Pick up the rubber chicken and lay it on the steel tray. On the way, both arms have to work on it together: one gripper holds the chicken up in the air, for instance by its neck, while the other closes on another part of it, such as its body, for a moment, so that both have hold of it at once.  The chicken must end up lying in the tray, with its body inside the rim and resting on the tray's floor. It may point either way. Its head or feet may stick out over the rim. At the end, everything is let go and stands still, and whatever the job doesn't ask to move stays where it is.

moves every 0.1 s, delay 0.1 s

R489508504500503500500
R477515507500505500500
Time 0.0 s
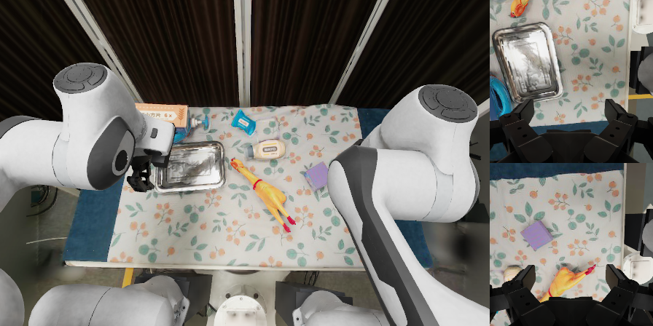C568 R564655298501600500493500400085e556571179 L443658307499600496491496400085e431570192

R466524511500509500500
R457532512499512500500
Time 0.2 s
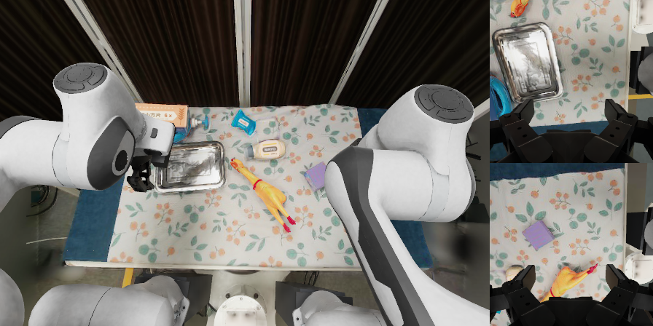C568 R562656299501600501491502400085e556570180 L443658307499600496491496400085e431570192

R456536512498513500500
R457538513497515501500
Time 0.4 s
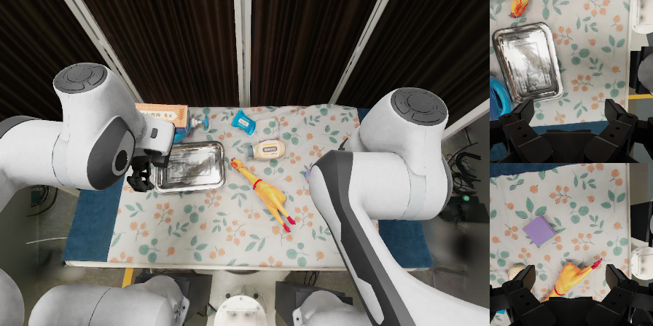C568 R556659301502600502486502401085e555569182 L443658307499600496491496400085e431570192

R458538513497517501500
R459537513498517501500
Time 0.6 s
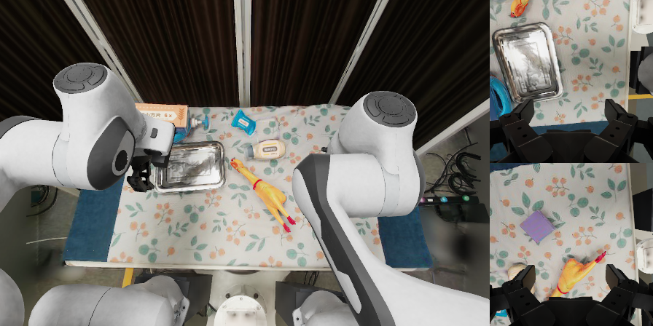C568 R550664302503600502479502402085e554568186 L443658307499600496491496400085e431570192

R459537513498518501500
R458538512498519501500
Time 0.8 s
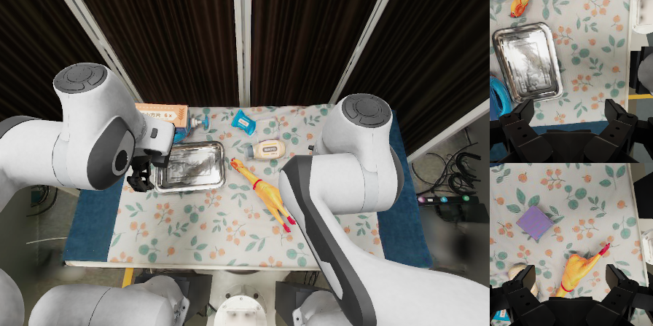C568 R545669304503600501471502404085e553566191 L443658307499600496491496400085e431570192

R461536511498518502500
R462537512498518502500
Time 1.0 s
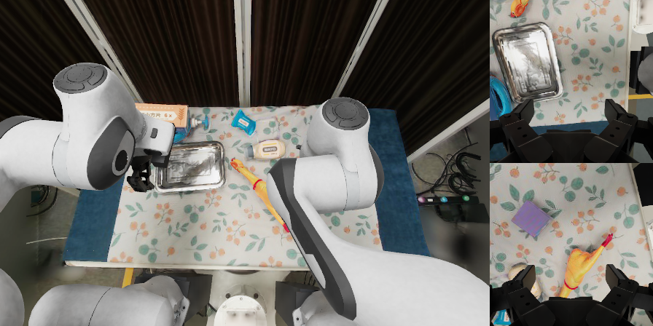C568 R540673306504600501463502407085e552565195 L443658307499600496491496400085e431570192

R462538512498518502500
R463537513497518502500
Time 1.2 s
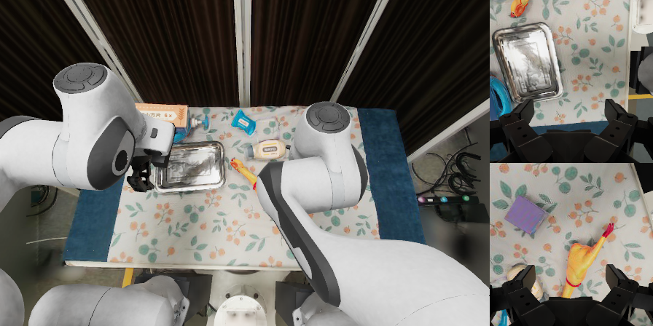C568 R535678307504600501455503411085e551564200 L443658307499600496491496400085e431570192

R464541512497518502500
R466543513497517502500
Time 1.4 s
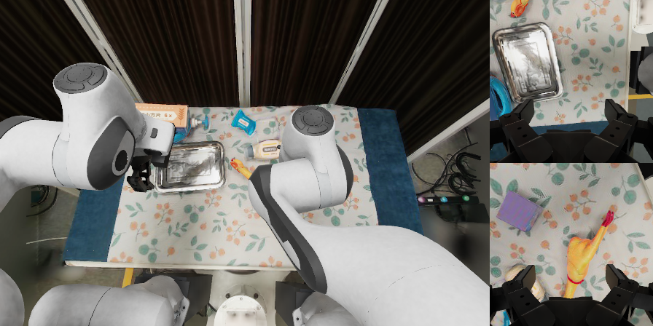C568 R530683308504600501448503415085e551563206 L443658307499600496491496400085e431570192

R470542512497516501500
R478534510497512501500
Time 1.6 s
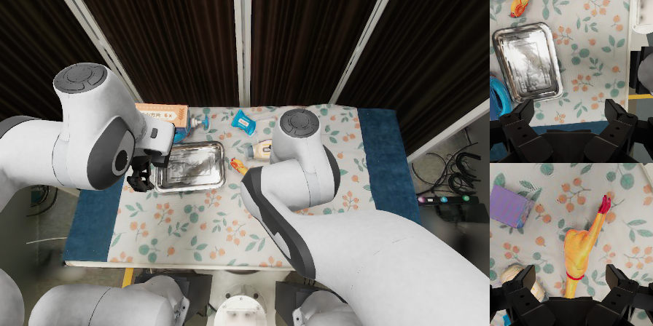C568 R525688309503600500441502419085e550562213 L443658307499600496491496400085e431570192

R486531509498509500500
R491527509499507500500
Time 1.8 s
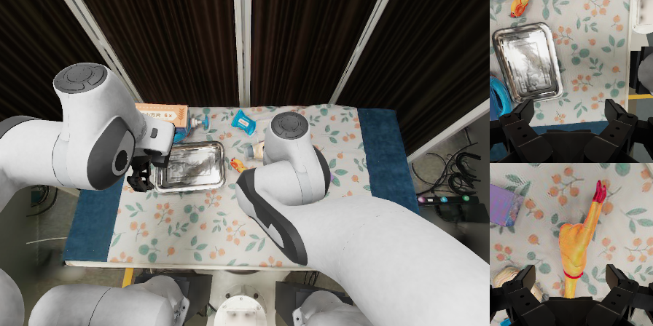C568 R522693310502600499437500423085e550562219 L443658307499600496491496400085e431570192

R494525507499506499500
R495523505499506499500
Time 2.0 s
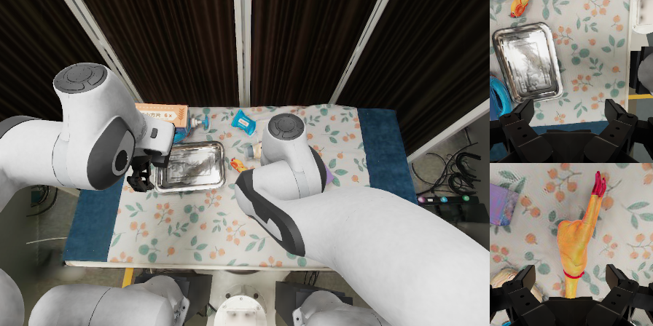C568 R521696311502600499434500425085e550563223 L443658307499600496491496400085e431570192

R495521505499505500500
R495518505499504500500
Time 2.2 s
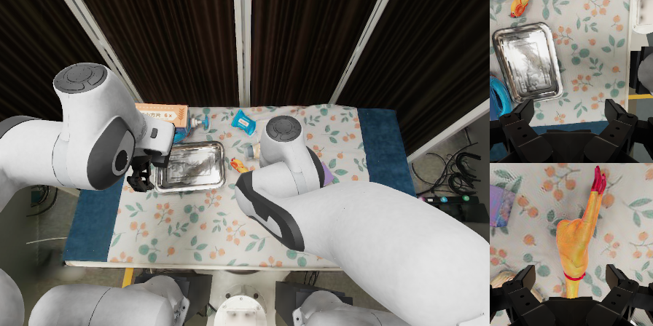C568 R520699311502600498432500426085e550563226 L443658307499600496491496400085e431570192

R495516504499503500500
R495515504499503499500
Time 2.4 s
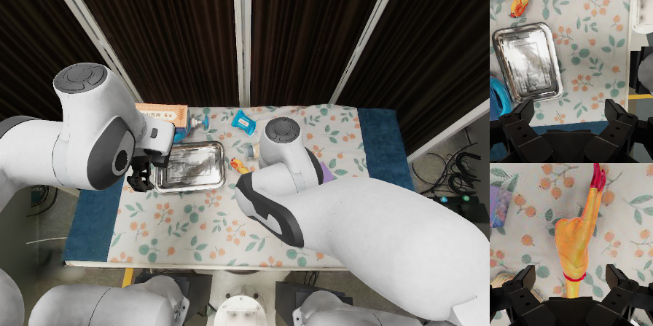C568 R520701312502600498431500427085e550563228 L443658307499600496491496400085e431570192

R495515504499503499500
R496514504499503500500
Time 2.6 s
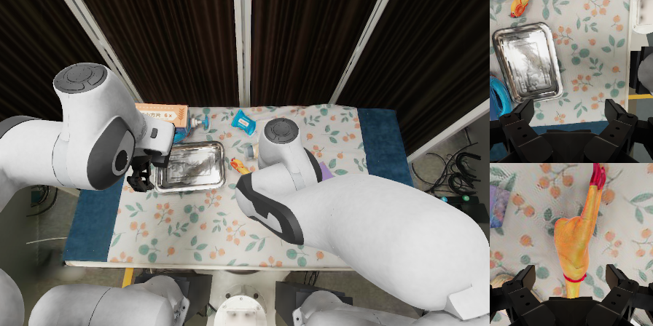C568 R520702312502600498431500428085e550563230 L443658307499600496491496400085e431570192

R496512503
R498510503
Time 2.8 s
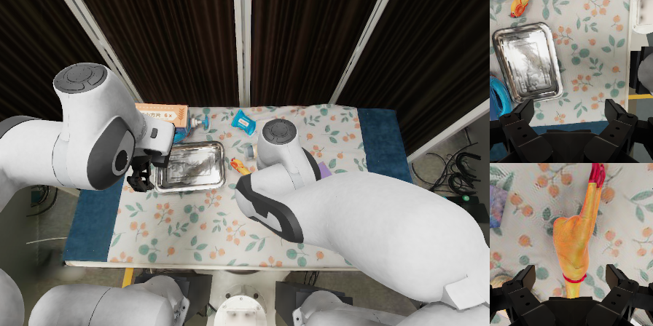C568 R519703312502600498430500429085e550564231 L443658307499600496491496400085e431570192

R498507503
R498506503
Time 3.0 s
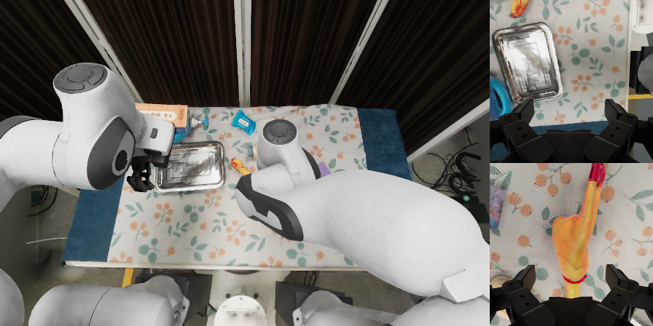C568 R519704312502600498430500429085e550564232 L443658307499600496491496400085e431570192

R498505503
R498506503
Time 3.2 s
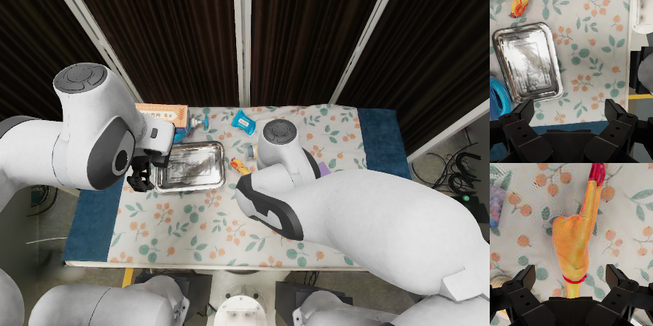C568 R519704312502600498430500429085e550564233 L443658307499600496491496400085e431570192

R498506502
R499505502
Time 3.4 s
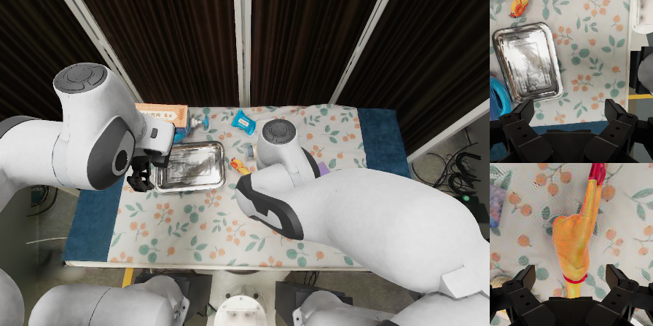C568 R519705312502600498429500429085e551564233 L443658307499600496491496400085e431570192

R499503501
hold
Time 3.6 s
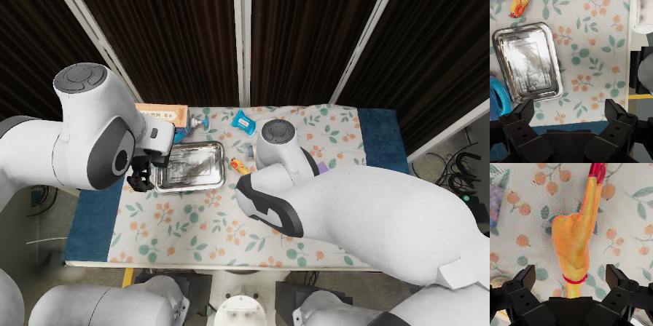C568 R519706313502600497429499430085e551564235 L443658307499600496491496400085e431570192

hold
R500498499
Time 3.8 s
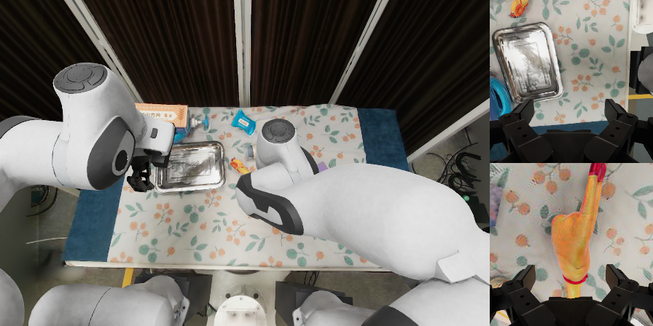C568 R518706313502600497429499430085e551565235 L443658307499600496491496400085e431570192

R501498499
R501498499
R501498499
R501498499
R501498499
R501498499
R501498499
R501498499
R501498499
R501498499
R501498499
R501499499
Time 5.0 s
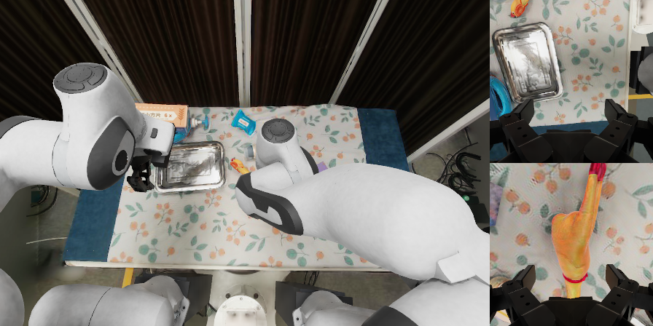C568 R518706313502600497429499430085e551565235 L443658307499600496491496400085e431570192

R501500498
R501500498
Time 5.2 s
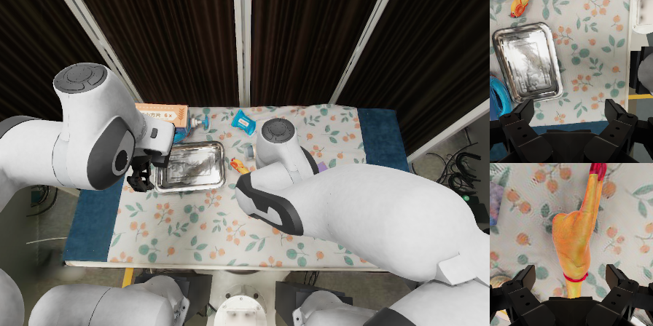C568 R518705313502600497429500430085e551564235 L443658307499600496491496400085e431570192

R501501497
R501501497
R501500498
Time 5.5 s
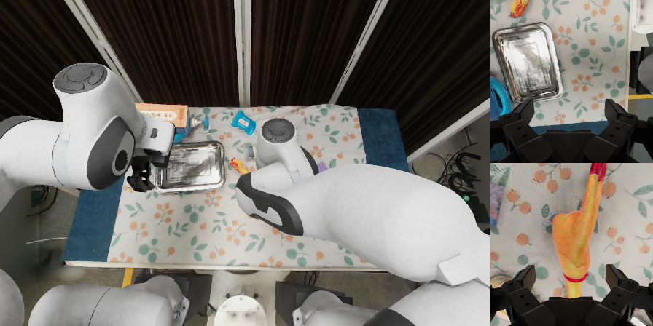C568 R518706313502600497429500430085e551564235 L443658307499600496491496400085e431570192

hold
hold
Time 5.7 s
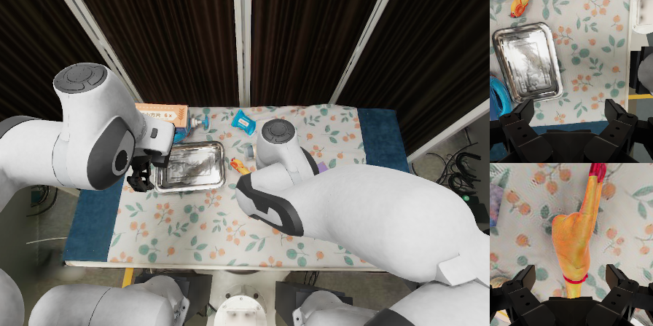C568 R519706313502600497429499430085e551564235 L443658307499600496491496400085e431570192

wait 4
R499515499
R497530498
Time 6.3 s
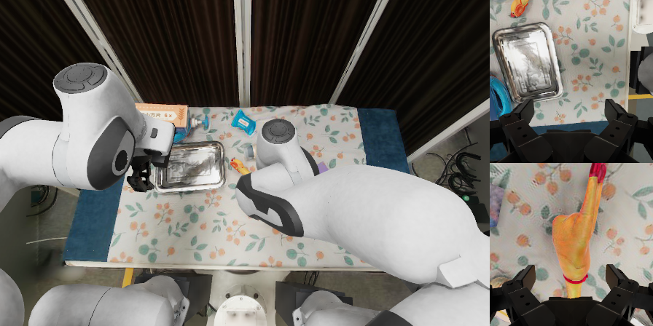C568 R519706313502600497429500430085e551564235 L443658307499600496491496400085e431570192

R496536498
R494545500
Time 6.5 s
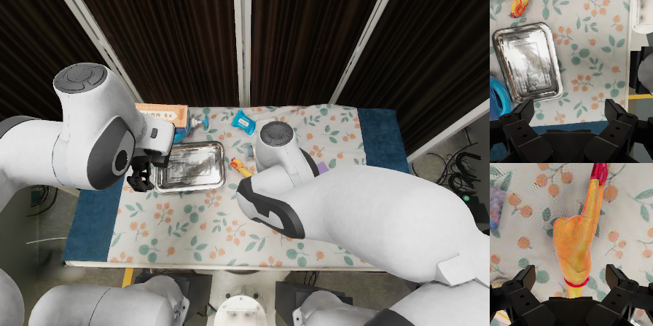C568 R520707312504600498429502429085e551565236 L443658307499600496491496400085e431570192

R493547502499500503500
R494544504499500503500
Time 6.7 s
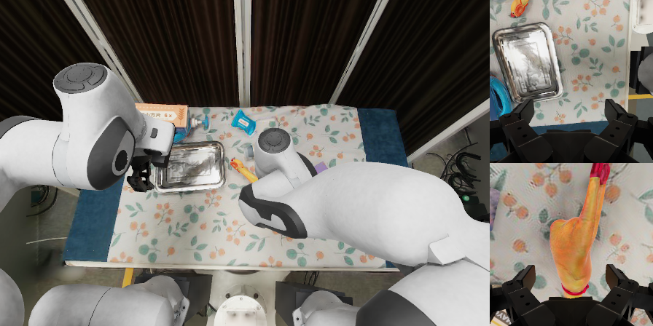C568 R519712311505600499430503429085e551566240 L443658307499600496491496400085e431570192

R494537504499500503500
R493531505499501503500
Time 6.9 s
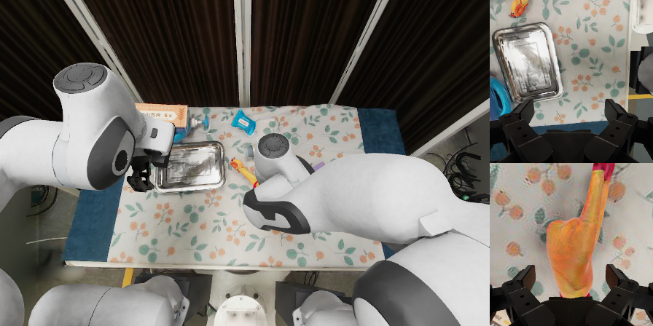C568 R520717310505600498430502429085e552568245 L443658307499600496491496400085e431570192

R493526507
R493522508
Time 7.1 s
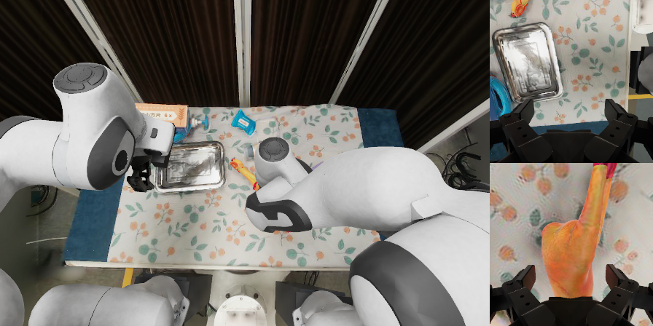C568 R520721310504600498430502429085e552569249 L443658307499600496491496400085e431570192

R494521509
R494518509
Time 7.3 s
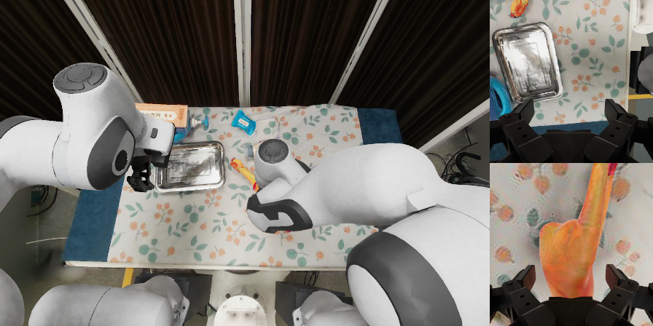C568 R519723310504600498429502429085e552570251 L443658307499600496491496400085e431570192

R494518508
R494518508
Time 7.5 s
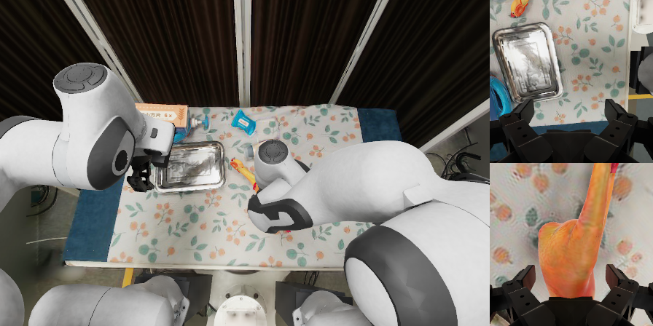C568 R519724310504600498429502429085e552570252 L443658307499600496491496400085e431570192

R494516508
R494514508
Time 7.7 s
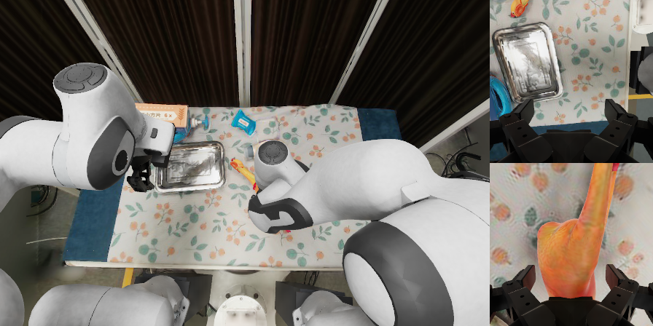C568 R519725310504600498429502429085e552571253 L443658307499600496491496400085e431570192

R494511508
R495509508
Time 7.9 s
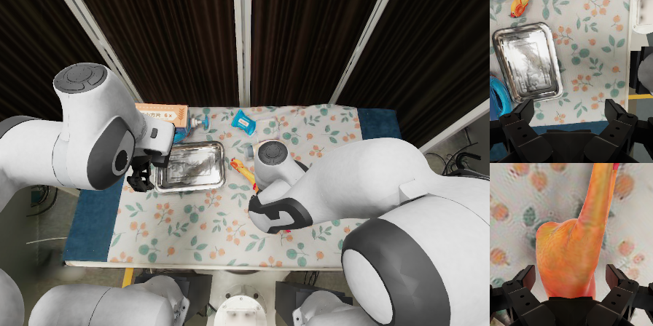C568 R519725310504600498429501429085e552571254 L443658307499600496491496400085e431570192

R496507507
R497504505
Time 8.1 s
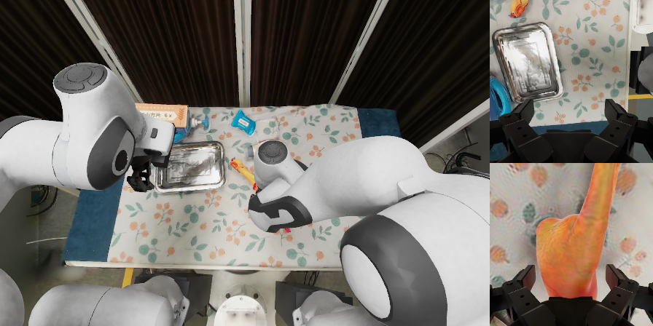C568 R519726311503600498429501429085e552572255 L443658307499600496491496400085e431570192

R498502503499500501460
R499501502500500501460
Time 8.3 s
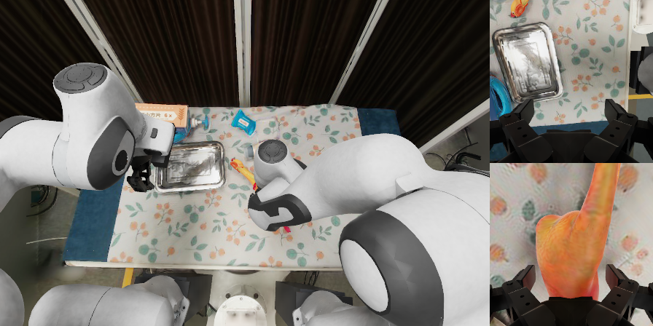C568 R518726311503600498429501430084e552572256 L443658307499600496491496400085e431570192

R499502501499500501460
R499502500499500501460
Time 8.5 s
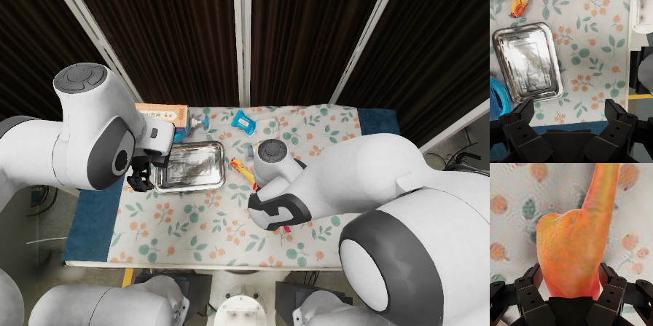C568 R518726312503600498429501430060e552572256 L443658307499600496491496400085e431570192

R500502500499500501460
R499502500499500501460
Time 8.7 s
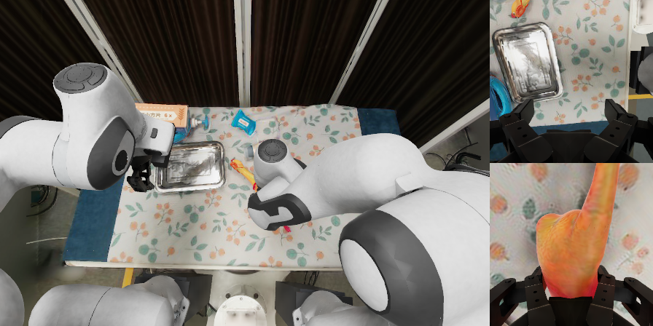C568 R518726312503600498429501430050e552572256 L443658307499600496491496400085e431570192

R499502500499500501460
R499502500499500501460
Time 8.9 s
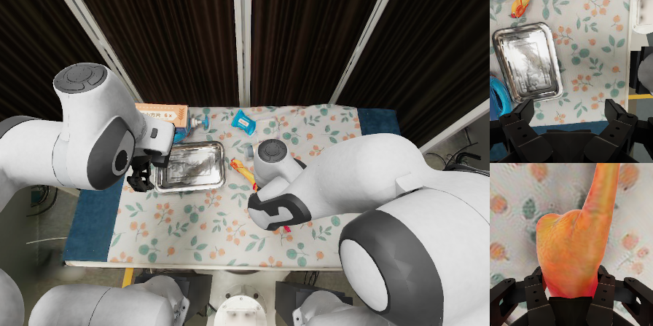C568 R518726312503600498429501430050e552572256 L443658307499600496491496400085e431570192

hold
hold
hold
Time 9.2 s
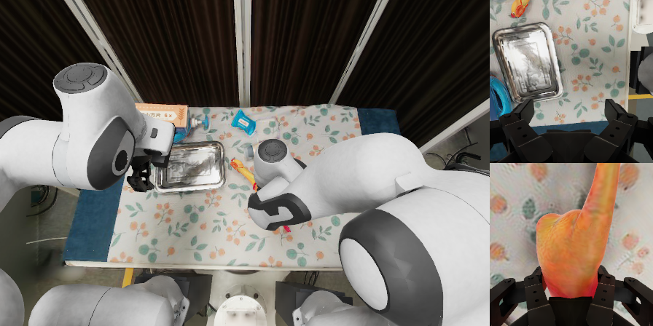C568 R518727312503600498429500430050e552573256 L443658307499600496491496400085e431570192

hold
hold
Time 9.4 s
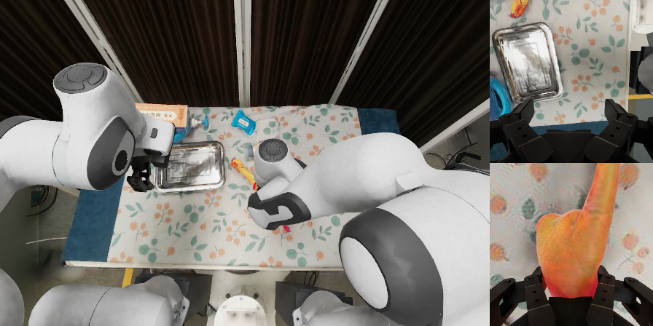C568 R518727312502600498429500430050e552573256 L443658307499600496491496400085e431570192

hold
hold
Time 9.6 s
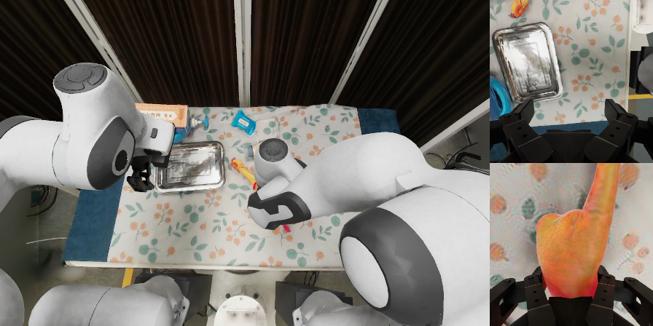C568 R518727312502600497429500430050e552573256 L443658307499600496491496400085e431570192

hold
R499490500
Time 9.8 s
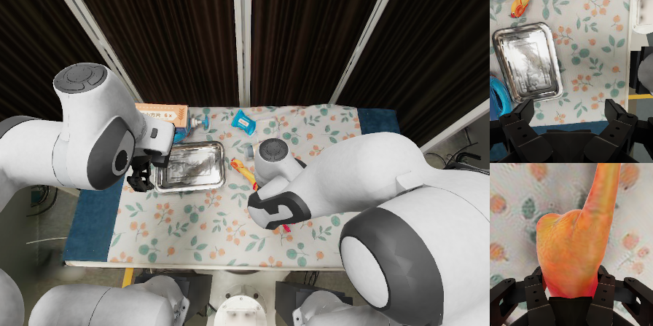C568 R518727312502600497429500430050e552573256 L443658307499600496491496400085e431570192

R499480500
R498465500500498499490 L496503506499500498500
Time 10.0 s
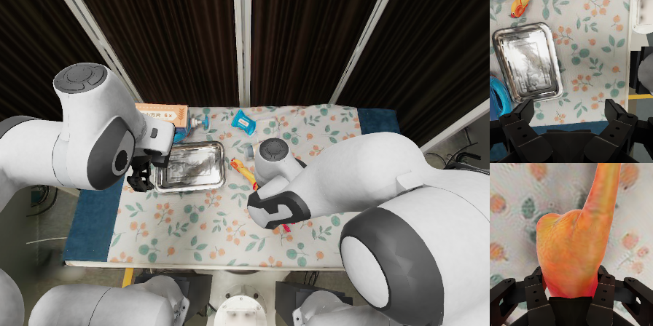C568 R518727312501600497429499430050e553573256 L443658307499600496491496400085e431570192

R498452501501497498490 L493506512498500495500
R501448501502496497490 L491508515498500494500
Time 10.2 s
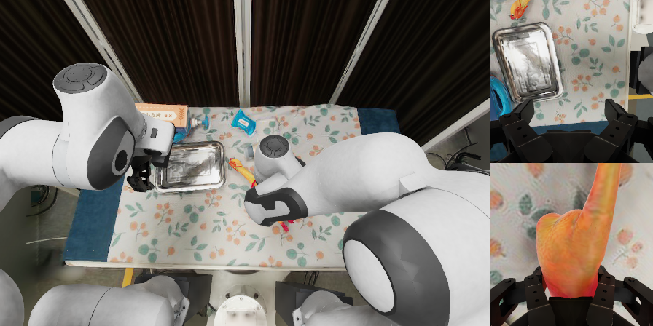C568 R516724312499600495429496429050e553572255 L442658307499600496491496400085e431569192

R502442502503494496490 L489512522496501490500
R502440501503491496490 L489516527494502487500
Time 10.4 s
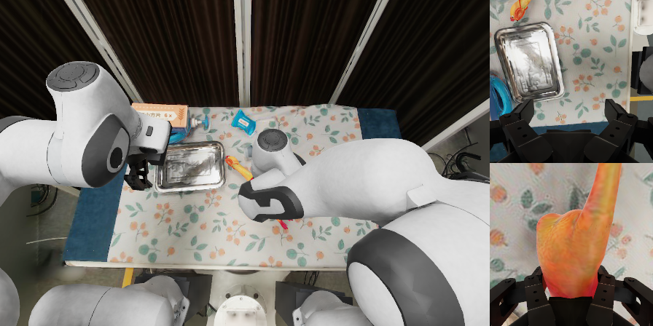C568 R514718313499600495431495428048e552570250 L441659308502600496491497400085e430569194

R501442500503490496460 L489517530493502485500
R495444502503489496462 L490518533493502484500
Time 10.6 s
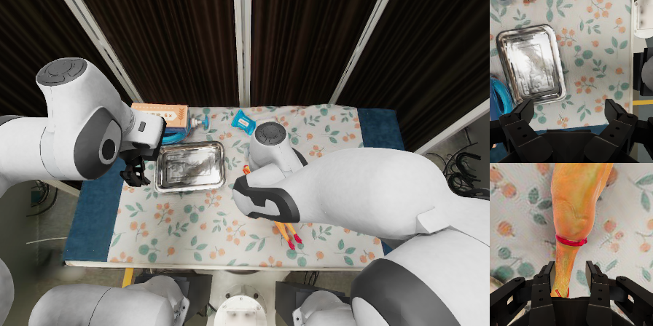C568 R512711314499600495434496425031e551567244 L439660311507600495490495401085e429567198

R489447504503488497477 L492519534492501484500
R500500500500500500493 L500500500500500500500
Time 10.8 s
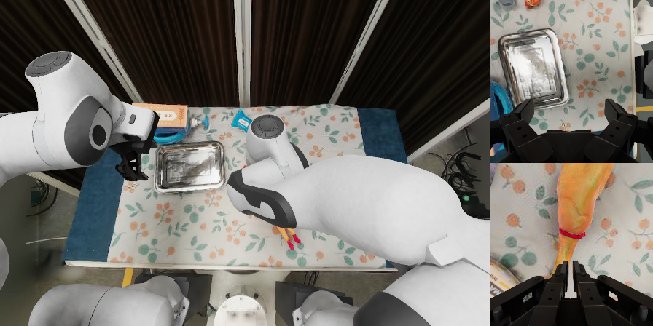C568 R511704315500600496439497421004e550565238 L437662314515599492489493401085e429565204

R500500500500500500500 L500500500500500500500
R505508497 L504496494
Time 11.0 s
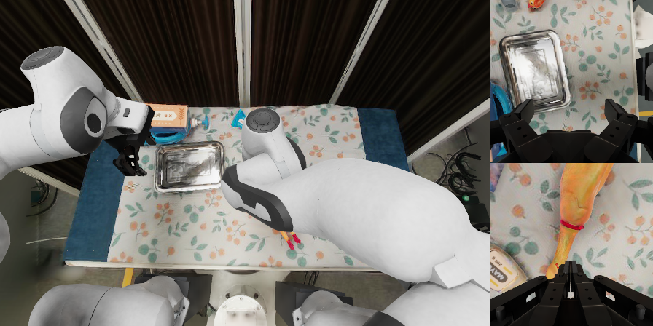C568 R509702316500600497441497419001e550565237 L436664317517598490489491401085e429564209

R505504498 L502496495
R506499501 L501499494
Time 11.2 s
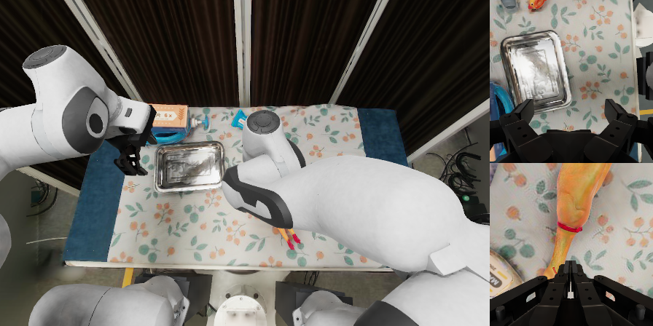C568 R509703315499600495441496419001e550565238 L436663317517598491489492401085e429564209

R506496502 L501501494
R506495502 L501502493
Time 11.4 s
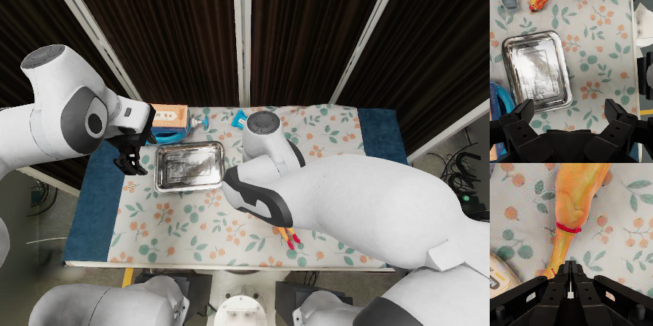C568 R508704315499600495441495419001e550565238 L436663317517598491489493401085e429564208

R506495502 L501502493
R506495502 L501501494
R505496501 L500500495
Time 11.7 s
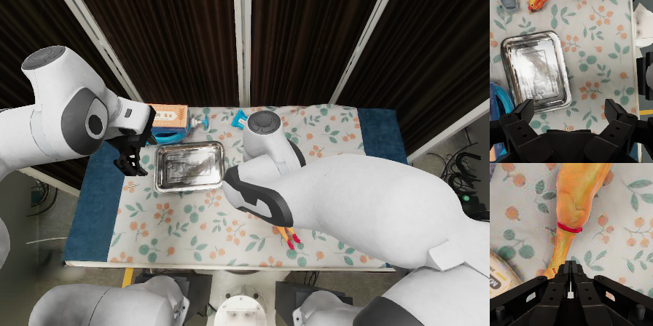C568 R509704315499600495441495420001e550565238 L436663316517598491489493401085e429564208

R504496499 L500499497
R502496498
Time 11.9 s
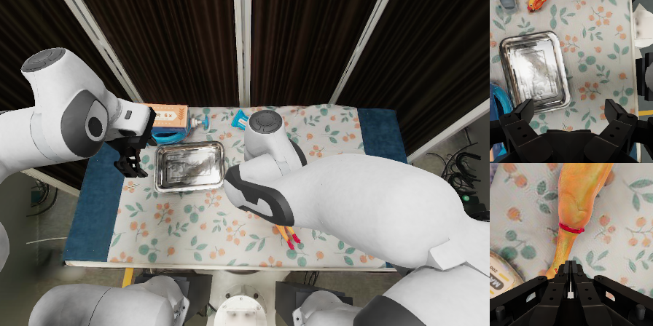C568 R510704316499600495440496420001e550565238 L437663316517598491489493401085e429564207

R501496498
R501498497
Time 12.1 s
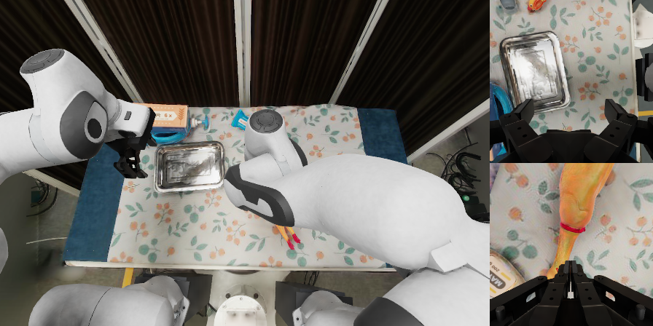C568 R510703316499600496440496420001e550565238 L437663315517598491489493401085e429565206

R502500496
R503501496
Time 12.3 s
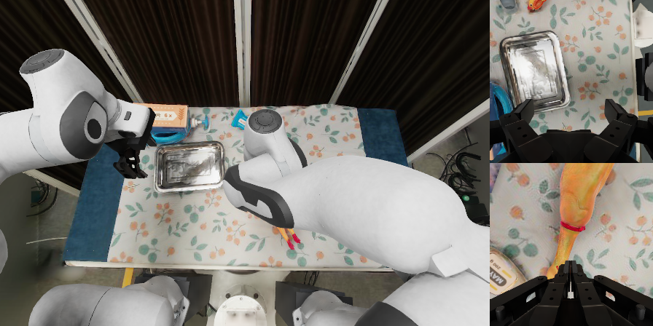C568 R509702316499600497441497420001e550565237 L436663315517598491489493401085e429565206

R503502497
R502501499
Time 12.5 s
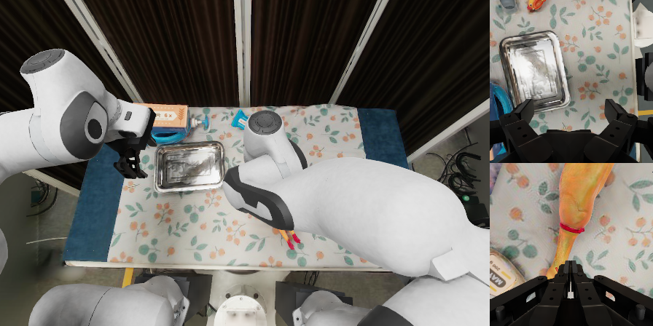C568 R510702315500600497440497420001e550565237 L437663315517598491489493401085e428565206

hold
hold
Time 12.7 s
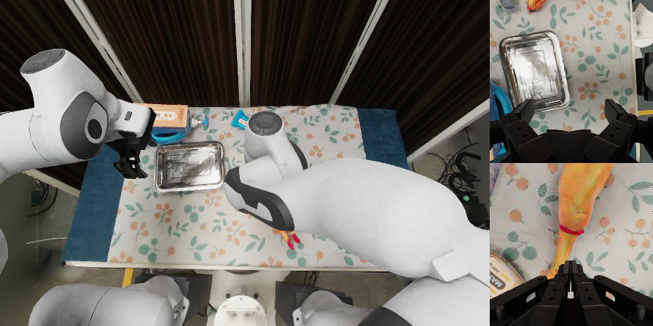C568 R510703315500600496440497420001e550565236 L437663315517598491489493401085e428565206

hold
R500499501500500500540
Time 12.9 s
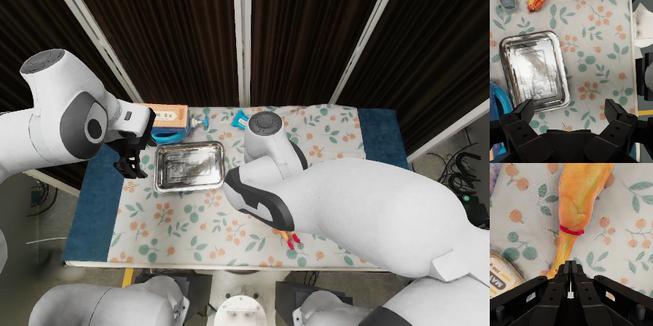C568 R510703315500600497440497420001e550565236 L436663315517598491489493401085e428565206

R500498501500500500540
R510497491500504499540
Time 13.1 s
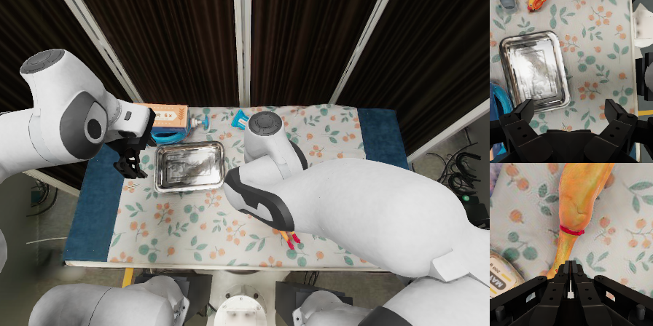C568 R510703315500600497440497420009e550565236 L436663315517598491489493401085e428565206

R521496481500508499540
R531495472501514498540
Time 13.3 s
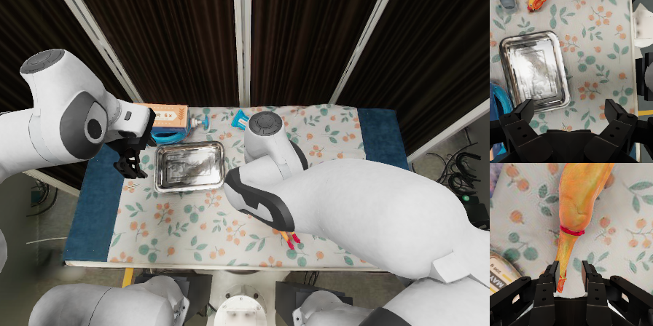C568 R511703315500600497439498421035e550565236 L436663315517598491489493401085e428565206

R537493465501517498540
R534492467502517498531
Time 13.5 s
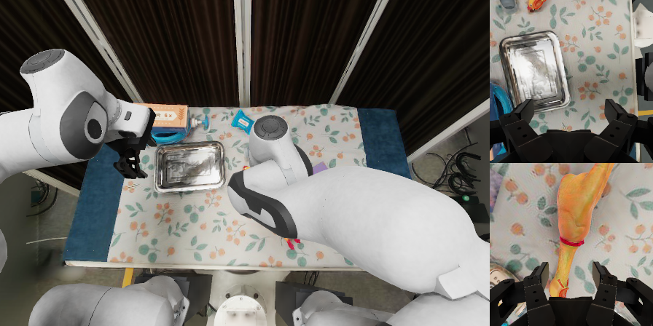C568 R515703311502600496434498425060e550564232 L436663315517598491489493401085e428565206

R529505471502515499518
R524519476502514500506
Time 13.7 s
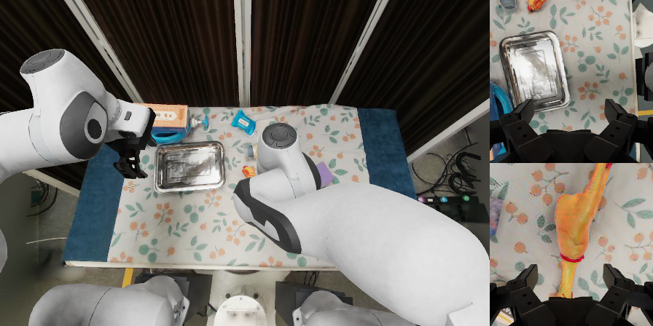C568 R521702306503600497428500430082e550563226 L436663315517598491489493401085e428565206

R516525483502511501500
R510537489501508502500
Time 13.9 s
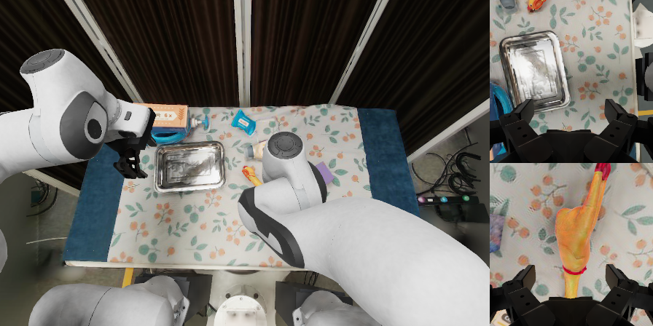C568 R524703303505600498424502435085e549563222 L436663315517598491489493401085e428565206

R505542495500505502500
R500539500499502502500
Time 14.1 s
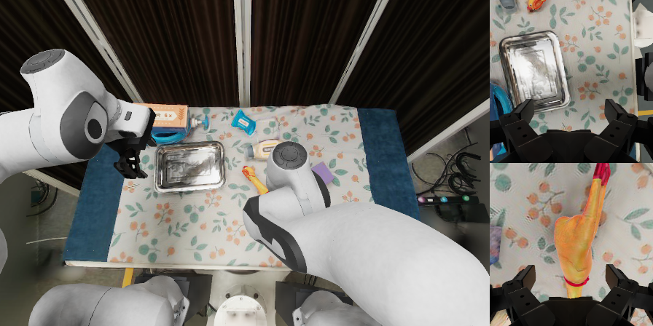C568 R527707301505600500422504438085e550563223 L436663315517598491489493401085e428565206

R495540501498501503500
R493538502497501503500
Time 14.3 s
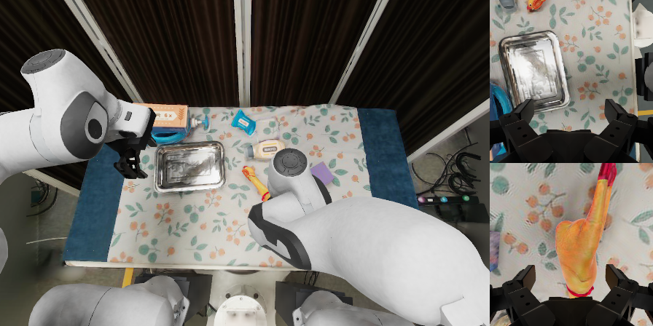C568 R528712300506600500421505439085e550563228 L436663315517598491489493401085e428565206

R493534503498501503500
R493530504498501504500
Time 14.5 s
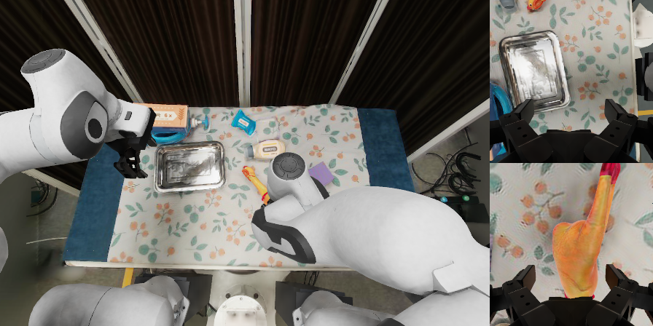C568 R528716299506600500421505439085e551564234 L436663315517598491489493401085e428565206

R493525506498501504500
R494522507498501504500
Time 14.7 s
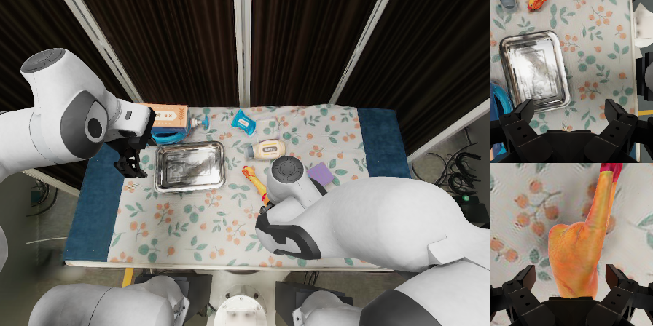C568 R528720299506600500421505439085e552565239 L436663315517598491489493401085e428565206

R494518508498501503500
R493517507498500503500
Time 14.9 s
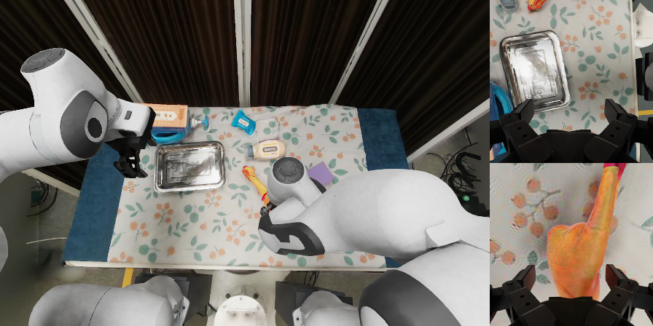C568 R528722299505600499421504439085e553566242 L436663315517598491489493401085e428565206

R492516506
R491513506
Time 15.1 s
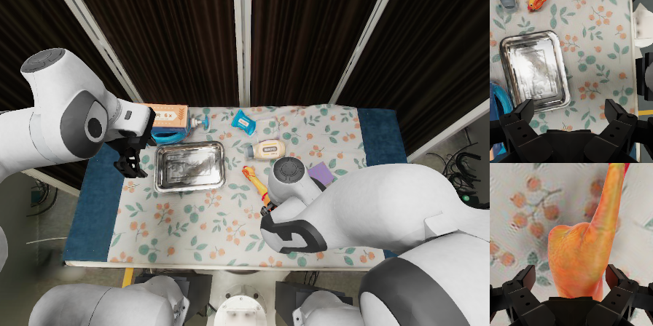C568 R529723299505600499421503439085e554567244 L436663315517598491489493401085e428565206

R492511505
R492508505
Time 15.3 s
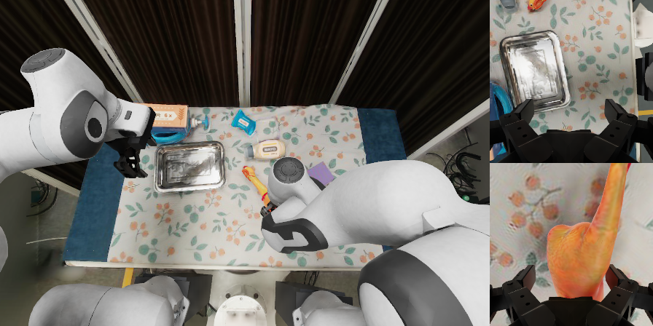C568 R528724299505600499421503439085e554567245 L436663315517598491489493401085e428565206

R492506506
R493506506
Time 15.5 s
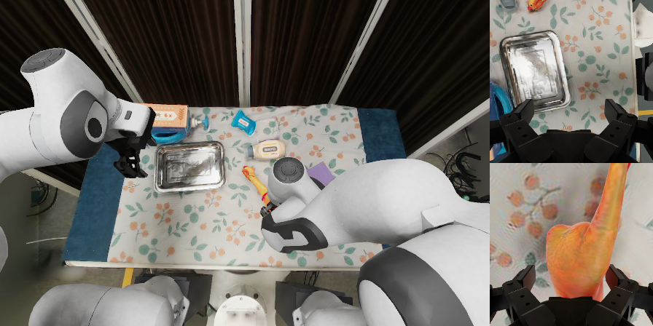C568 R528724299505600498421503439085e554567246 L436663315517598491489493401085e428565206

R493506505
R493505505
R493505505
R493504505
R493503504
R494503502499501502460
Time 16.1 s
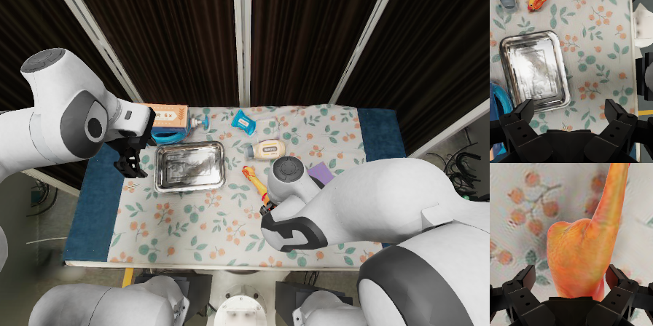C568 R528724300505600499421503439085e554568246 L436663315517598491489493401085e428565206

R495503501499501502460
R495503500499501501460
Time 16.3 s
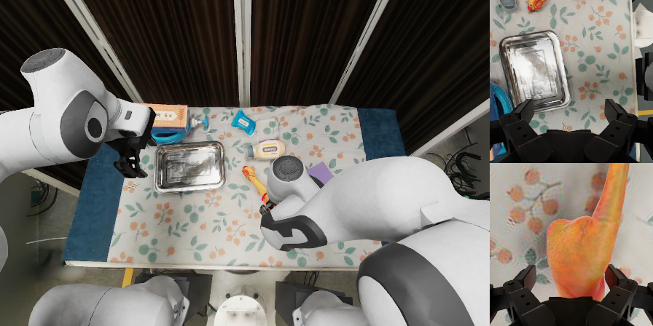C568 R528724301504600499421503439075e554568246 L436663315517598491489493401085e428565206

R496503500499501501460
R496503500499501501460
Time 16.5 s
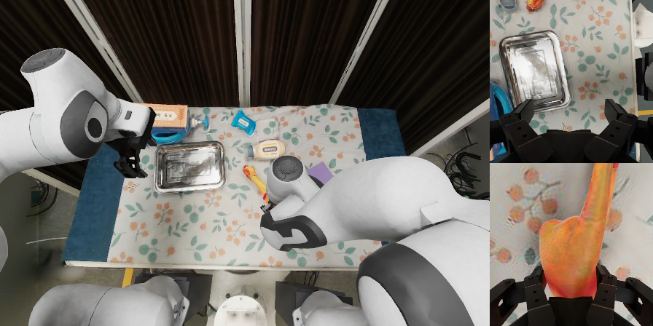C568 R527724301504600499421503439053e554568246 L436663315517598491489493401085e428565206

R496503500499501501460
R497502500499501501460
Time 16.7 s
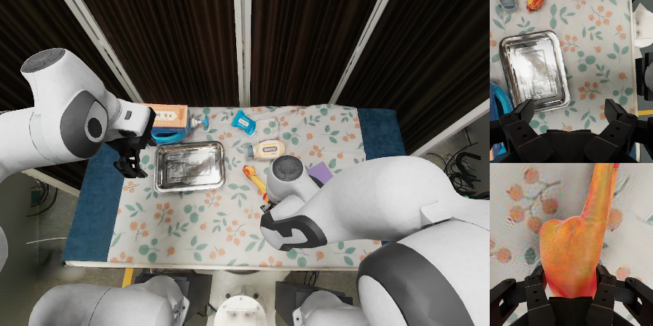C568 R527724301504600499421503439052e554568247 L436663315517598491489493401085e428565206

R497502500
R497502500
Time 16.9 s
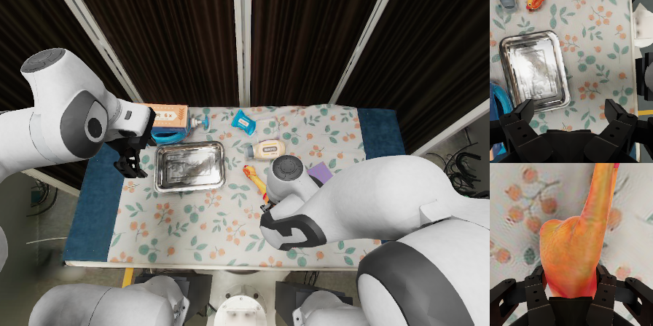C568 R527725301504600498420502440052e554568247 L436663315517598491489493401085e428565206

R497501500
R498501500
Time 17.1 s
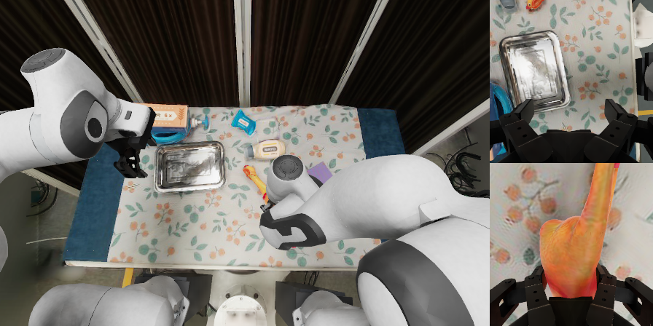C568 R527725301504600498420502440052e554568247 L436663315517598491489493401085e428565206

R498501500
R498501500
R498501500
R498501500
R498501500
R498501500
R498501500
R498501500
R498489500
R497477500
R496463500500496500490
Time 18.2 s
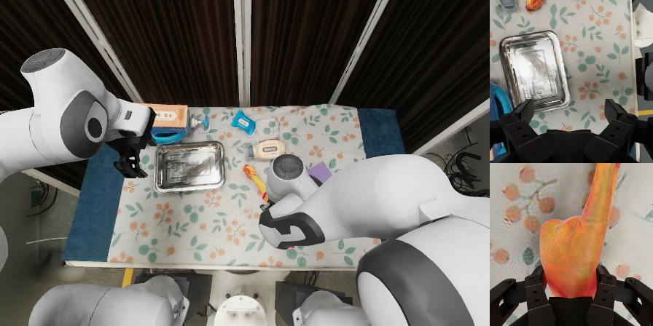C568 R526724301503600497419500441052e554568247 L436663315517598491489493401085e428565206

R497450501502494499490
R503443502503492497490
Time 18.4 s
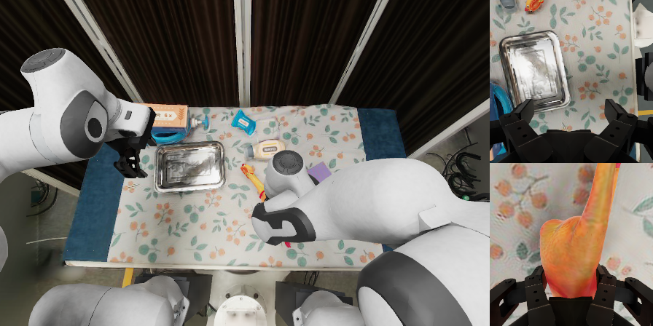C568 R523722301500600495419497441052e553567244 L436663315517598491489493401085e428565206

R505438505504490495490
R503438506504488495490
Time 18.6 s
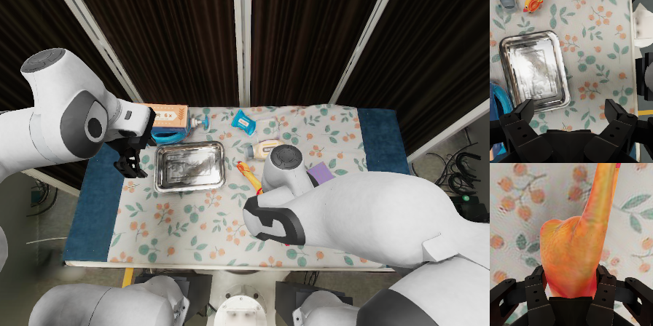C568 R521715302499600495421496439052e551565237 L436663315517598491489493401085e428565206

R497439506504486496490
R498453503503489497490
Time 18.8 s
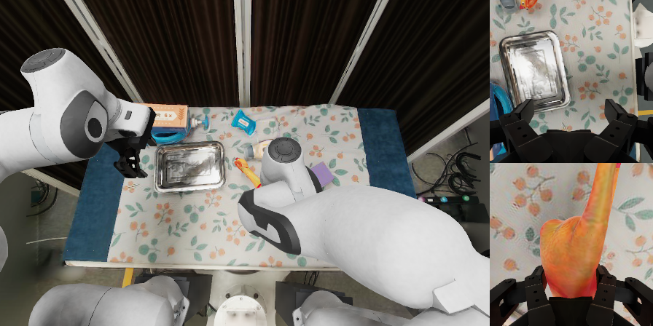C568 R520708303501600496424498435052e549563228 L436663315517598491489493401085e428565206

R493458505503487498490 L497503506499500498500
R488462507502486498490 L494506512498501495500
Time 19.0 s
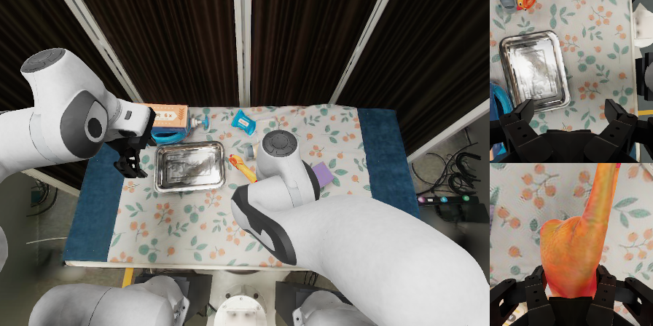C568 R518701304502600498427500431052e548563223 L436663315517598491489493401085e428565207

R482461510501484498490 L491508518497501493500
R487467508501487498490 L492508517497501493500
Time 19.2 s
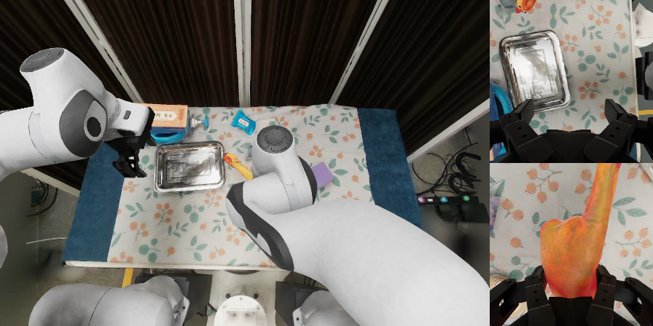C568 R515697306502600498431500427052e548563220 L435663316518598490488492401085e428564208

R483470511502486498490 L495510522496501490500
R480474514502484498490 L498511526495501486500
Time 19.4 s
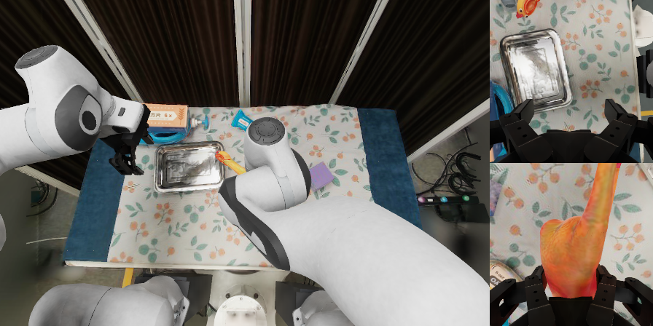C568 R510693308501600498436500423052e548563220 L433665318520597489487491401085e428563212

R475476516502482497490 L499512530494501483500
R482481514501485497490 L498510526495501487500
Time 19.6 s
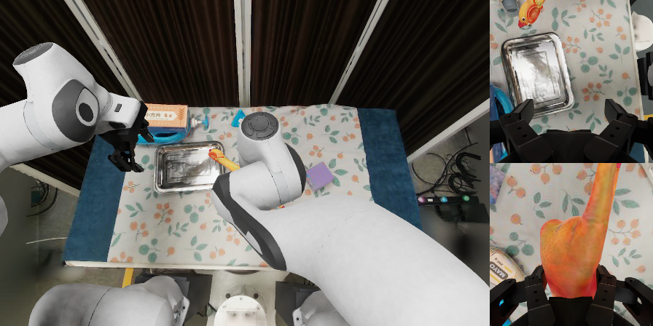C568 R506690309501600500441500420052e548563220 L433666321526596487486490401085e428563217

R478487517501485497490 L500512527494501487500
R476492519500484497490 L505512528494502486500
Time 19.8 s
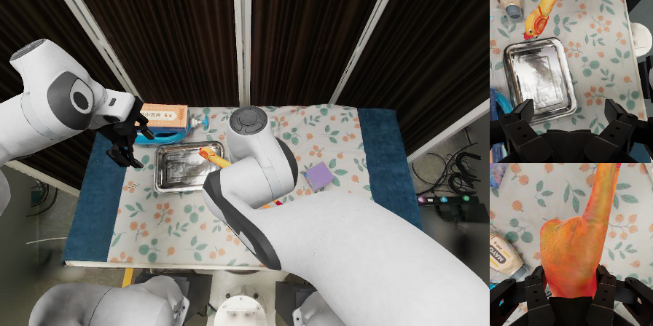C568 R501687311501600501446501416052e547563221 L432668324532593484485488402085e428562224

R471494523500482497490 L508512530494502484500
R478496519500485497490 L505510526495501487500
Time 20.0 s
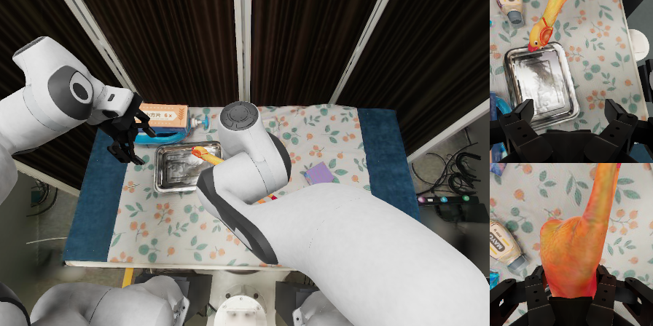C568 R497686314501600501451502413052e547563224 L433669327537591480483486403085e428562231

R476498521500486497490 L508512527495501488500
R474499522500486496490 L513513528496501487500
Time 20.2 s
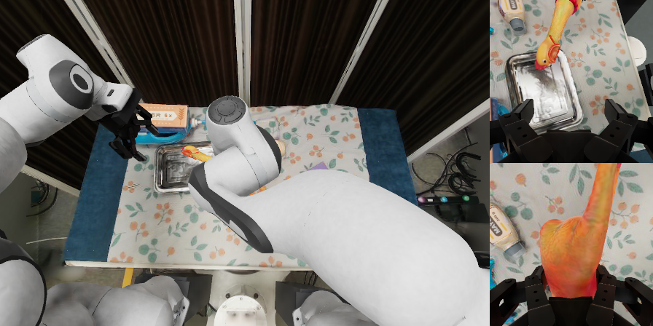C568 R491686316500600501457501410052e547564229 L433671330542588477481484403085e429563238

R472499523501486496490 L518513529496501486500
R476498520501488497490 L515511525497500489500
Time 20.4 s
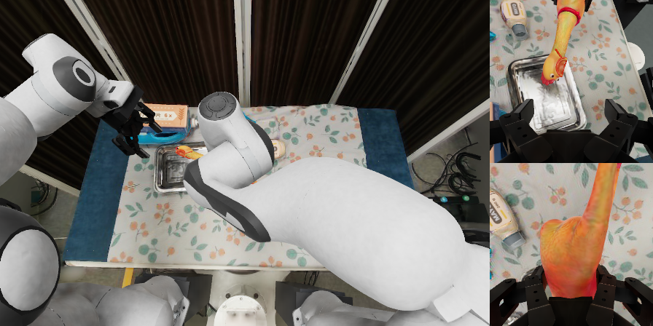C568 R487686319501600501463501407052e547565234 L435673333547584475479483404085e429564244

R480499519501492497490 L509508519498500493500
R486499517501494496490 L504503513499499495500
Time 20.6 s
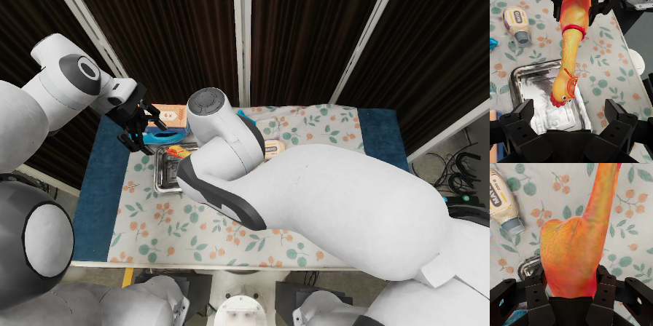C568 R481687321500600501468501405052e546566240 L438675335551582472477482404085e430565250

R489498516502496495490 L502498509500499496500
R491497514502497495490 L502496506501499497500
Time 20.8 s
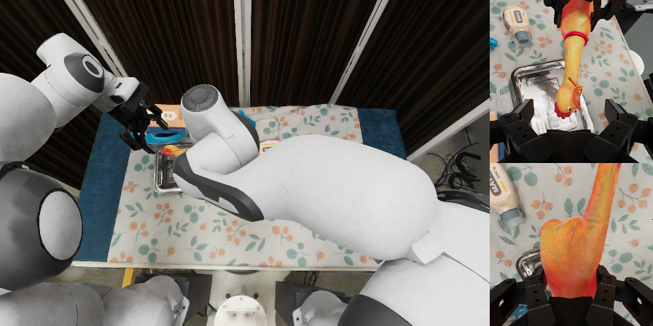C568 R478687323499600500471500404052e546568244 L438676337551581471477481405085e431566253

R494497513502497495490 L502496505502498497500
R497496512502497496490 L502497504502498497500
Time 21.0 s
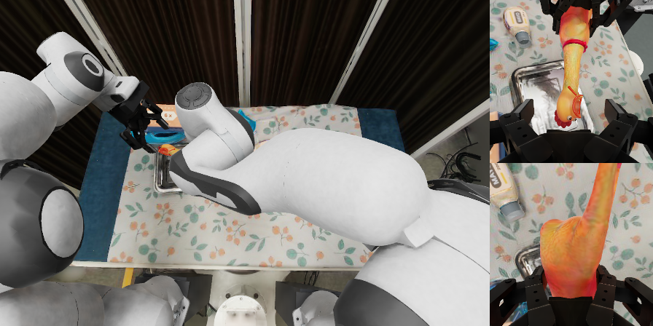C568 R475688324499600500472500404052e546569247 L438676337551581471476481405085e431566253

R500496511503498496490 L501498503501499497500
R502495511503498495490 L500499502
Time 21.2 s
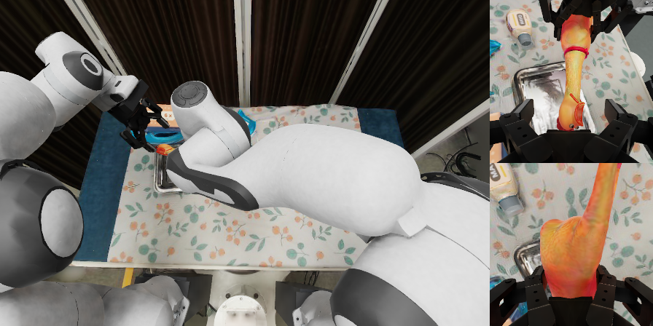C568 R473688325499600500473499404052e545570249 L438675338553580472477482404085e431566253

R502495511503498495490
R502495510503498495490
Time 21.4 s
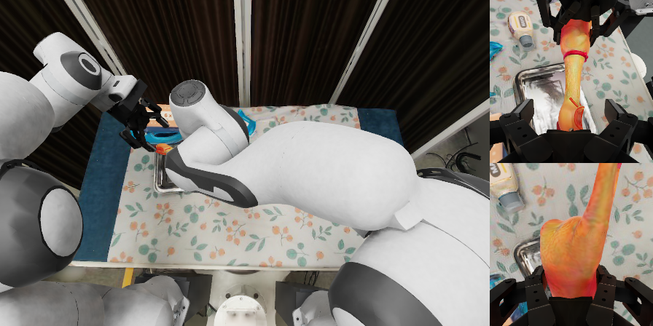C568 R472689326499600500473499404052e545570250 L438675338554580473477483404085e430566253

R504494510503499495490
R507494509503499495490
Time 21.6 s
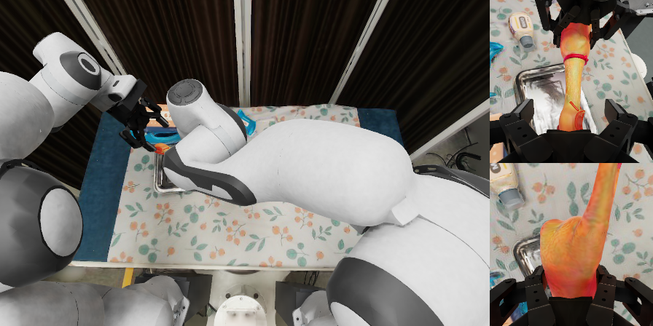C568 R470689326499600500474499403052e545571251 L438675338554580473477483404085e430566253

R509494508503499495490
R511494507504499495490
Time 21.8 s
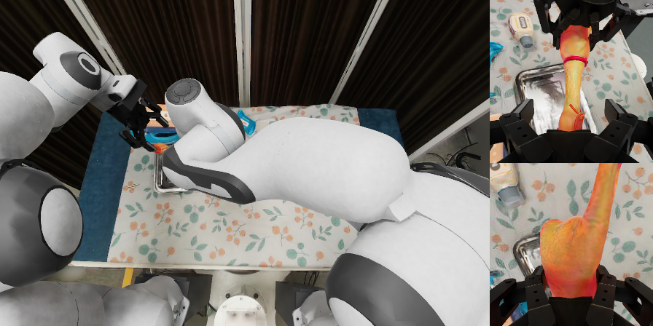C568 R469689327499600499474499403052e545571252 L438675338554580473477483404085e430567254

R512493507504499495490
R512493507504499495490
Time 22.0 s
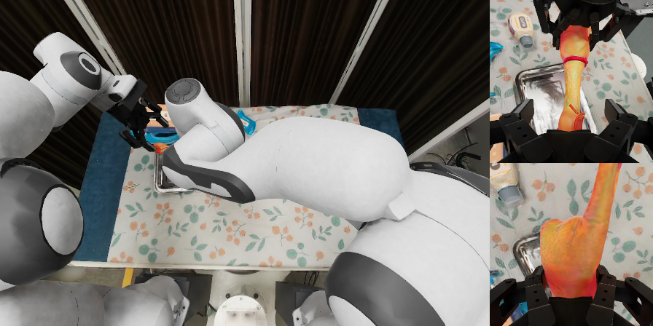C568 R469689327499600500474499403052e545572252 L438675338554580472477482404085e430567254

R510493505503500496490
R508494503502500497490
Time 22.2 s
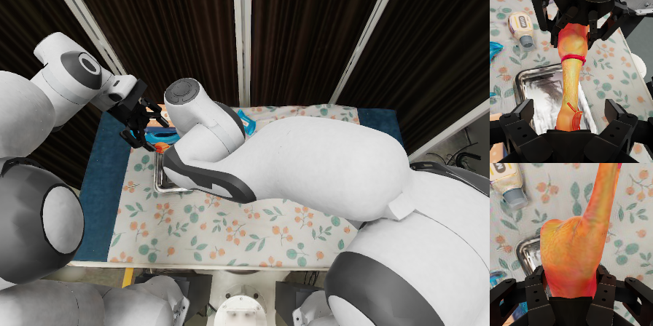C568 R471689328501600501475501403052e545572252 L438675338554580472477482404085e431567254

R505494500
R504495499
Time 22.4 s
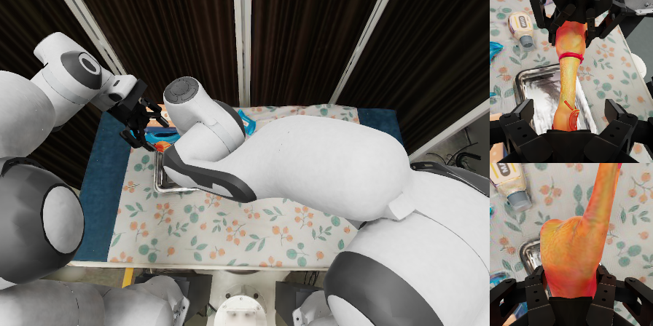C568 R471688329502600501475502403052e545572252 L438675338554580472477482404085e431567254

R503496498
R502498498
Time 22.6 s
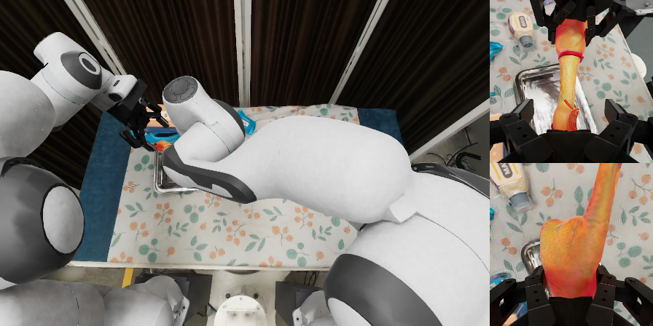C568 R472687329503600502475503403052e544571251 L438675338554580472477482404085e431567254

R502500498
R502502498
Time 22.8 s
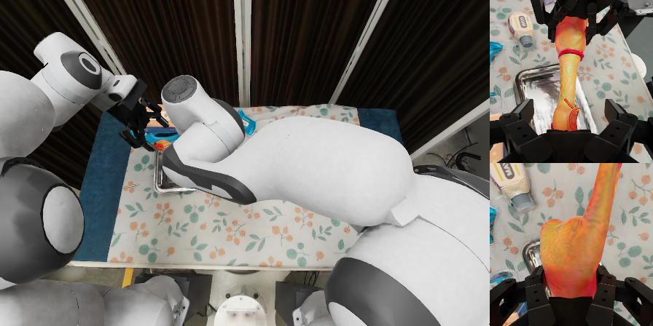C568 R472687329503600502475503403052e544571251 L438675338554580472477482404085e431567254

R502503498
R501503498
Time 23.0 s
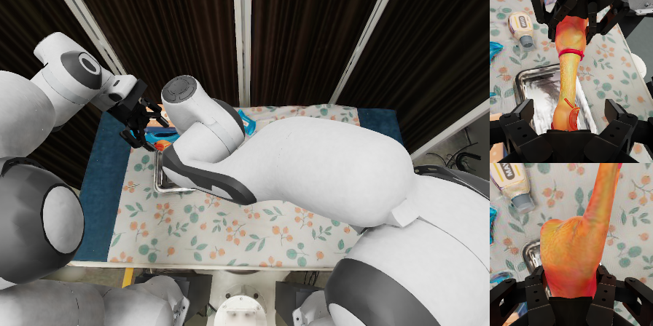C568 R472687329503600502475503403052e544571251 L438675338554580472477482404085e431567254

hold
hold
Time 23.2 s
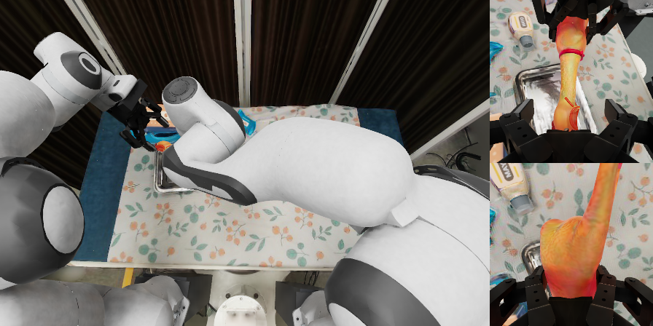C568 R473687328504600502475503403052e544571251 L438675338554580472477482404085e431567254

hold
hold
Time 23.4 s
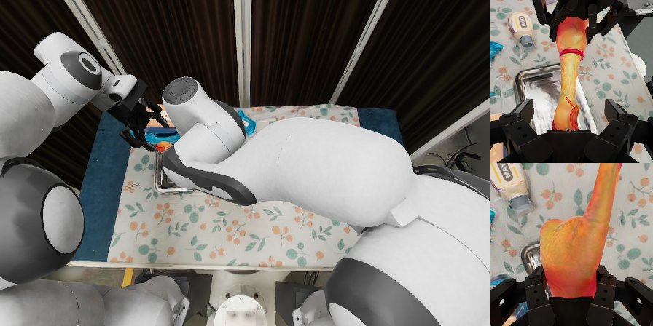C568 R473687328504600502475503403052e545571251 L438675338554580472477482404085e431567254

hold
hold
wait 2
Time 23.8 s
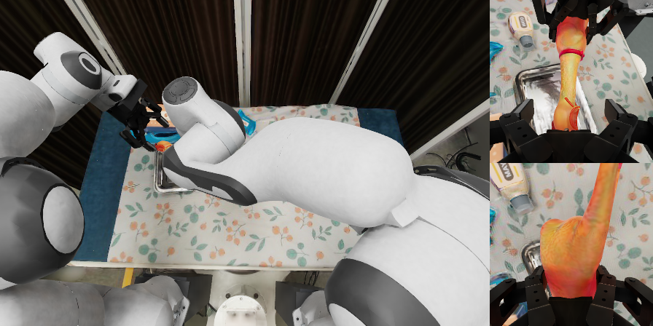C568 R472687328504600502475503403052e545571251 L438675338554580472477482404085e431567254

hold
hold
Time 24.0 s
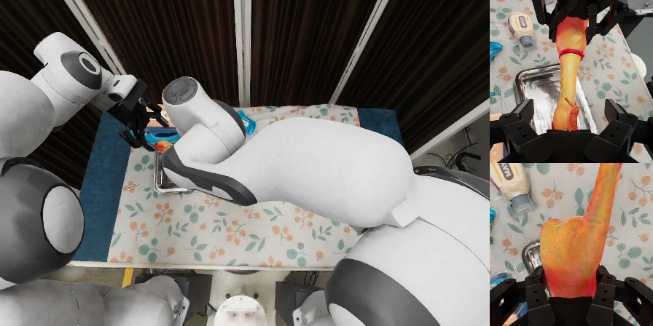C568 R472687328503600502475503403052e545571251 L438675338554580472477482404085e431567254

L510511497
L518522495500501499500
L520525495
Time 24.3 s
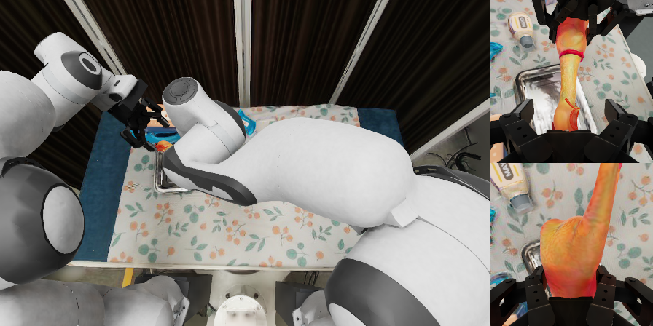C568 R472687328503600502475503403052e545571251 L439676338554579472477482404085e431567254

L520531494
L516531494
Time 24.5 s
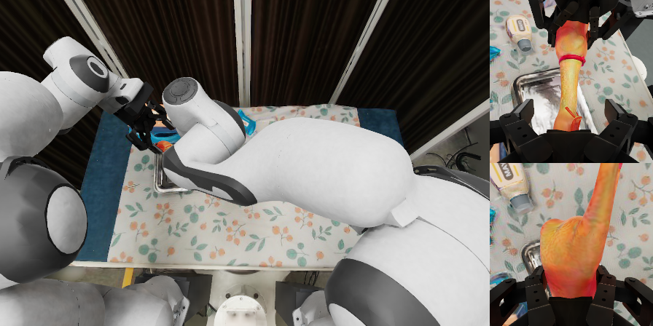C568 R472687328503600502475503403051e545571251 L443678337555578471475482405085e431567255

L514528494501500500500
L510522494
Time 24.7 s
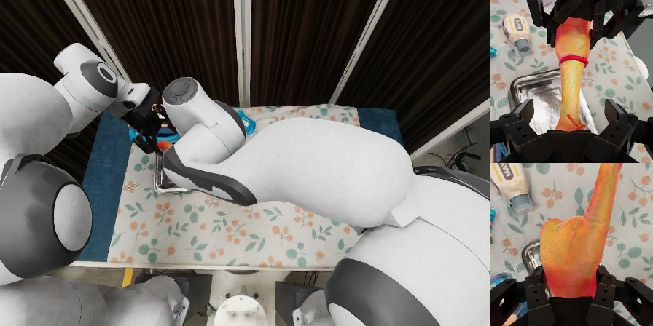C568 R472687328503600502475503403051e545571251 L446682336555578471475482405085e432567256

L508519495
L506517496
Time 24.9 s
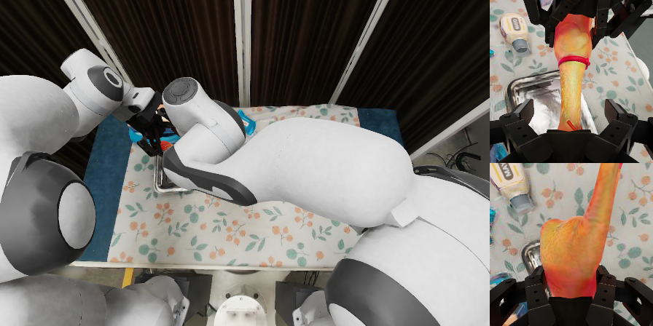C568 R472687328503600502475503403051e545571251 L447685335555578470475482405085e433568257

L505515497
L505515497
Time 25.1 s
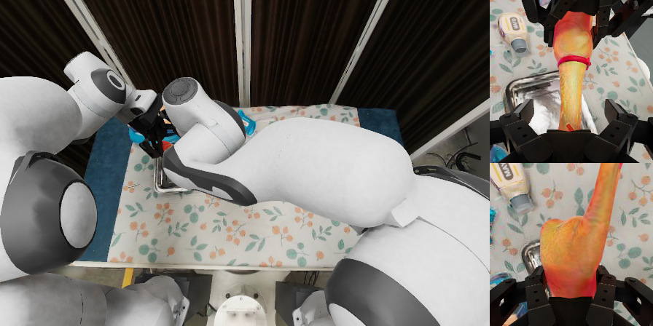C568 R472687328503600502475503403051e545571251 L448686335556578470475482405085e433568257

L504513497
L503513498
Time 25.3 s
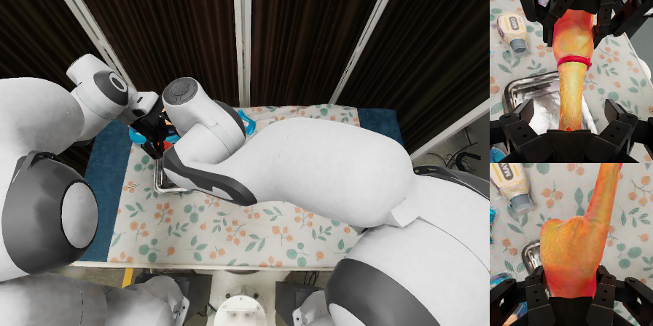C568 R472687328503600502475503403051e545571251 L449687334556578470475482405085e433568258

L503512498
L502511499
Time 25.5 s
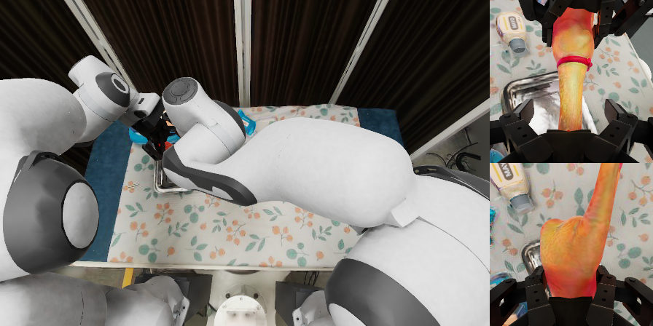C568 R472687328503600502475503403051e545571251 L450688334556578470475482405085e433568258

L501509499
L499506500
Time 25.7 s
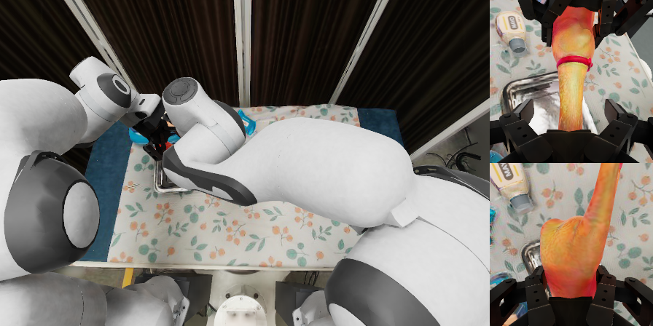C568 R472687328503600502475503403051e545571251 L450689334556578470475482405085e433568258

L498504501
L498504501501499501460
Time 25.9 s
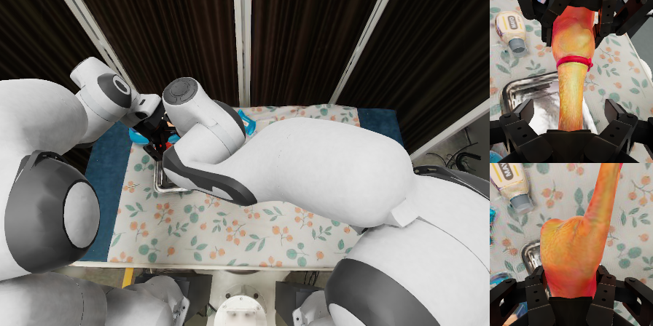C568 R472687328503600502475503403051e545571251 L450689334556578470475482405085e433568258

L498504501501499501460
L498504501501499501460
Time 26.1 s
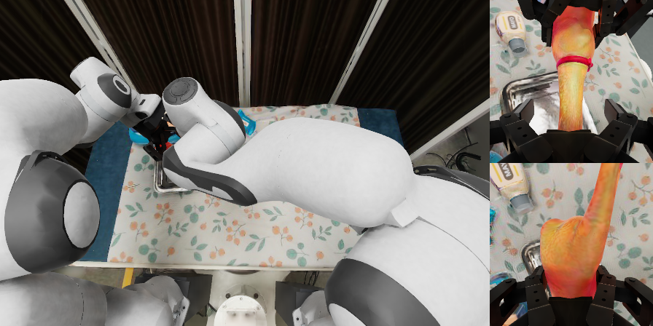C568 R472687328503600502475503403051e545571251 L450689334556578470475482405077e433568258

L498504501501499501460
L498504501501499501460
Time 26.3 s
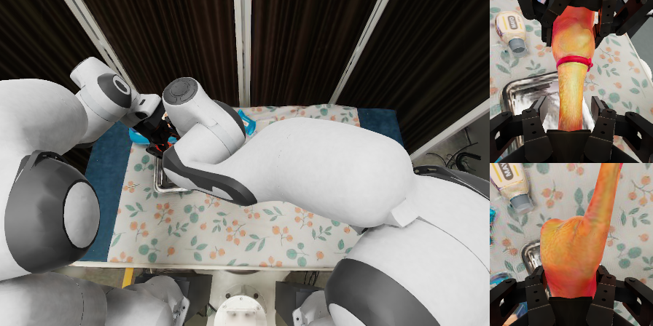C568 R472687328503600502475503403051e545571251 L450689334556578470475482405049e433568258

L498504501501499501460
L498504500501499501468
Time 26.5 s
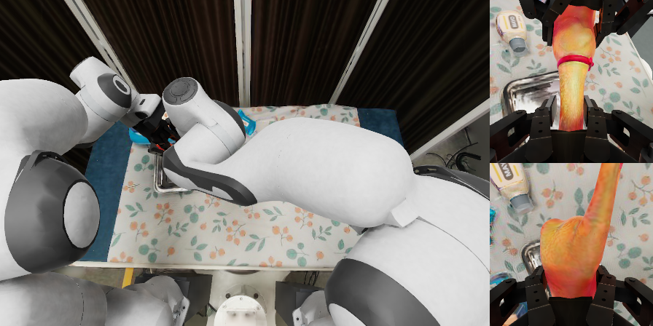C568 R472687328503600502475503403051e545571251 L450689334556578471475482405028e433568258

L498503500501500501476
L498503500501500501477
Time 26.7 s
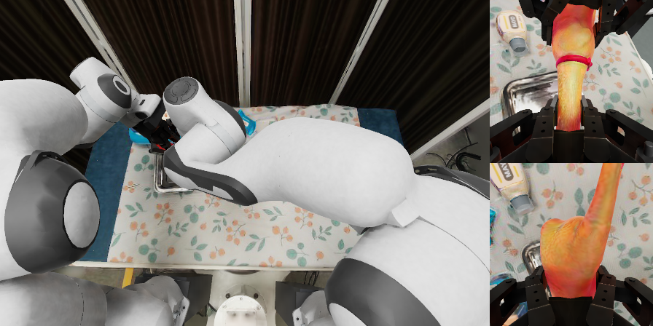C568 R473687329503600502474503403051e545571251 L450689334556578471475482405023e433568258

L498503500501500501477
L498502500
L498502500
L498502501
L499501501
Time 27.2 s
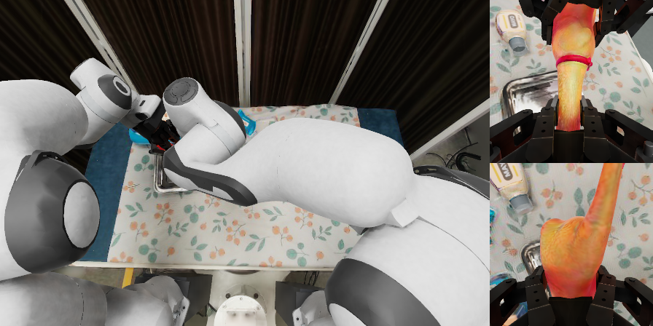C568 R472688328503600502474503403051e545571251 L450690334555578471475482405022e433568258

hold
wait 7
L499500501500499501540
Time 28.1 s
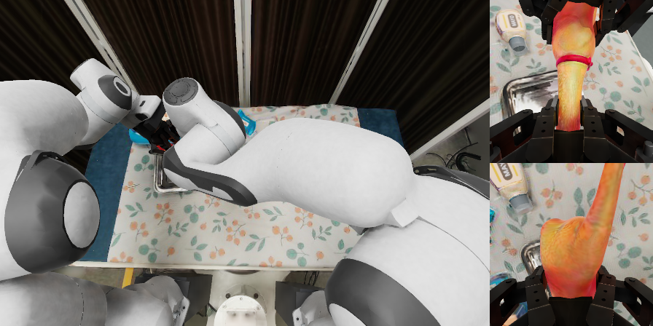C568 R472688328503600502474503403051e545571251 L450690334555578471475483405022e433568258

L498499501500499501540
L498498501500499501540
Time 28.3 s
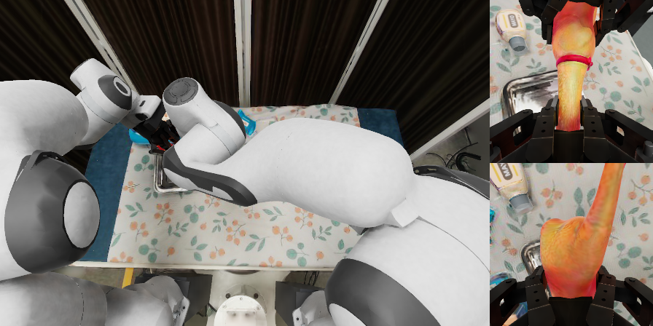C568 R472687328503600502474503403051e545571251 L449690334555578472475483405027e433568258

L498496500499500500540
R502501500 L494486500498500499540
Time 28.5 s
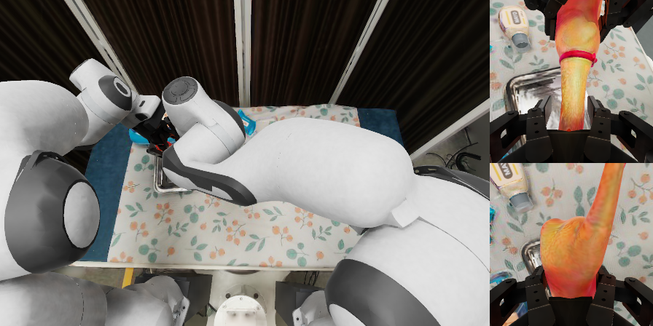C568 R472687328503600503474503403051e545571250 L449691335554579473476484404051e433568258

R502502500 L489479502498500499528
R502502500 L479469505498501499515
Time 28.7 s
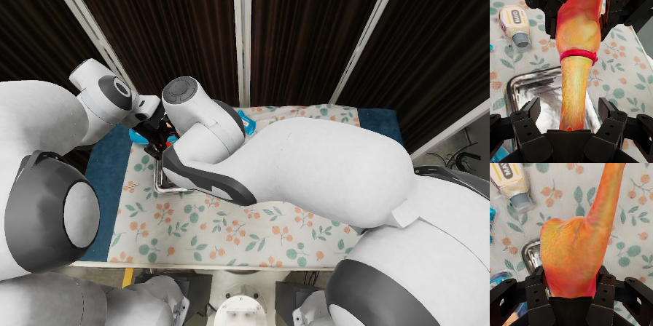C568 R472687328503600502475503403051e545571250 L448691336554580474476484404077e433568258

R502502500 L471460507497501499500
R501502501 L469459505497502499500
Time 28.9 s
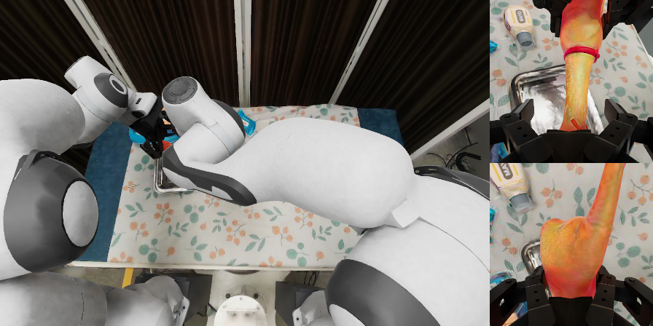C568 R472687328503600502475503403051e545571250 L446688337555580475477485404085e433568258

R495504503500498500490 L464459504496502499500
R489506506500497500490 L462461502496502499500
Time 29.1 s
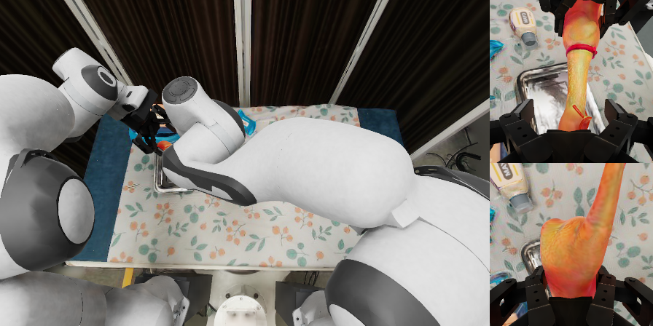C568 R472687328503600502475503403051e545571250 L441684339555580475477486404085e432568257

R484508508500496501490 L462463501496502499500
R475514513500492502490 L458465500496503500500
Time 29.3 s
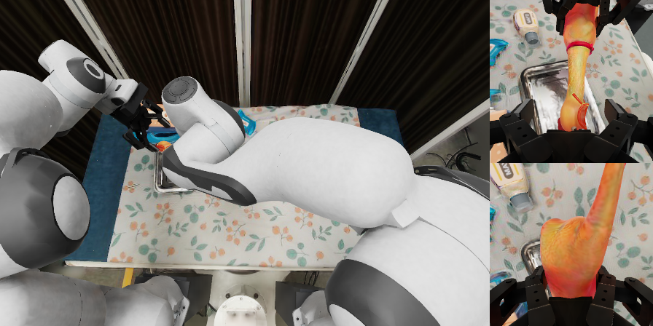C568 R471687328503600502476503403051e544571251 L436680341556579476478486404085e430568257

R468520516500488502490 L456467500496503500500
R465525519500486502490 L457470500496504500500
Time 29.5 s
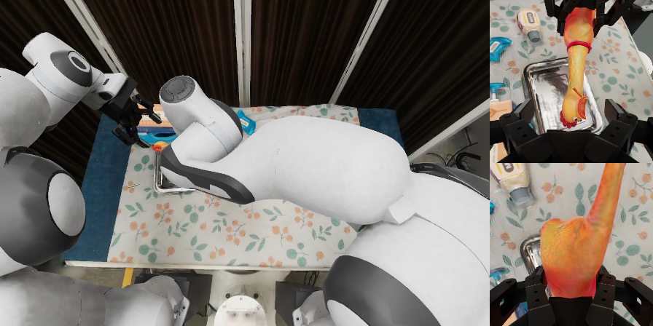C568 R469687329502600502479502402051e544572252 L431675342556580476479486403085e429568257

R462533522500483503490 L455473501496504500500
R460539523500481504490 L453476501495504500500
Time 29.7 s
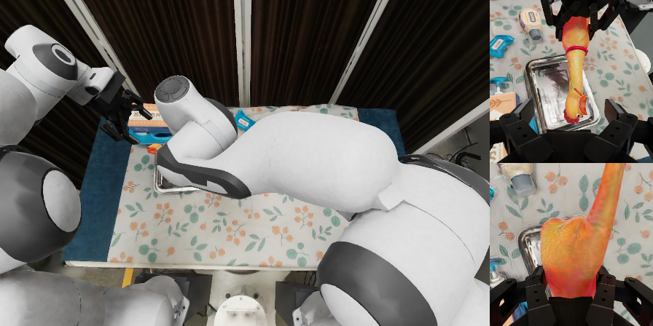C568 R465689330501600502486502401051e543574256 L425671343556580477479487403085e428568257

R468534521501485504490 L463482500495504500500
R471539520501485504490 L468486499494504499500
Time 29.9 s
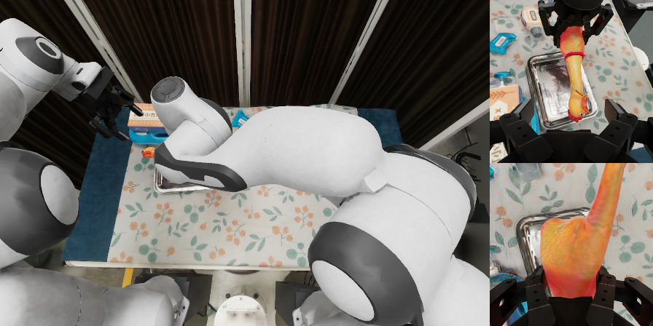C568 R461693332499600501495501400051e542578261 L419668344556580477479487403085e427568258

R473543519501485503490 L473488498494504499500
R476540517502486503490 L478490496495504500500
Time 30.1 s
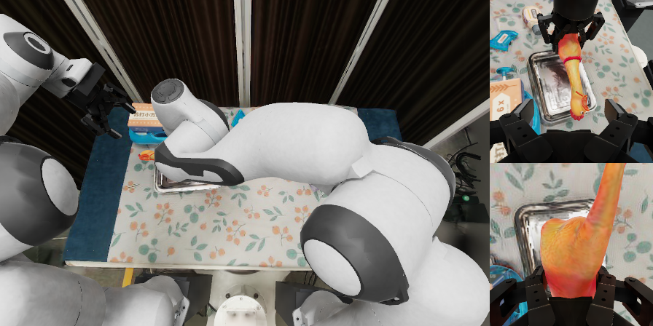C568 R458698334497600500502500400051e540581266 L415667345556580477479487403085e426569260

R479543514502490502490 L483491495495504500500
R482543512502494502490 L488492493495504500500
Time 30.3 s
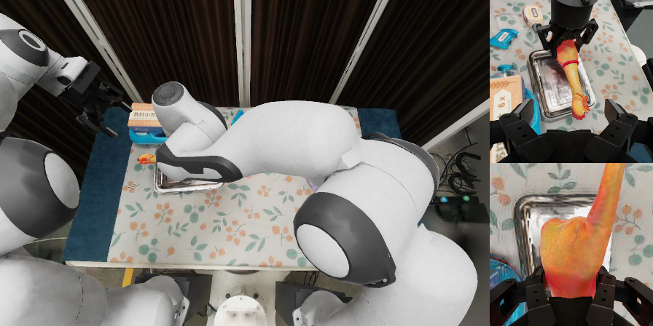C568 R455703335496600500509500400051e539585269 L413667346556580477479487403085e426570261

R485540511502496501490 L492492492495504500500
R488535510502497501490 L493492491495504500500
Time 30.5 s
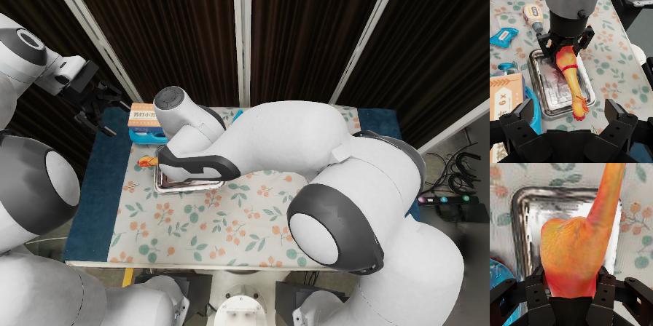C568 R454708336495600499512500401051e538588272 L412666346556580477479486403085e425570262

R489530509503498501490 L494492491495504500500
R491526508503498501490 L495493493496503499500
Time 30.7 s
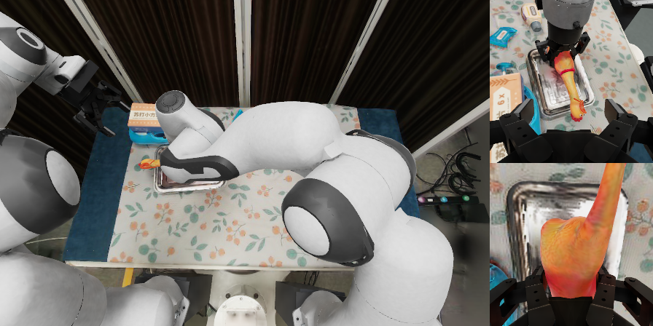C568 R453712336495600499512499401051e537590274 L411666345555580475478485404085e425570262

R492522508503499500490 L497495495497502499500
R492518507503499500490 L499498497
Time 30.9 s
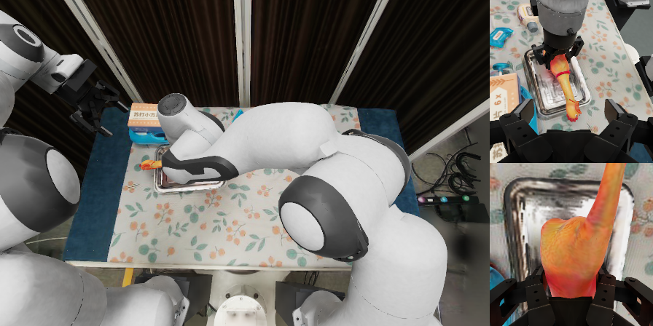C568 R453715336495600499513499401051e536592275 L410665344555579473476484404085e425571262

R492517507503499500490
R492517507503499501490
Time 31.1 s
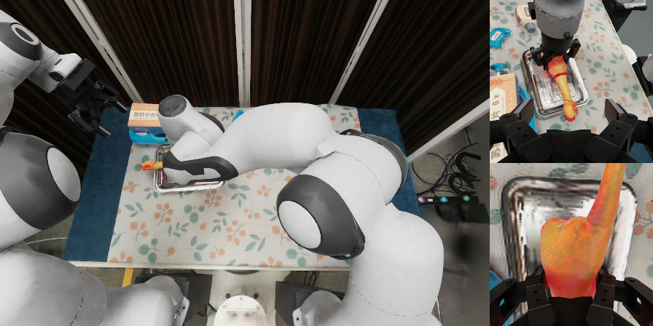C568 R453717337495600499513499401051e536593276 L410664344555579472476483405085e425571263

R492518506503500501490
R493519506503500501490
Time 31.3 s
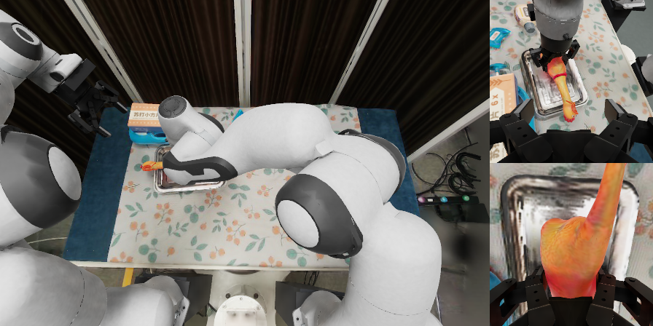C568 R453718337495600499513499401051e535593276 L410665344555578471475482405085e425571263

R493517506503500500490
R493514506
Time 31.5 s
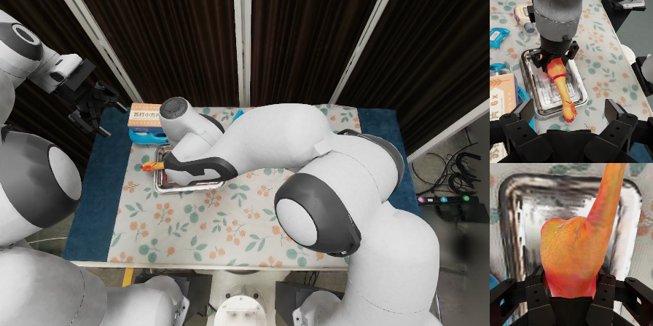C568 R453719337495600499514499401051e535594277 L410665344555578471475482405085e425571263

R492511506503500500490
R492509506503500500490
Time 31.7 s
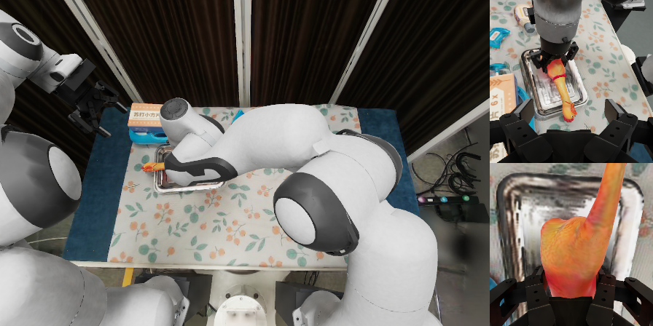C568 R453720337495600499514499401051e535594277 L410665344555578471475482405085e425571263

R493508506503500500490
R494508504
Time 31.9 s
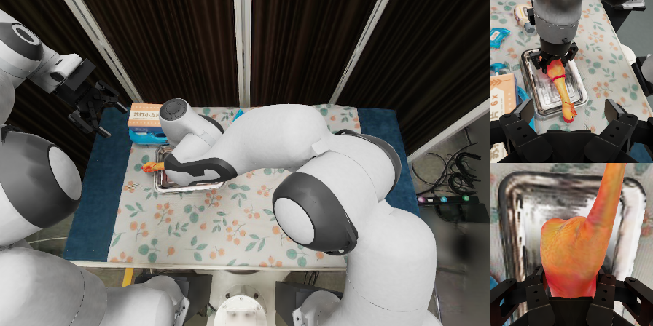C568 R452720337495600500515500401051e535595277 L410665344555578471475482405085e425571263

R495507503
R497504501
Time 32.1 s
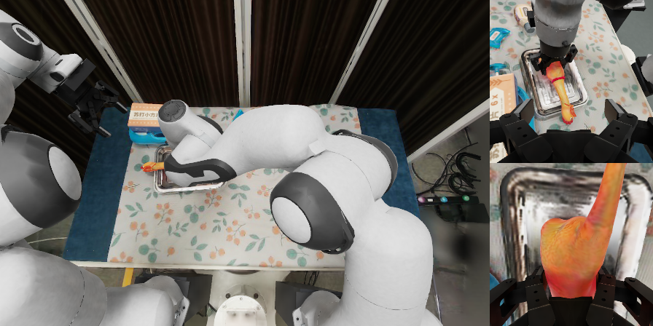C568 R451721338495600501515501401051e534596278 L410665344555578471475482405085e425571263

hold
hold
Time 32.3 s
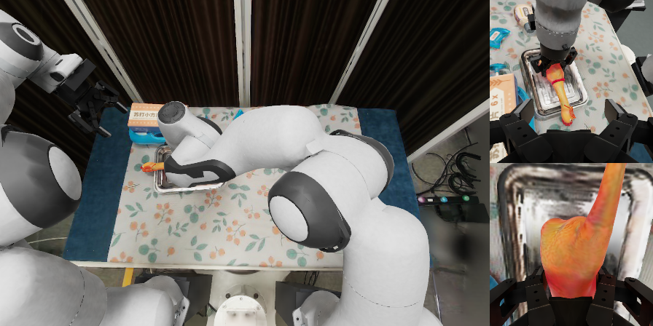C568 R450723338495600501514502401051e533597278 L410665344555578471475482405085e425571263

R501497500
R502497500
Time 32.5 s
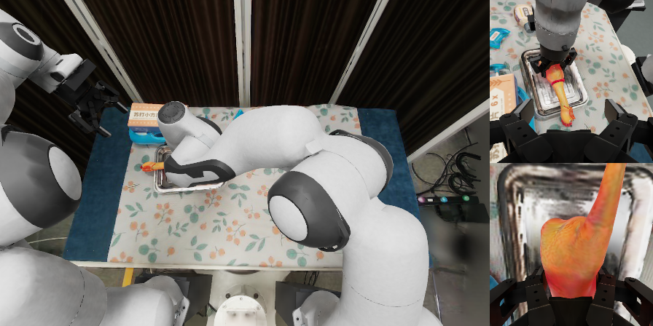C568 R450723338495600501514502401051e533597278 L410665344555578471475482405085e425571263

R502498499
R502498499
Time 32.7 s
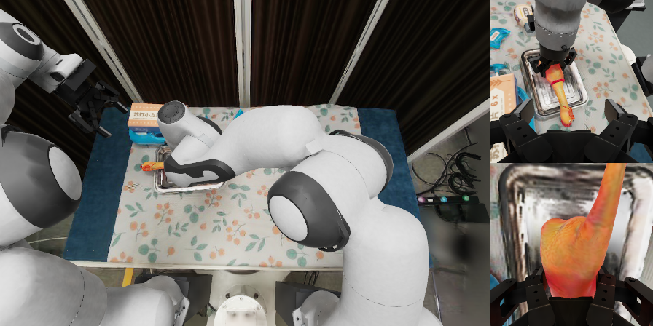C568 R450723339495600501514502401051e533597278 L410665344555578471475482405085e425571263

R502498499
R502498499
R502498499
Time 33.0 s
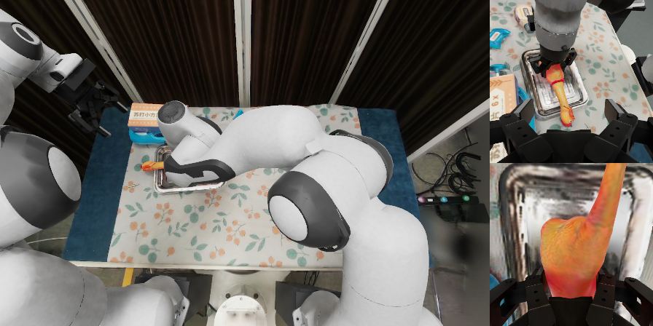C568 R450723339495600501514502401051e533597278 L410664344555578471475482405085e425571263

R502498499
R502498499
R502498499
R502499499
R502499498
R502500498
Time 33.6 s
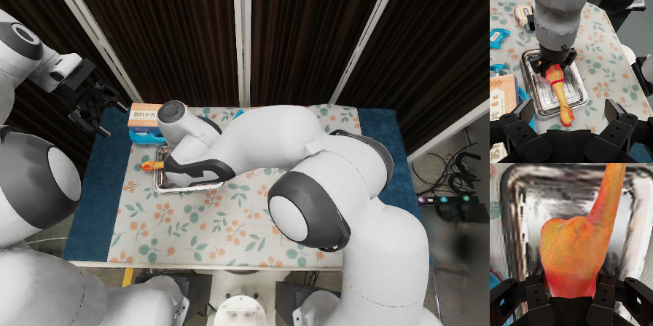C568 R450722339495600501514502401051e533597278 L410664344555578471475482405085e425571263

R502500498
R502500498
R502500498
R502500499
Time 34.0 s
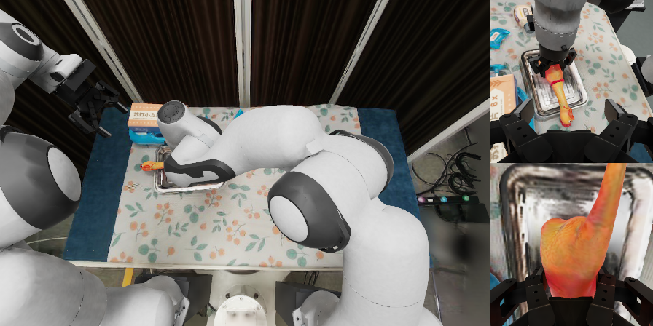C568 R450722338495600501514502401051e533597278 L410664344555578471475482405085e425571263

hold
hold
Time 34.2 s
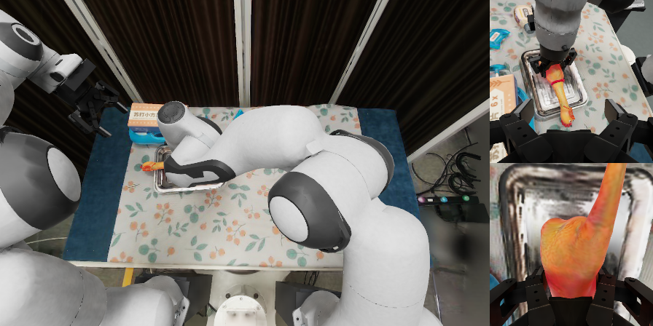C568 R451722338495600501514502401051e533597278 L410664344555578471475482405085e425571263

hold
hold
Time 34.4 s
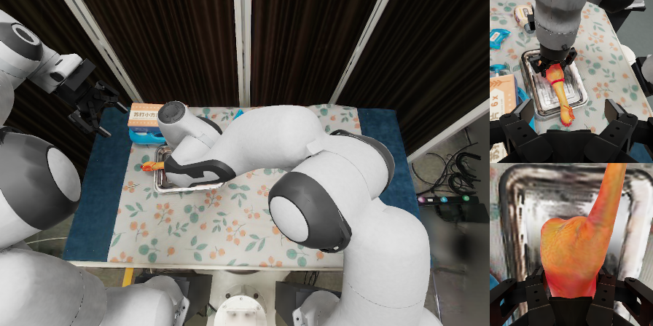C568 R451722338495600501514502401051e534596278 L410664344555578471475482405085e425571263

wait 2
R500499499500500500534
R499499499500500500534
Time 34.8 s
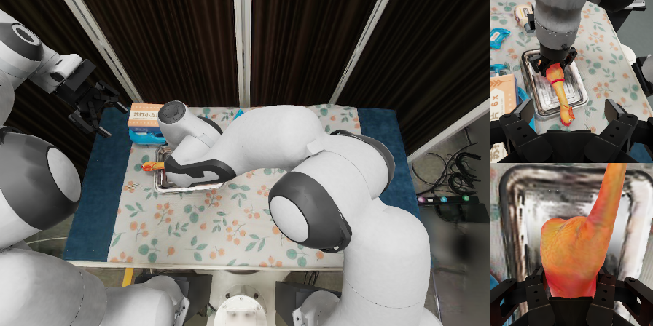C568 R451722338495600501514502401051e534596278 L410664344555578471475483405085e425571263

R500498499500500500534
R499498500500500501527
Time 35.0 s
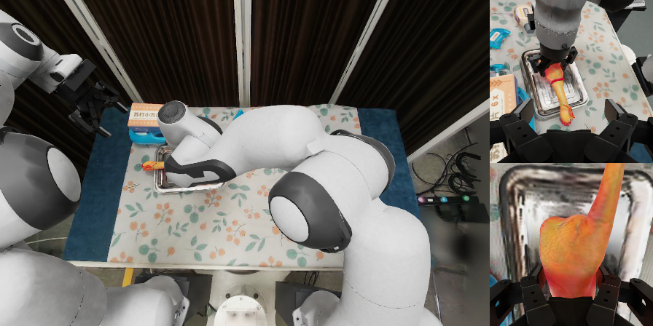C568 R451722338495600501514502401065e534596278 L410664344555578471475483405085e425571263

R500488499500500500513
R501479498
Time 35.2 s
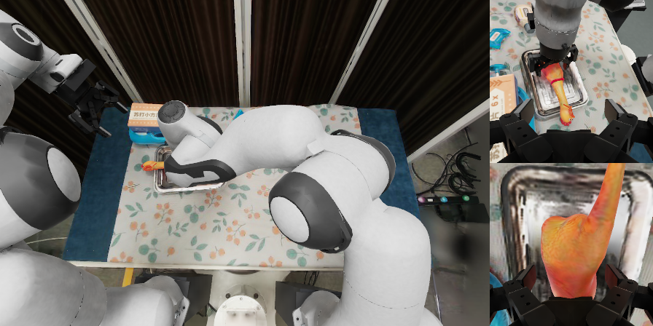C568 R451721339495600502514502401084e534596278 L410664344555578471475483405085e425571263

R504460498
R506445496
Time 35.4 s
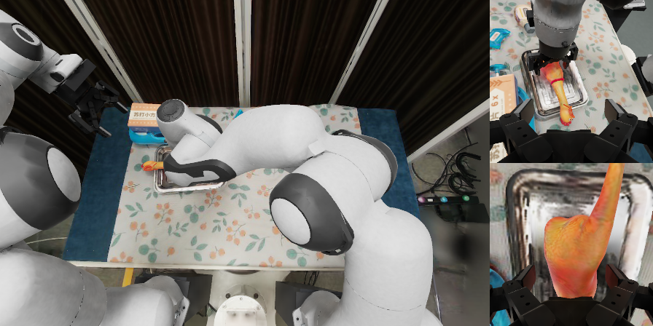C568 R451719339496600503514503401085e534595277 L410664344555578471475483405085e425571263

R512433495
R516428494
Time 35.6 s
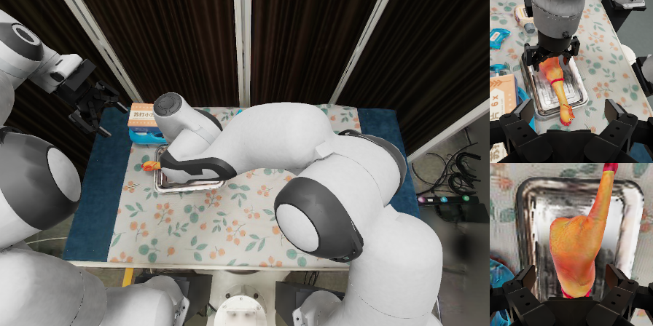C568 R452711340496600503512503401085e536591274 L410664344555578471475483405085e425571263

R521434494498498502500
R522442493498498502500
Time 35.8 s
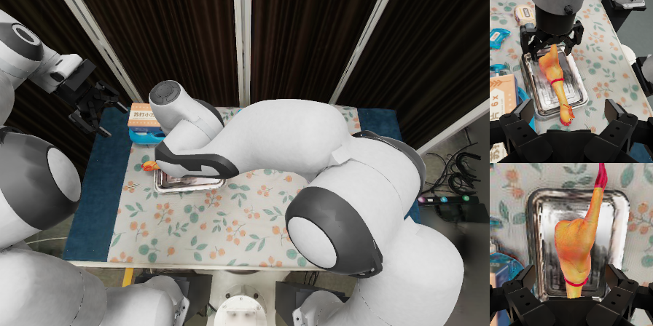C568 R454700340496600503512504401085e538585269 L410664344555578471475483405085e425571263

R520457493498497502500
R517468493498497502500
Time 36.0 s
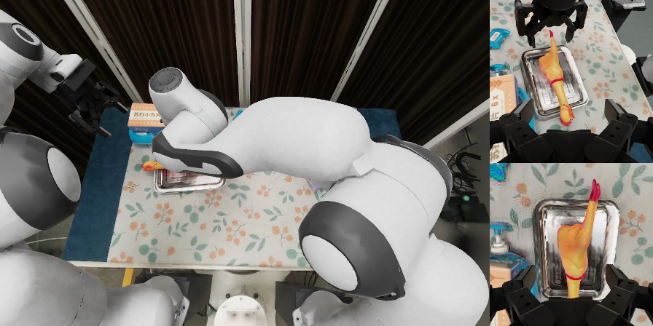C568 R458691340496600503511504401085e541580264 L410664344555578471475483405085e425571263

R509483494498497502500
R502493494497498502500
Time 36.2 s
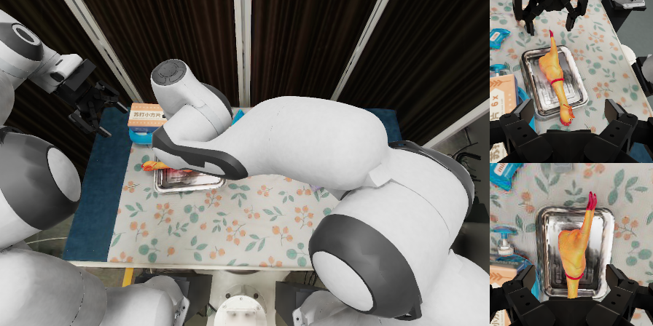C568 R461685339497600504512504401085e543577261 L410664344555578471475483405085e425571263

R497500495497498502500
R495502495497497503500
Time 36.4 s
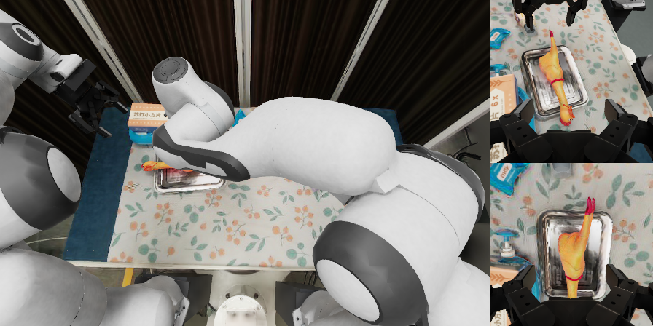C568 R462684339497600504512504401085e543576260 L410664344555578471475483405085e425571263

R494502496497497503500
R494501497497497503500
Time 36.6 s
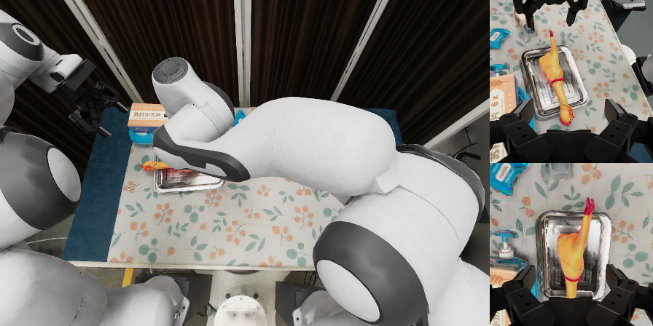C568 R462684339497600503512504401085e543576259 L410664344555578471475483405085e425571263

R494501498498498503500
R496501500
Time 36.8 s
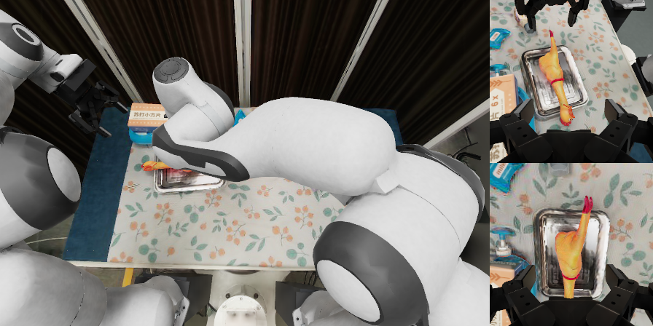C568 R462684338496600502513503401085e543576259 L410664344555578471475483405085e425571263

R497501501
R497501502
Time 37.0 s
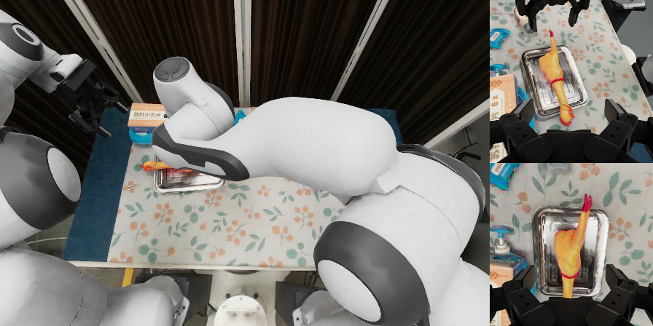C568 R462684338495600501514502401085e543576259 L410664344555578471475482405085e425571263

R497502502
R497502501
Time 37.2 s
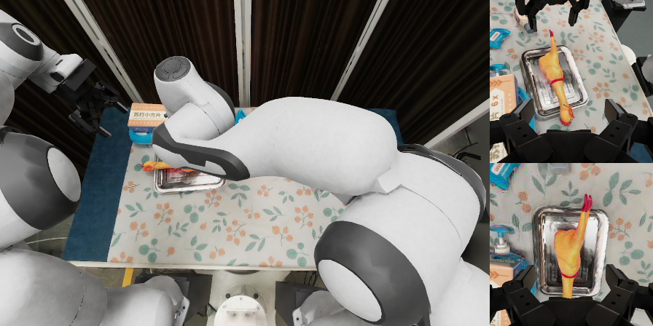C568 R462684338495600501514502401085e544576260 L410664344555578471475482405085e425571263

R497502501
R497501502
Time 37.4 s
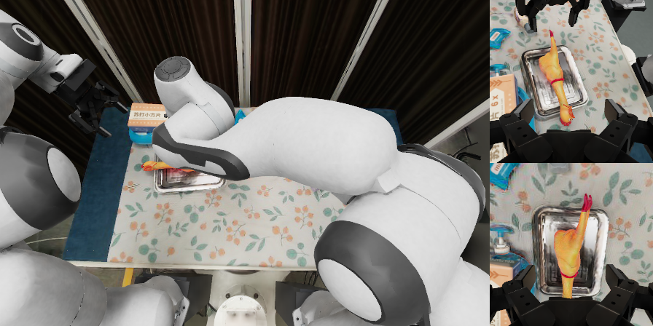C568 R461684338495600501514502401085e544576260 L410664344555578471475482405085e425571263

R498501502
hold
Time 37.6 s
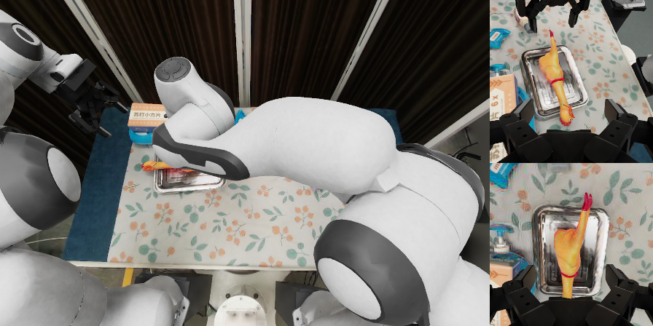C568 R461685338495600501514502401085e544576260 L410664344555578471475482405085e425571263

hold
hold
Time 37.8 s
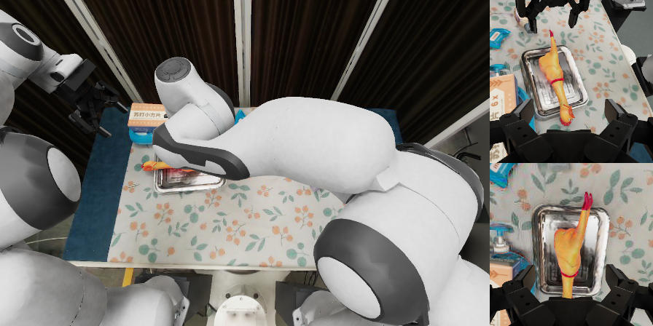C568 R461685338494600501514502401085e544576260 L410664344555578471475482405085e425571263

hold
hold
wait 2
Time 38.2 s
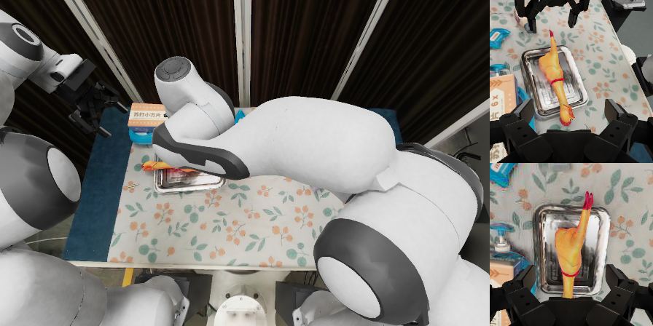C568 R461685338494600501514502401085e544576260 L410664344555578471475482405085e425571263

hold
hold
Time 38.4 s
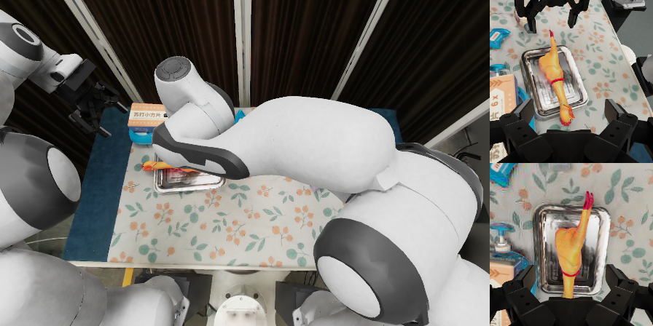C568 R461685338494600501514502401085e544576260 L410664344555578471475482405085e425571263

hold
hold
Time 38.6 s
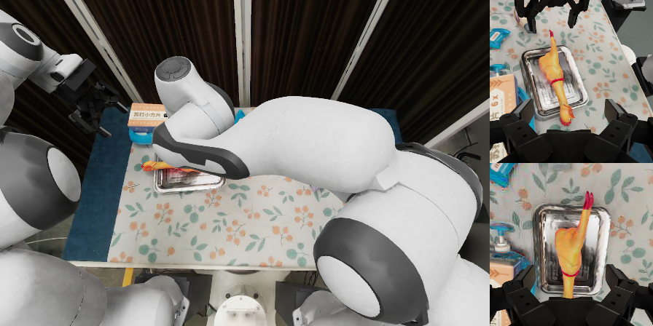C568 R461685338494600501514502401085e544577260 L410664344555578471475482405085e425571263

hold
hold
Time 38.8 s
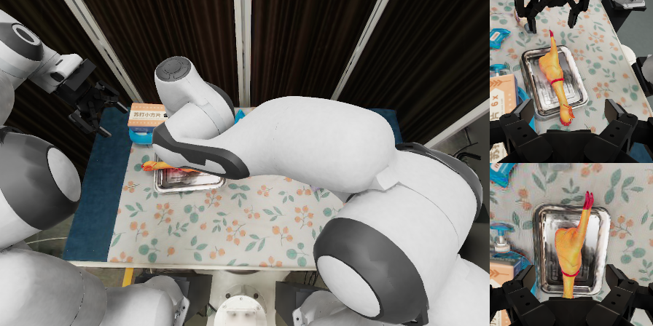C568 R461685338494600501514502401085e544577260 L410664344555578471475482405085e425571263

hold
hold
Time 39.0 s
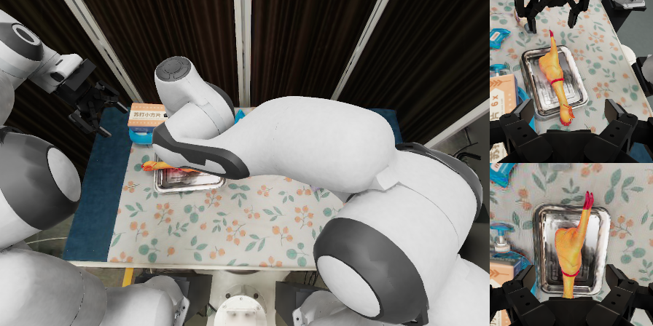C568 R461685338494600501514502401085e544577260 L410664344555578471475482405085e425571263

hold
hold
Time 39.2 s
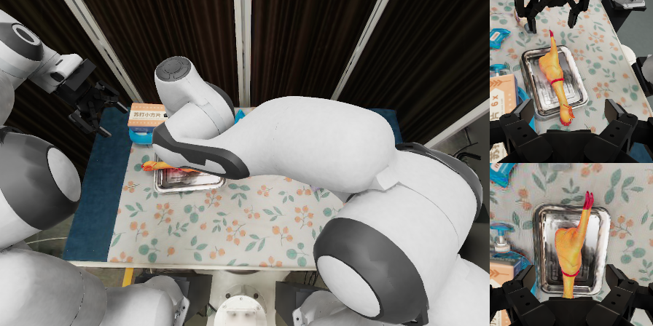C568 R461685338494600501514502401085e544577260 L410664344555578471475482405085e425571263

done
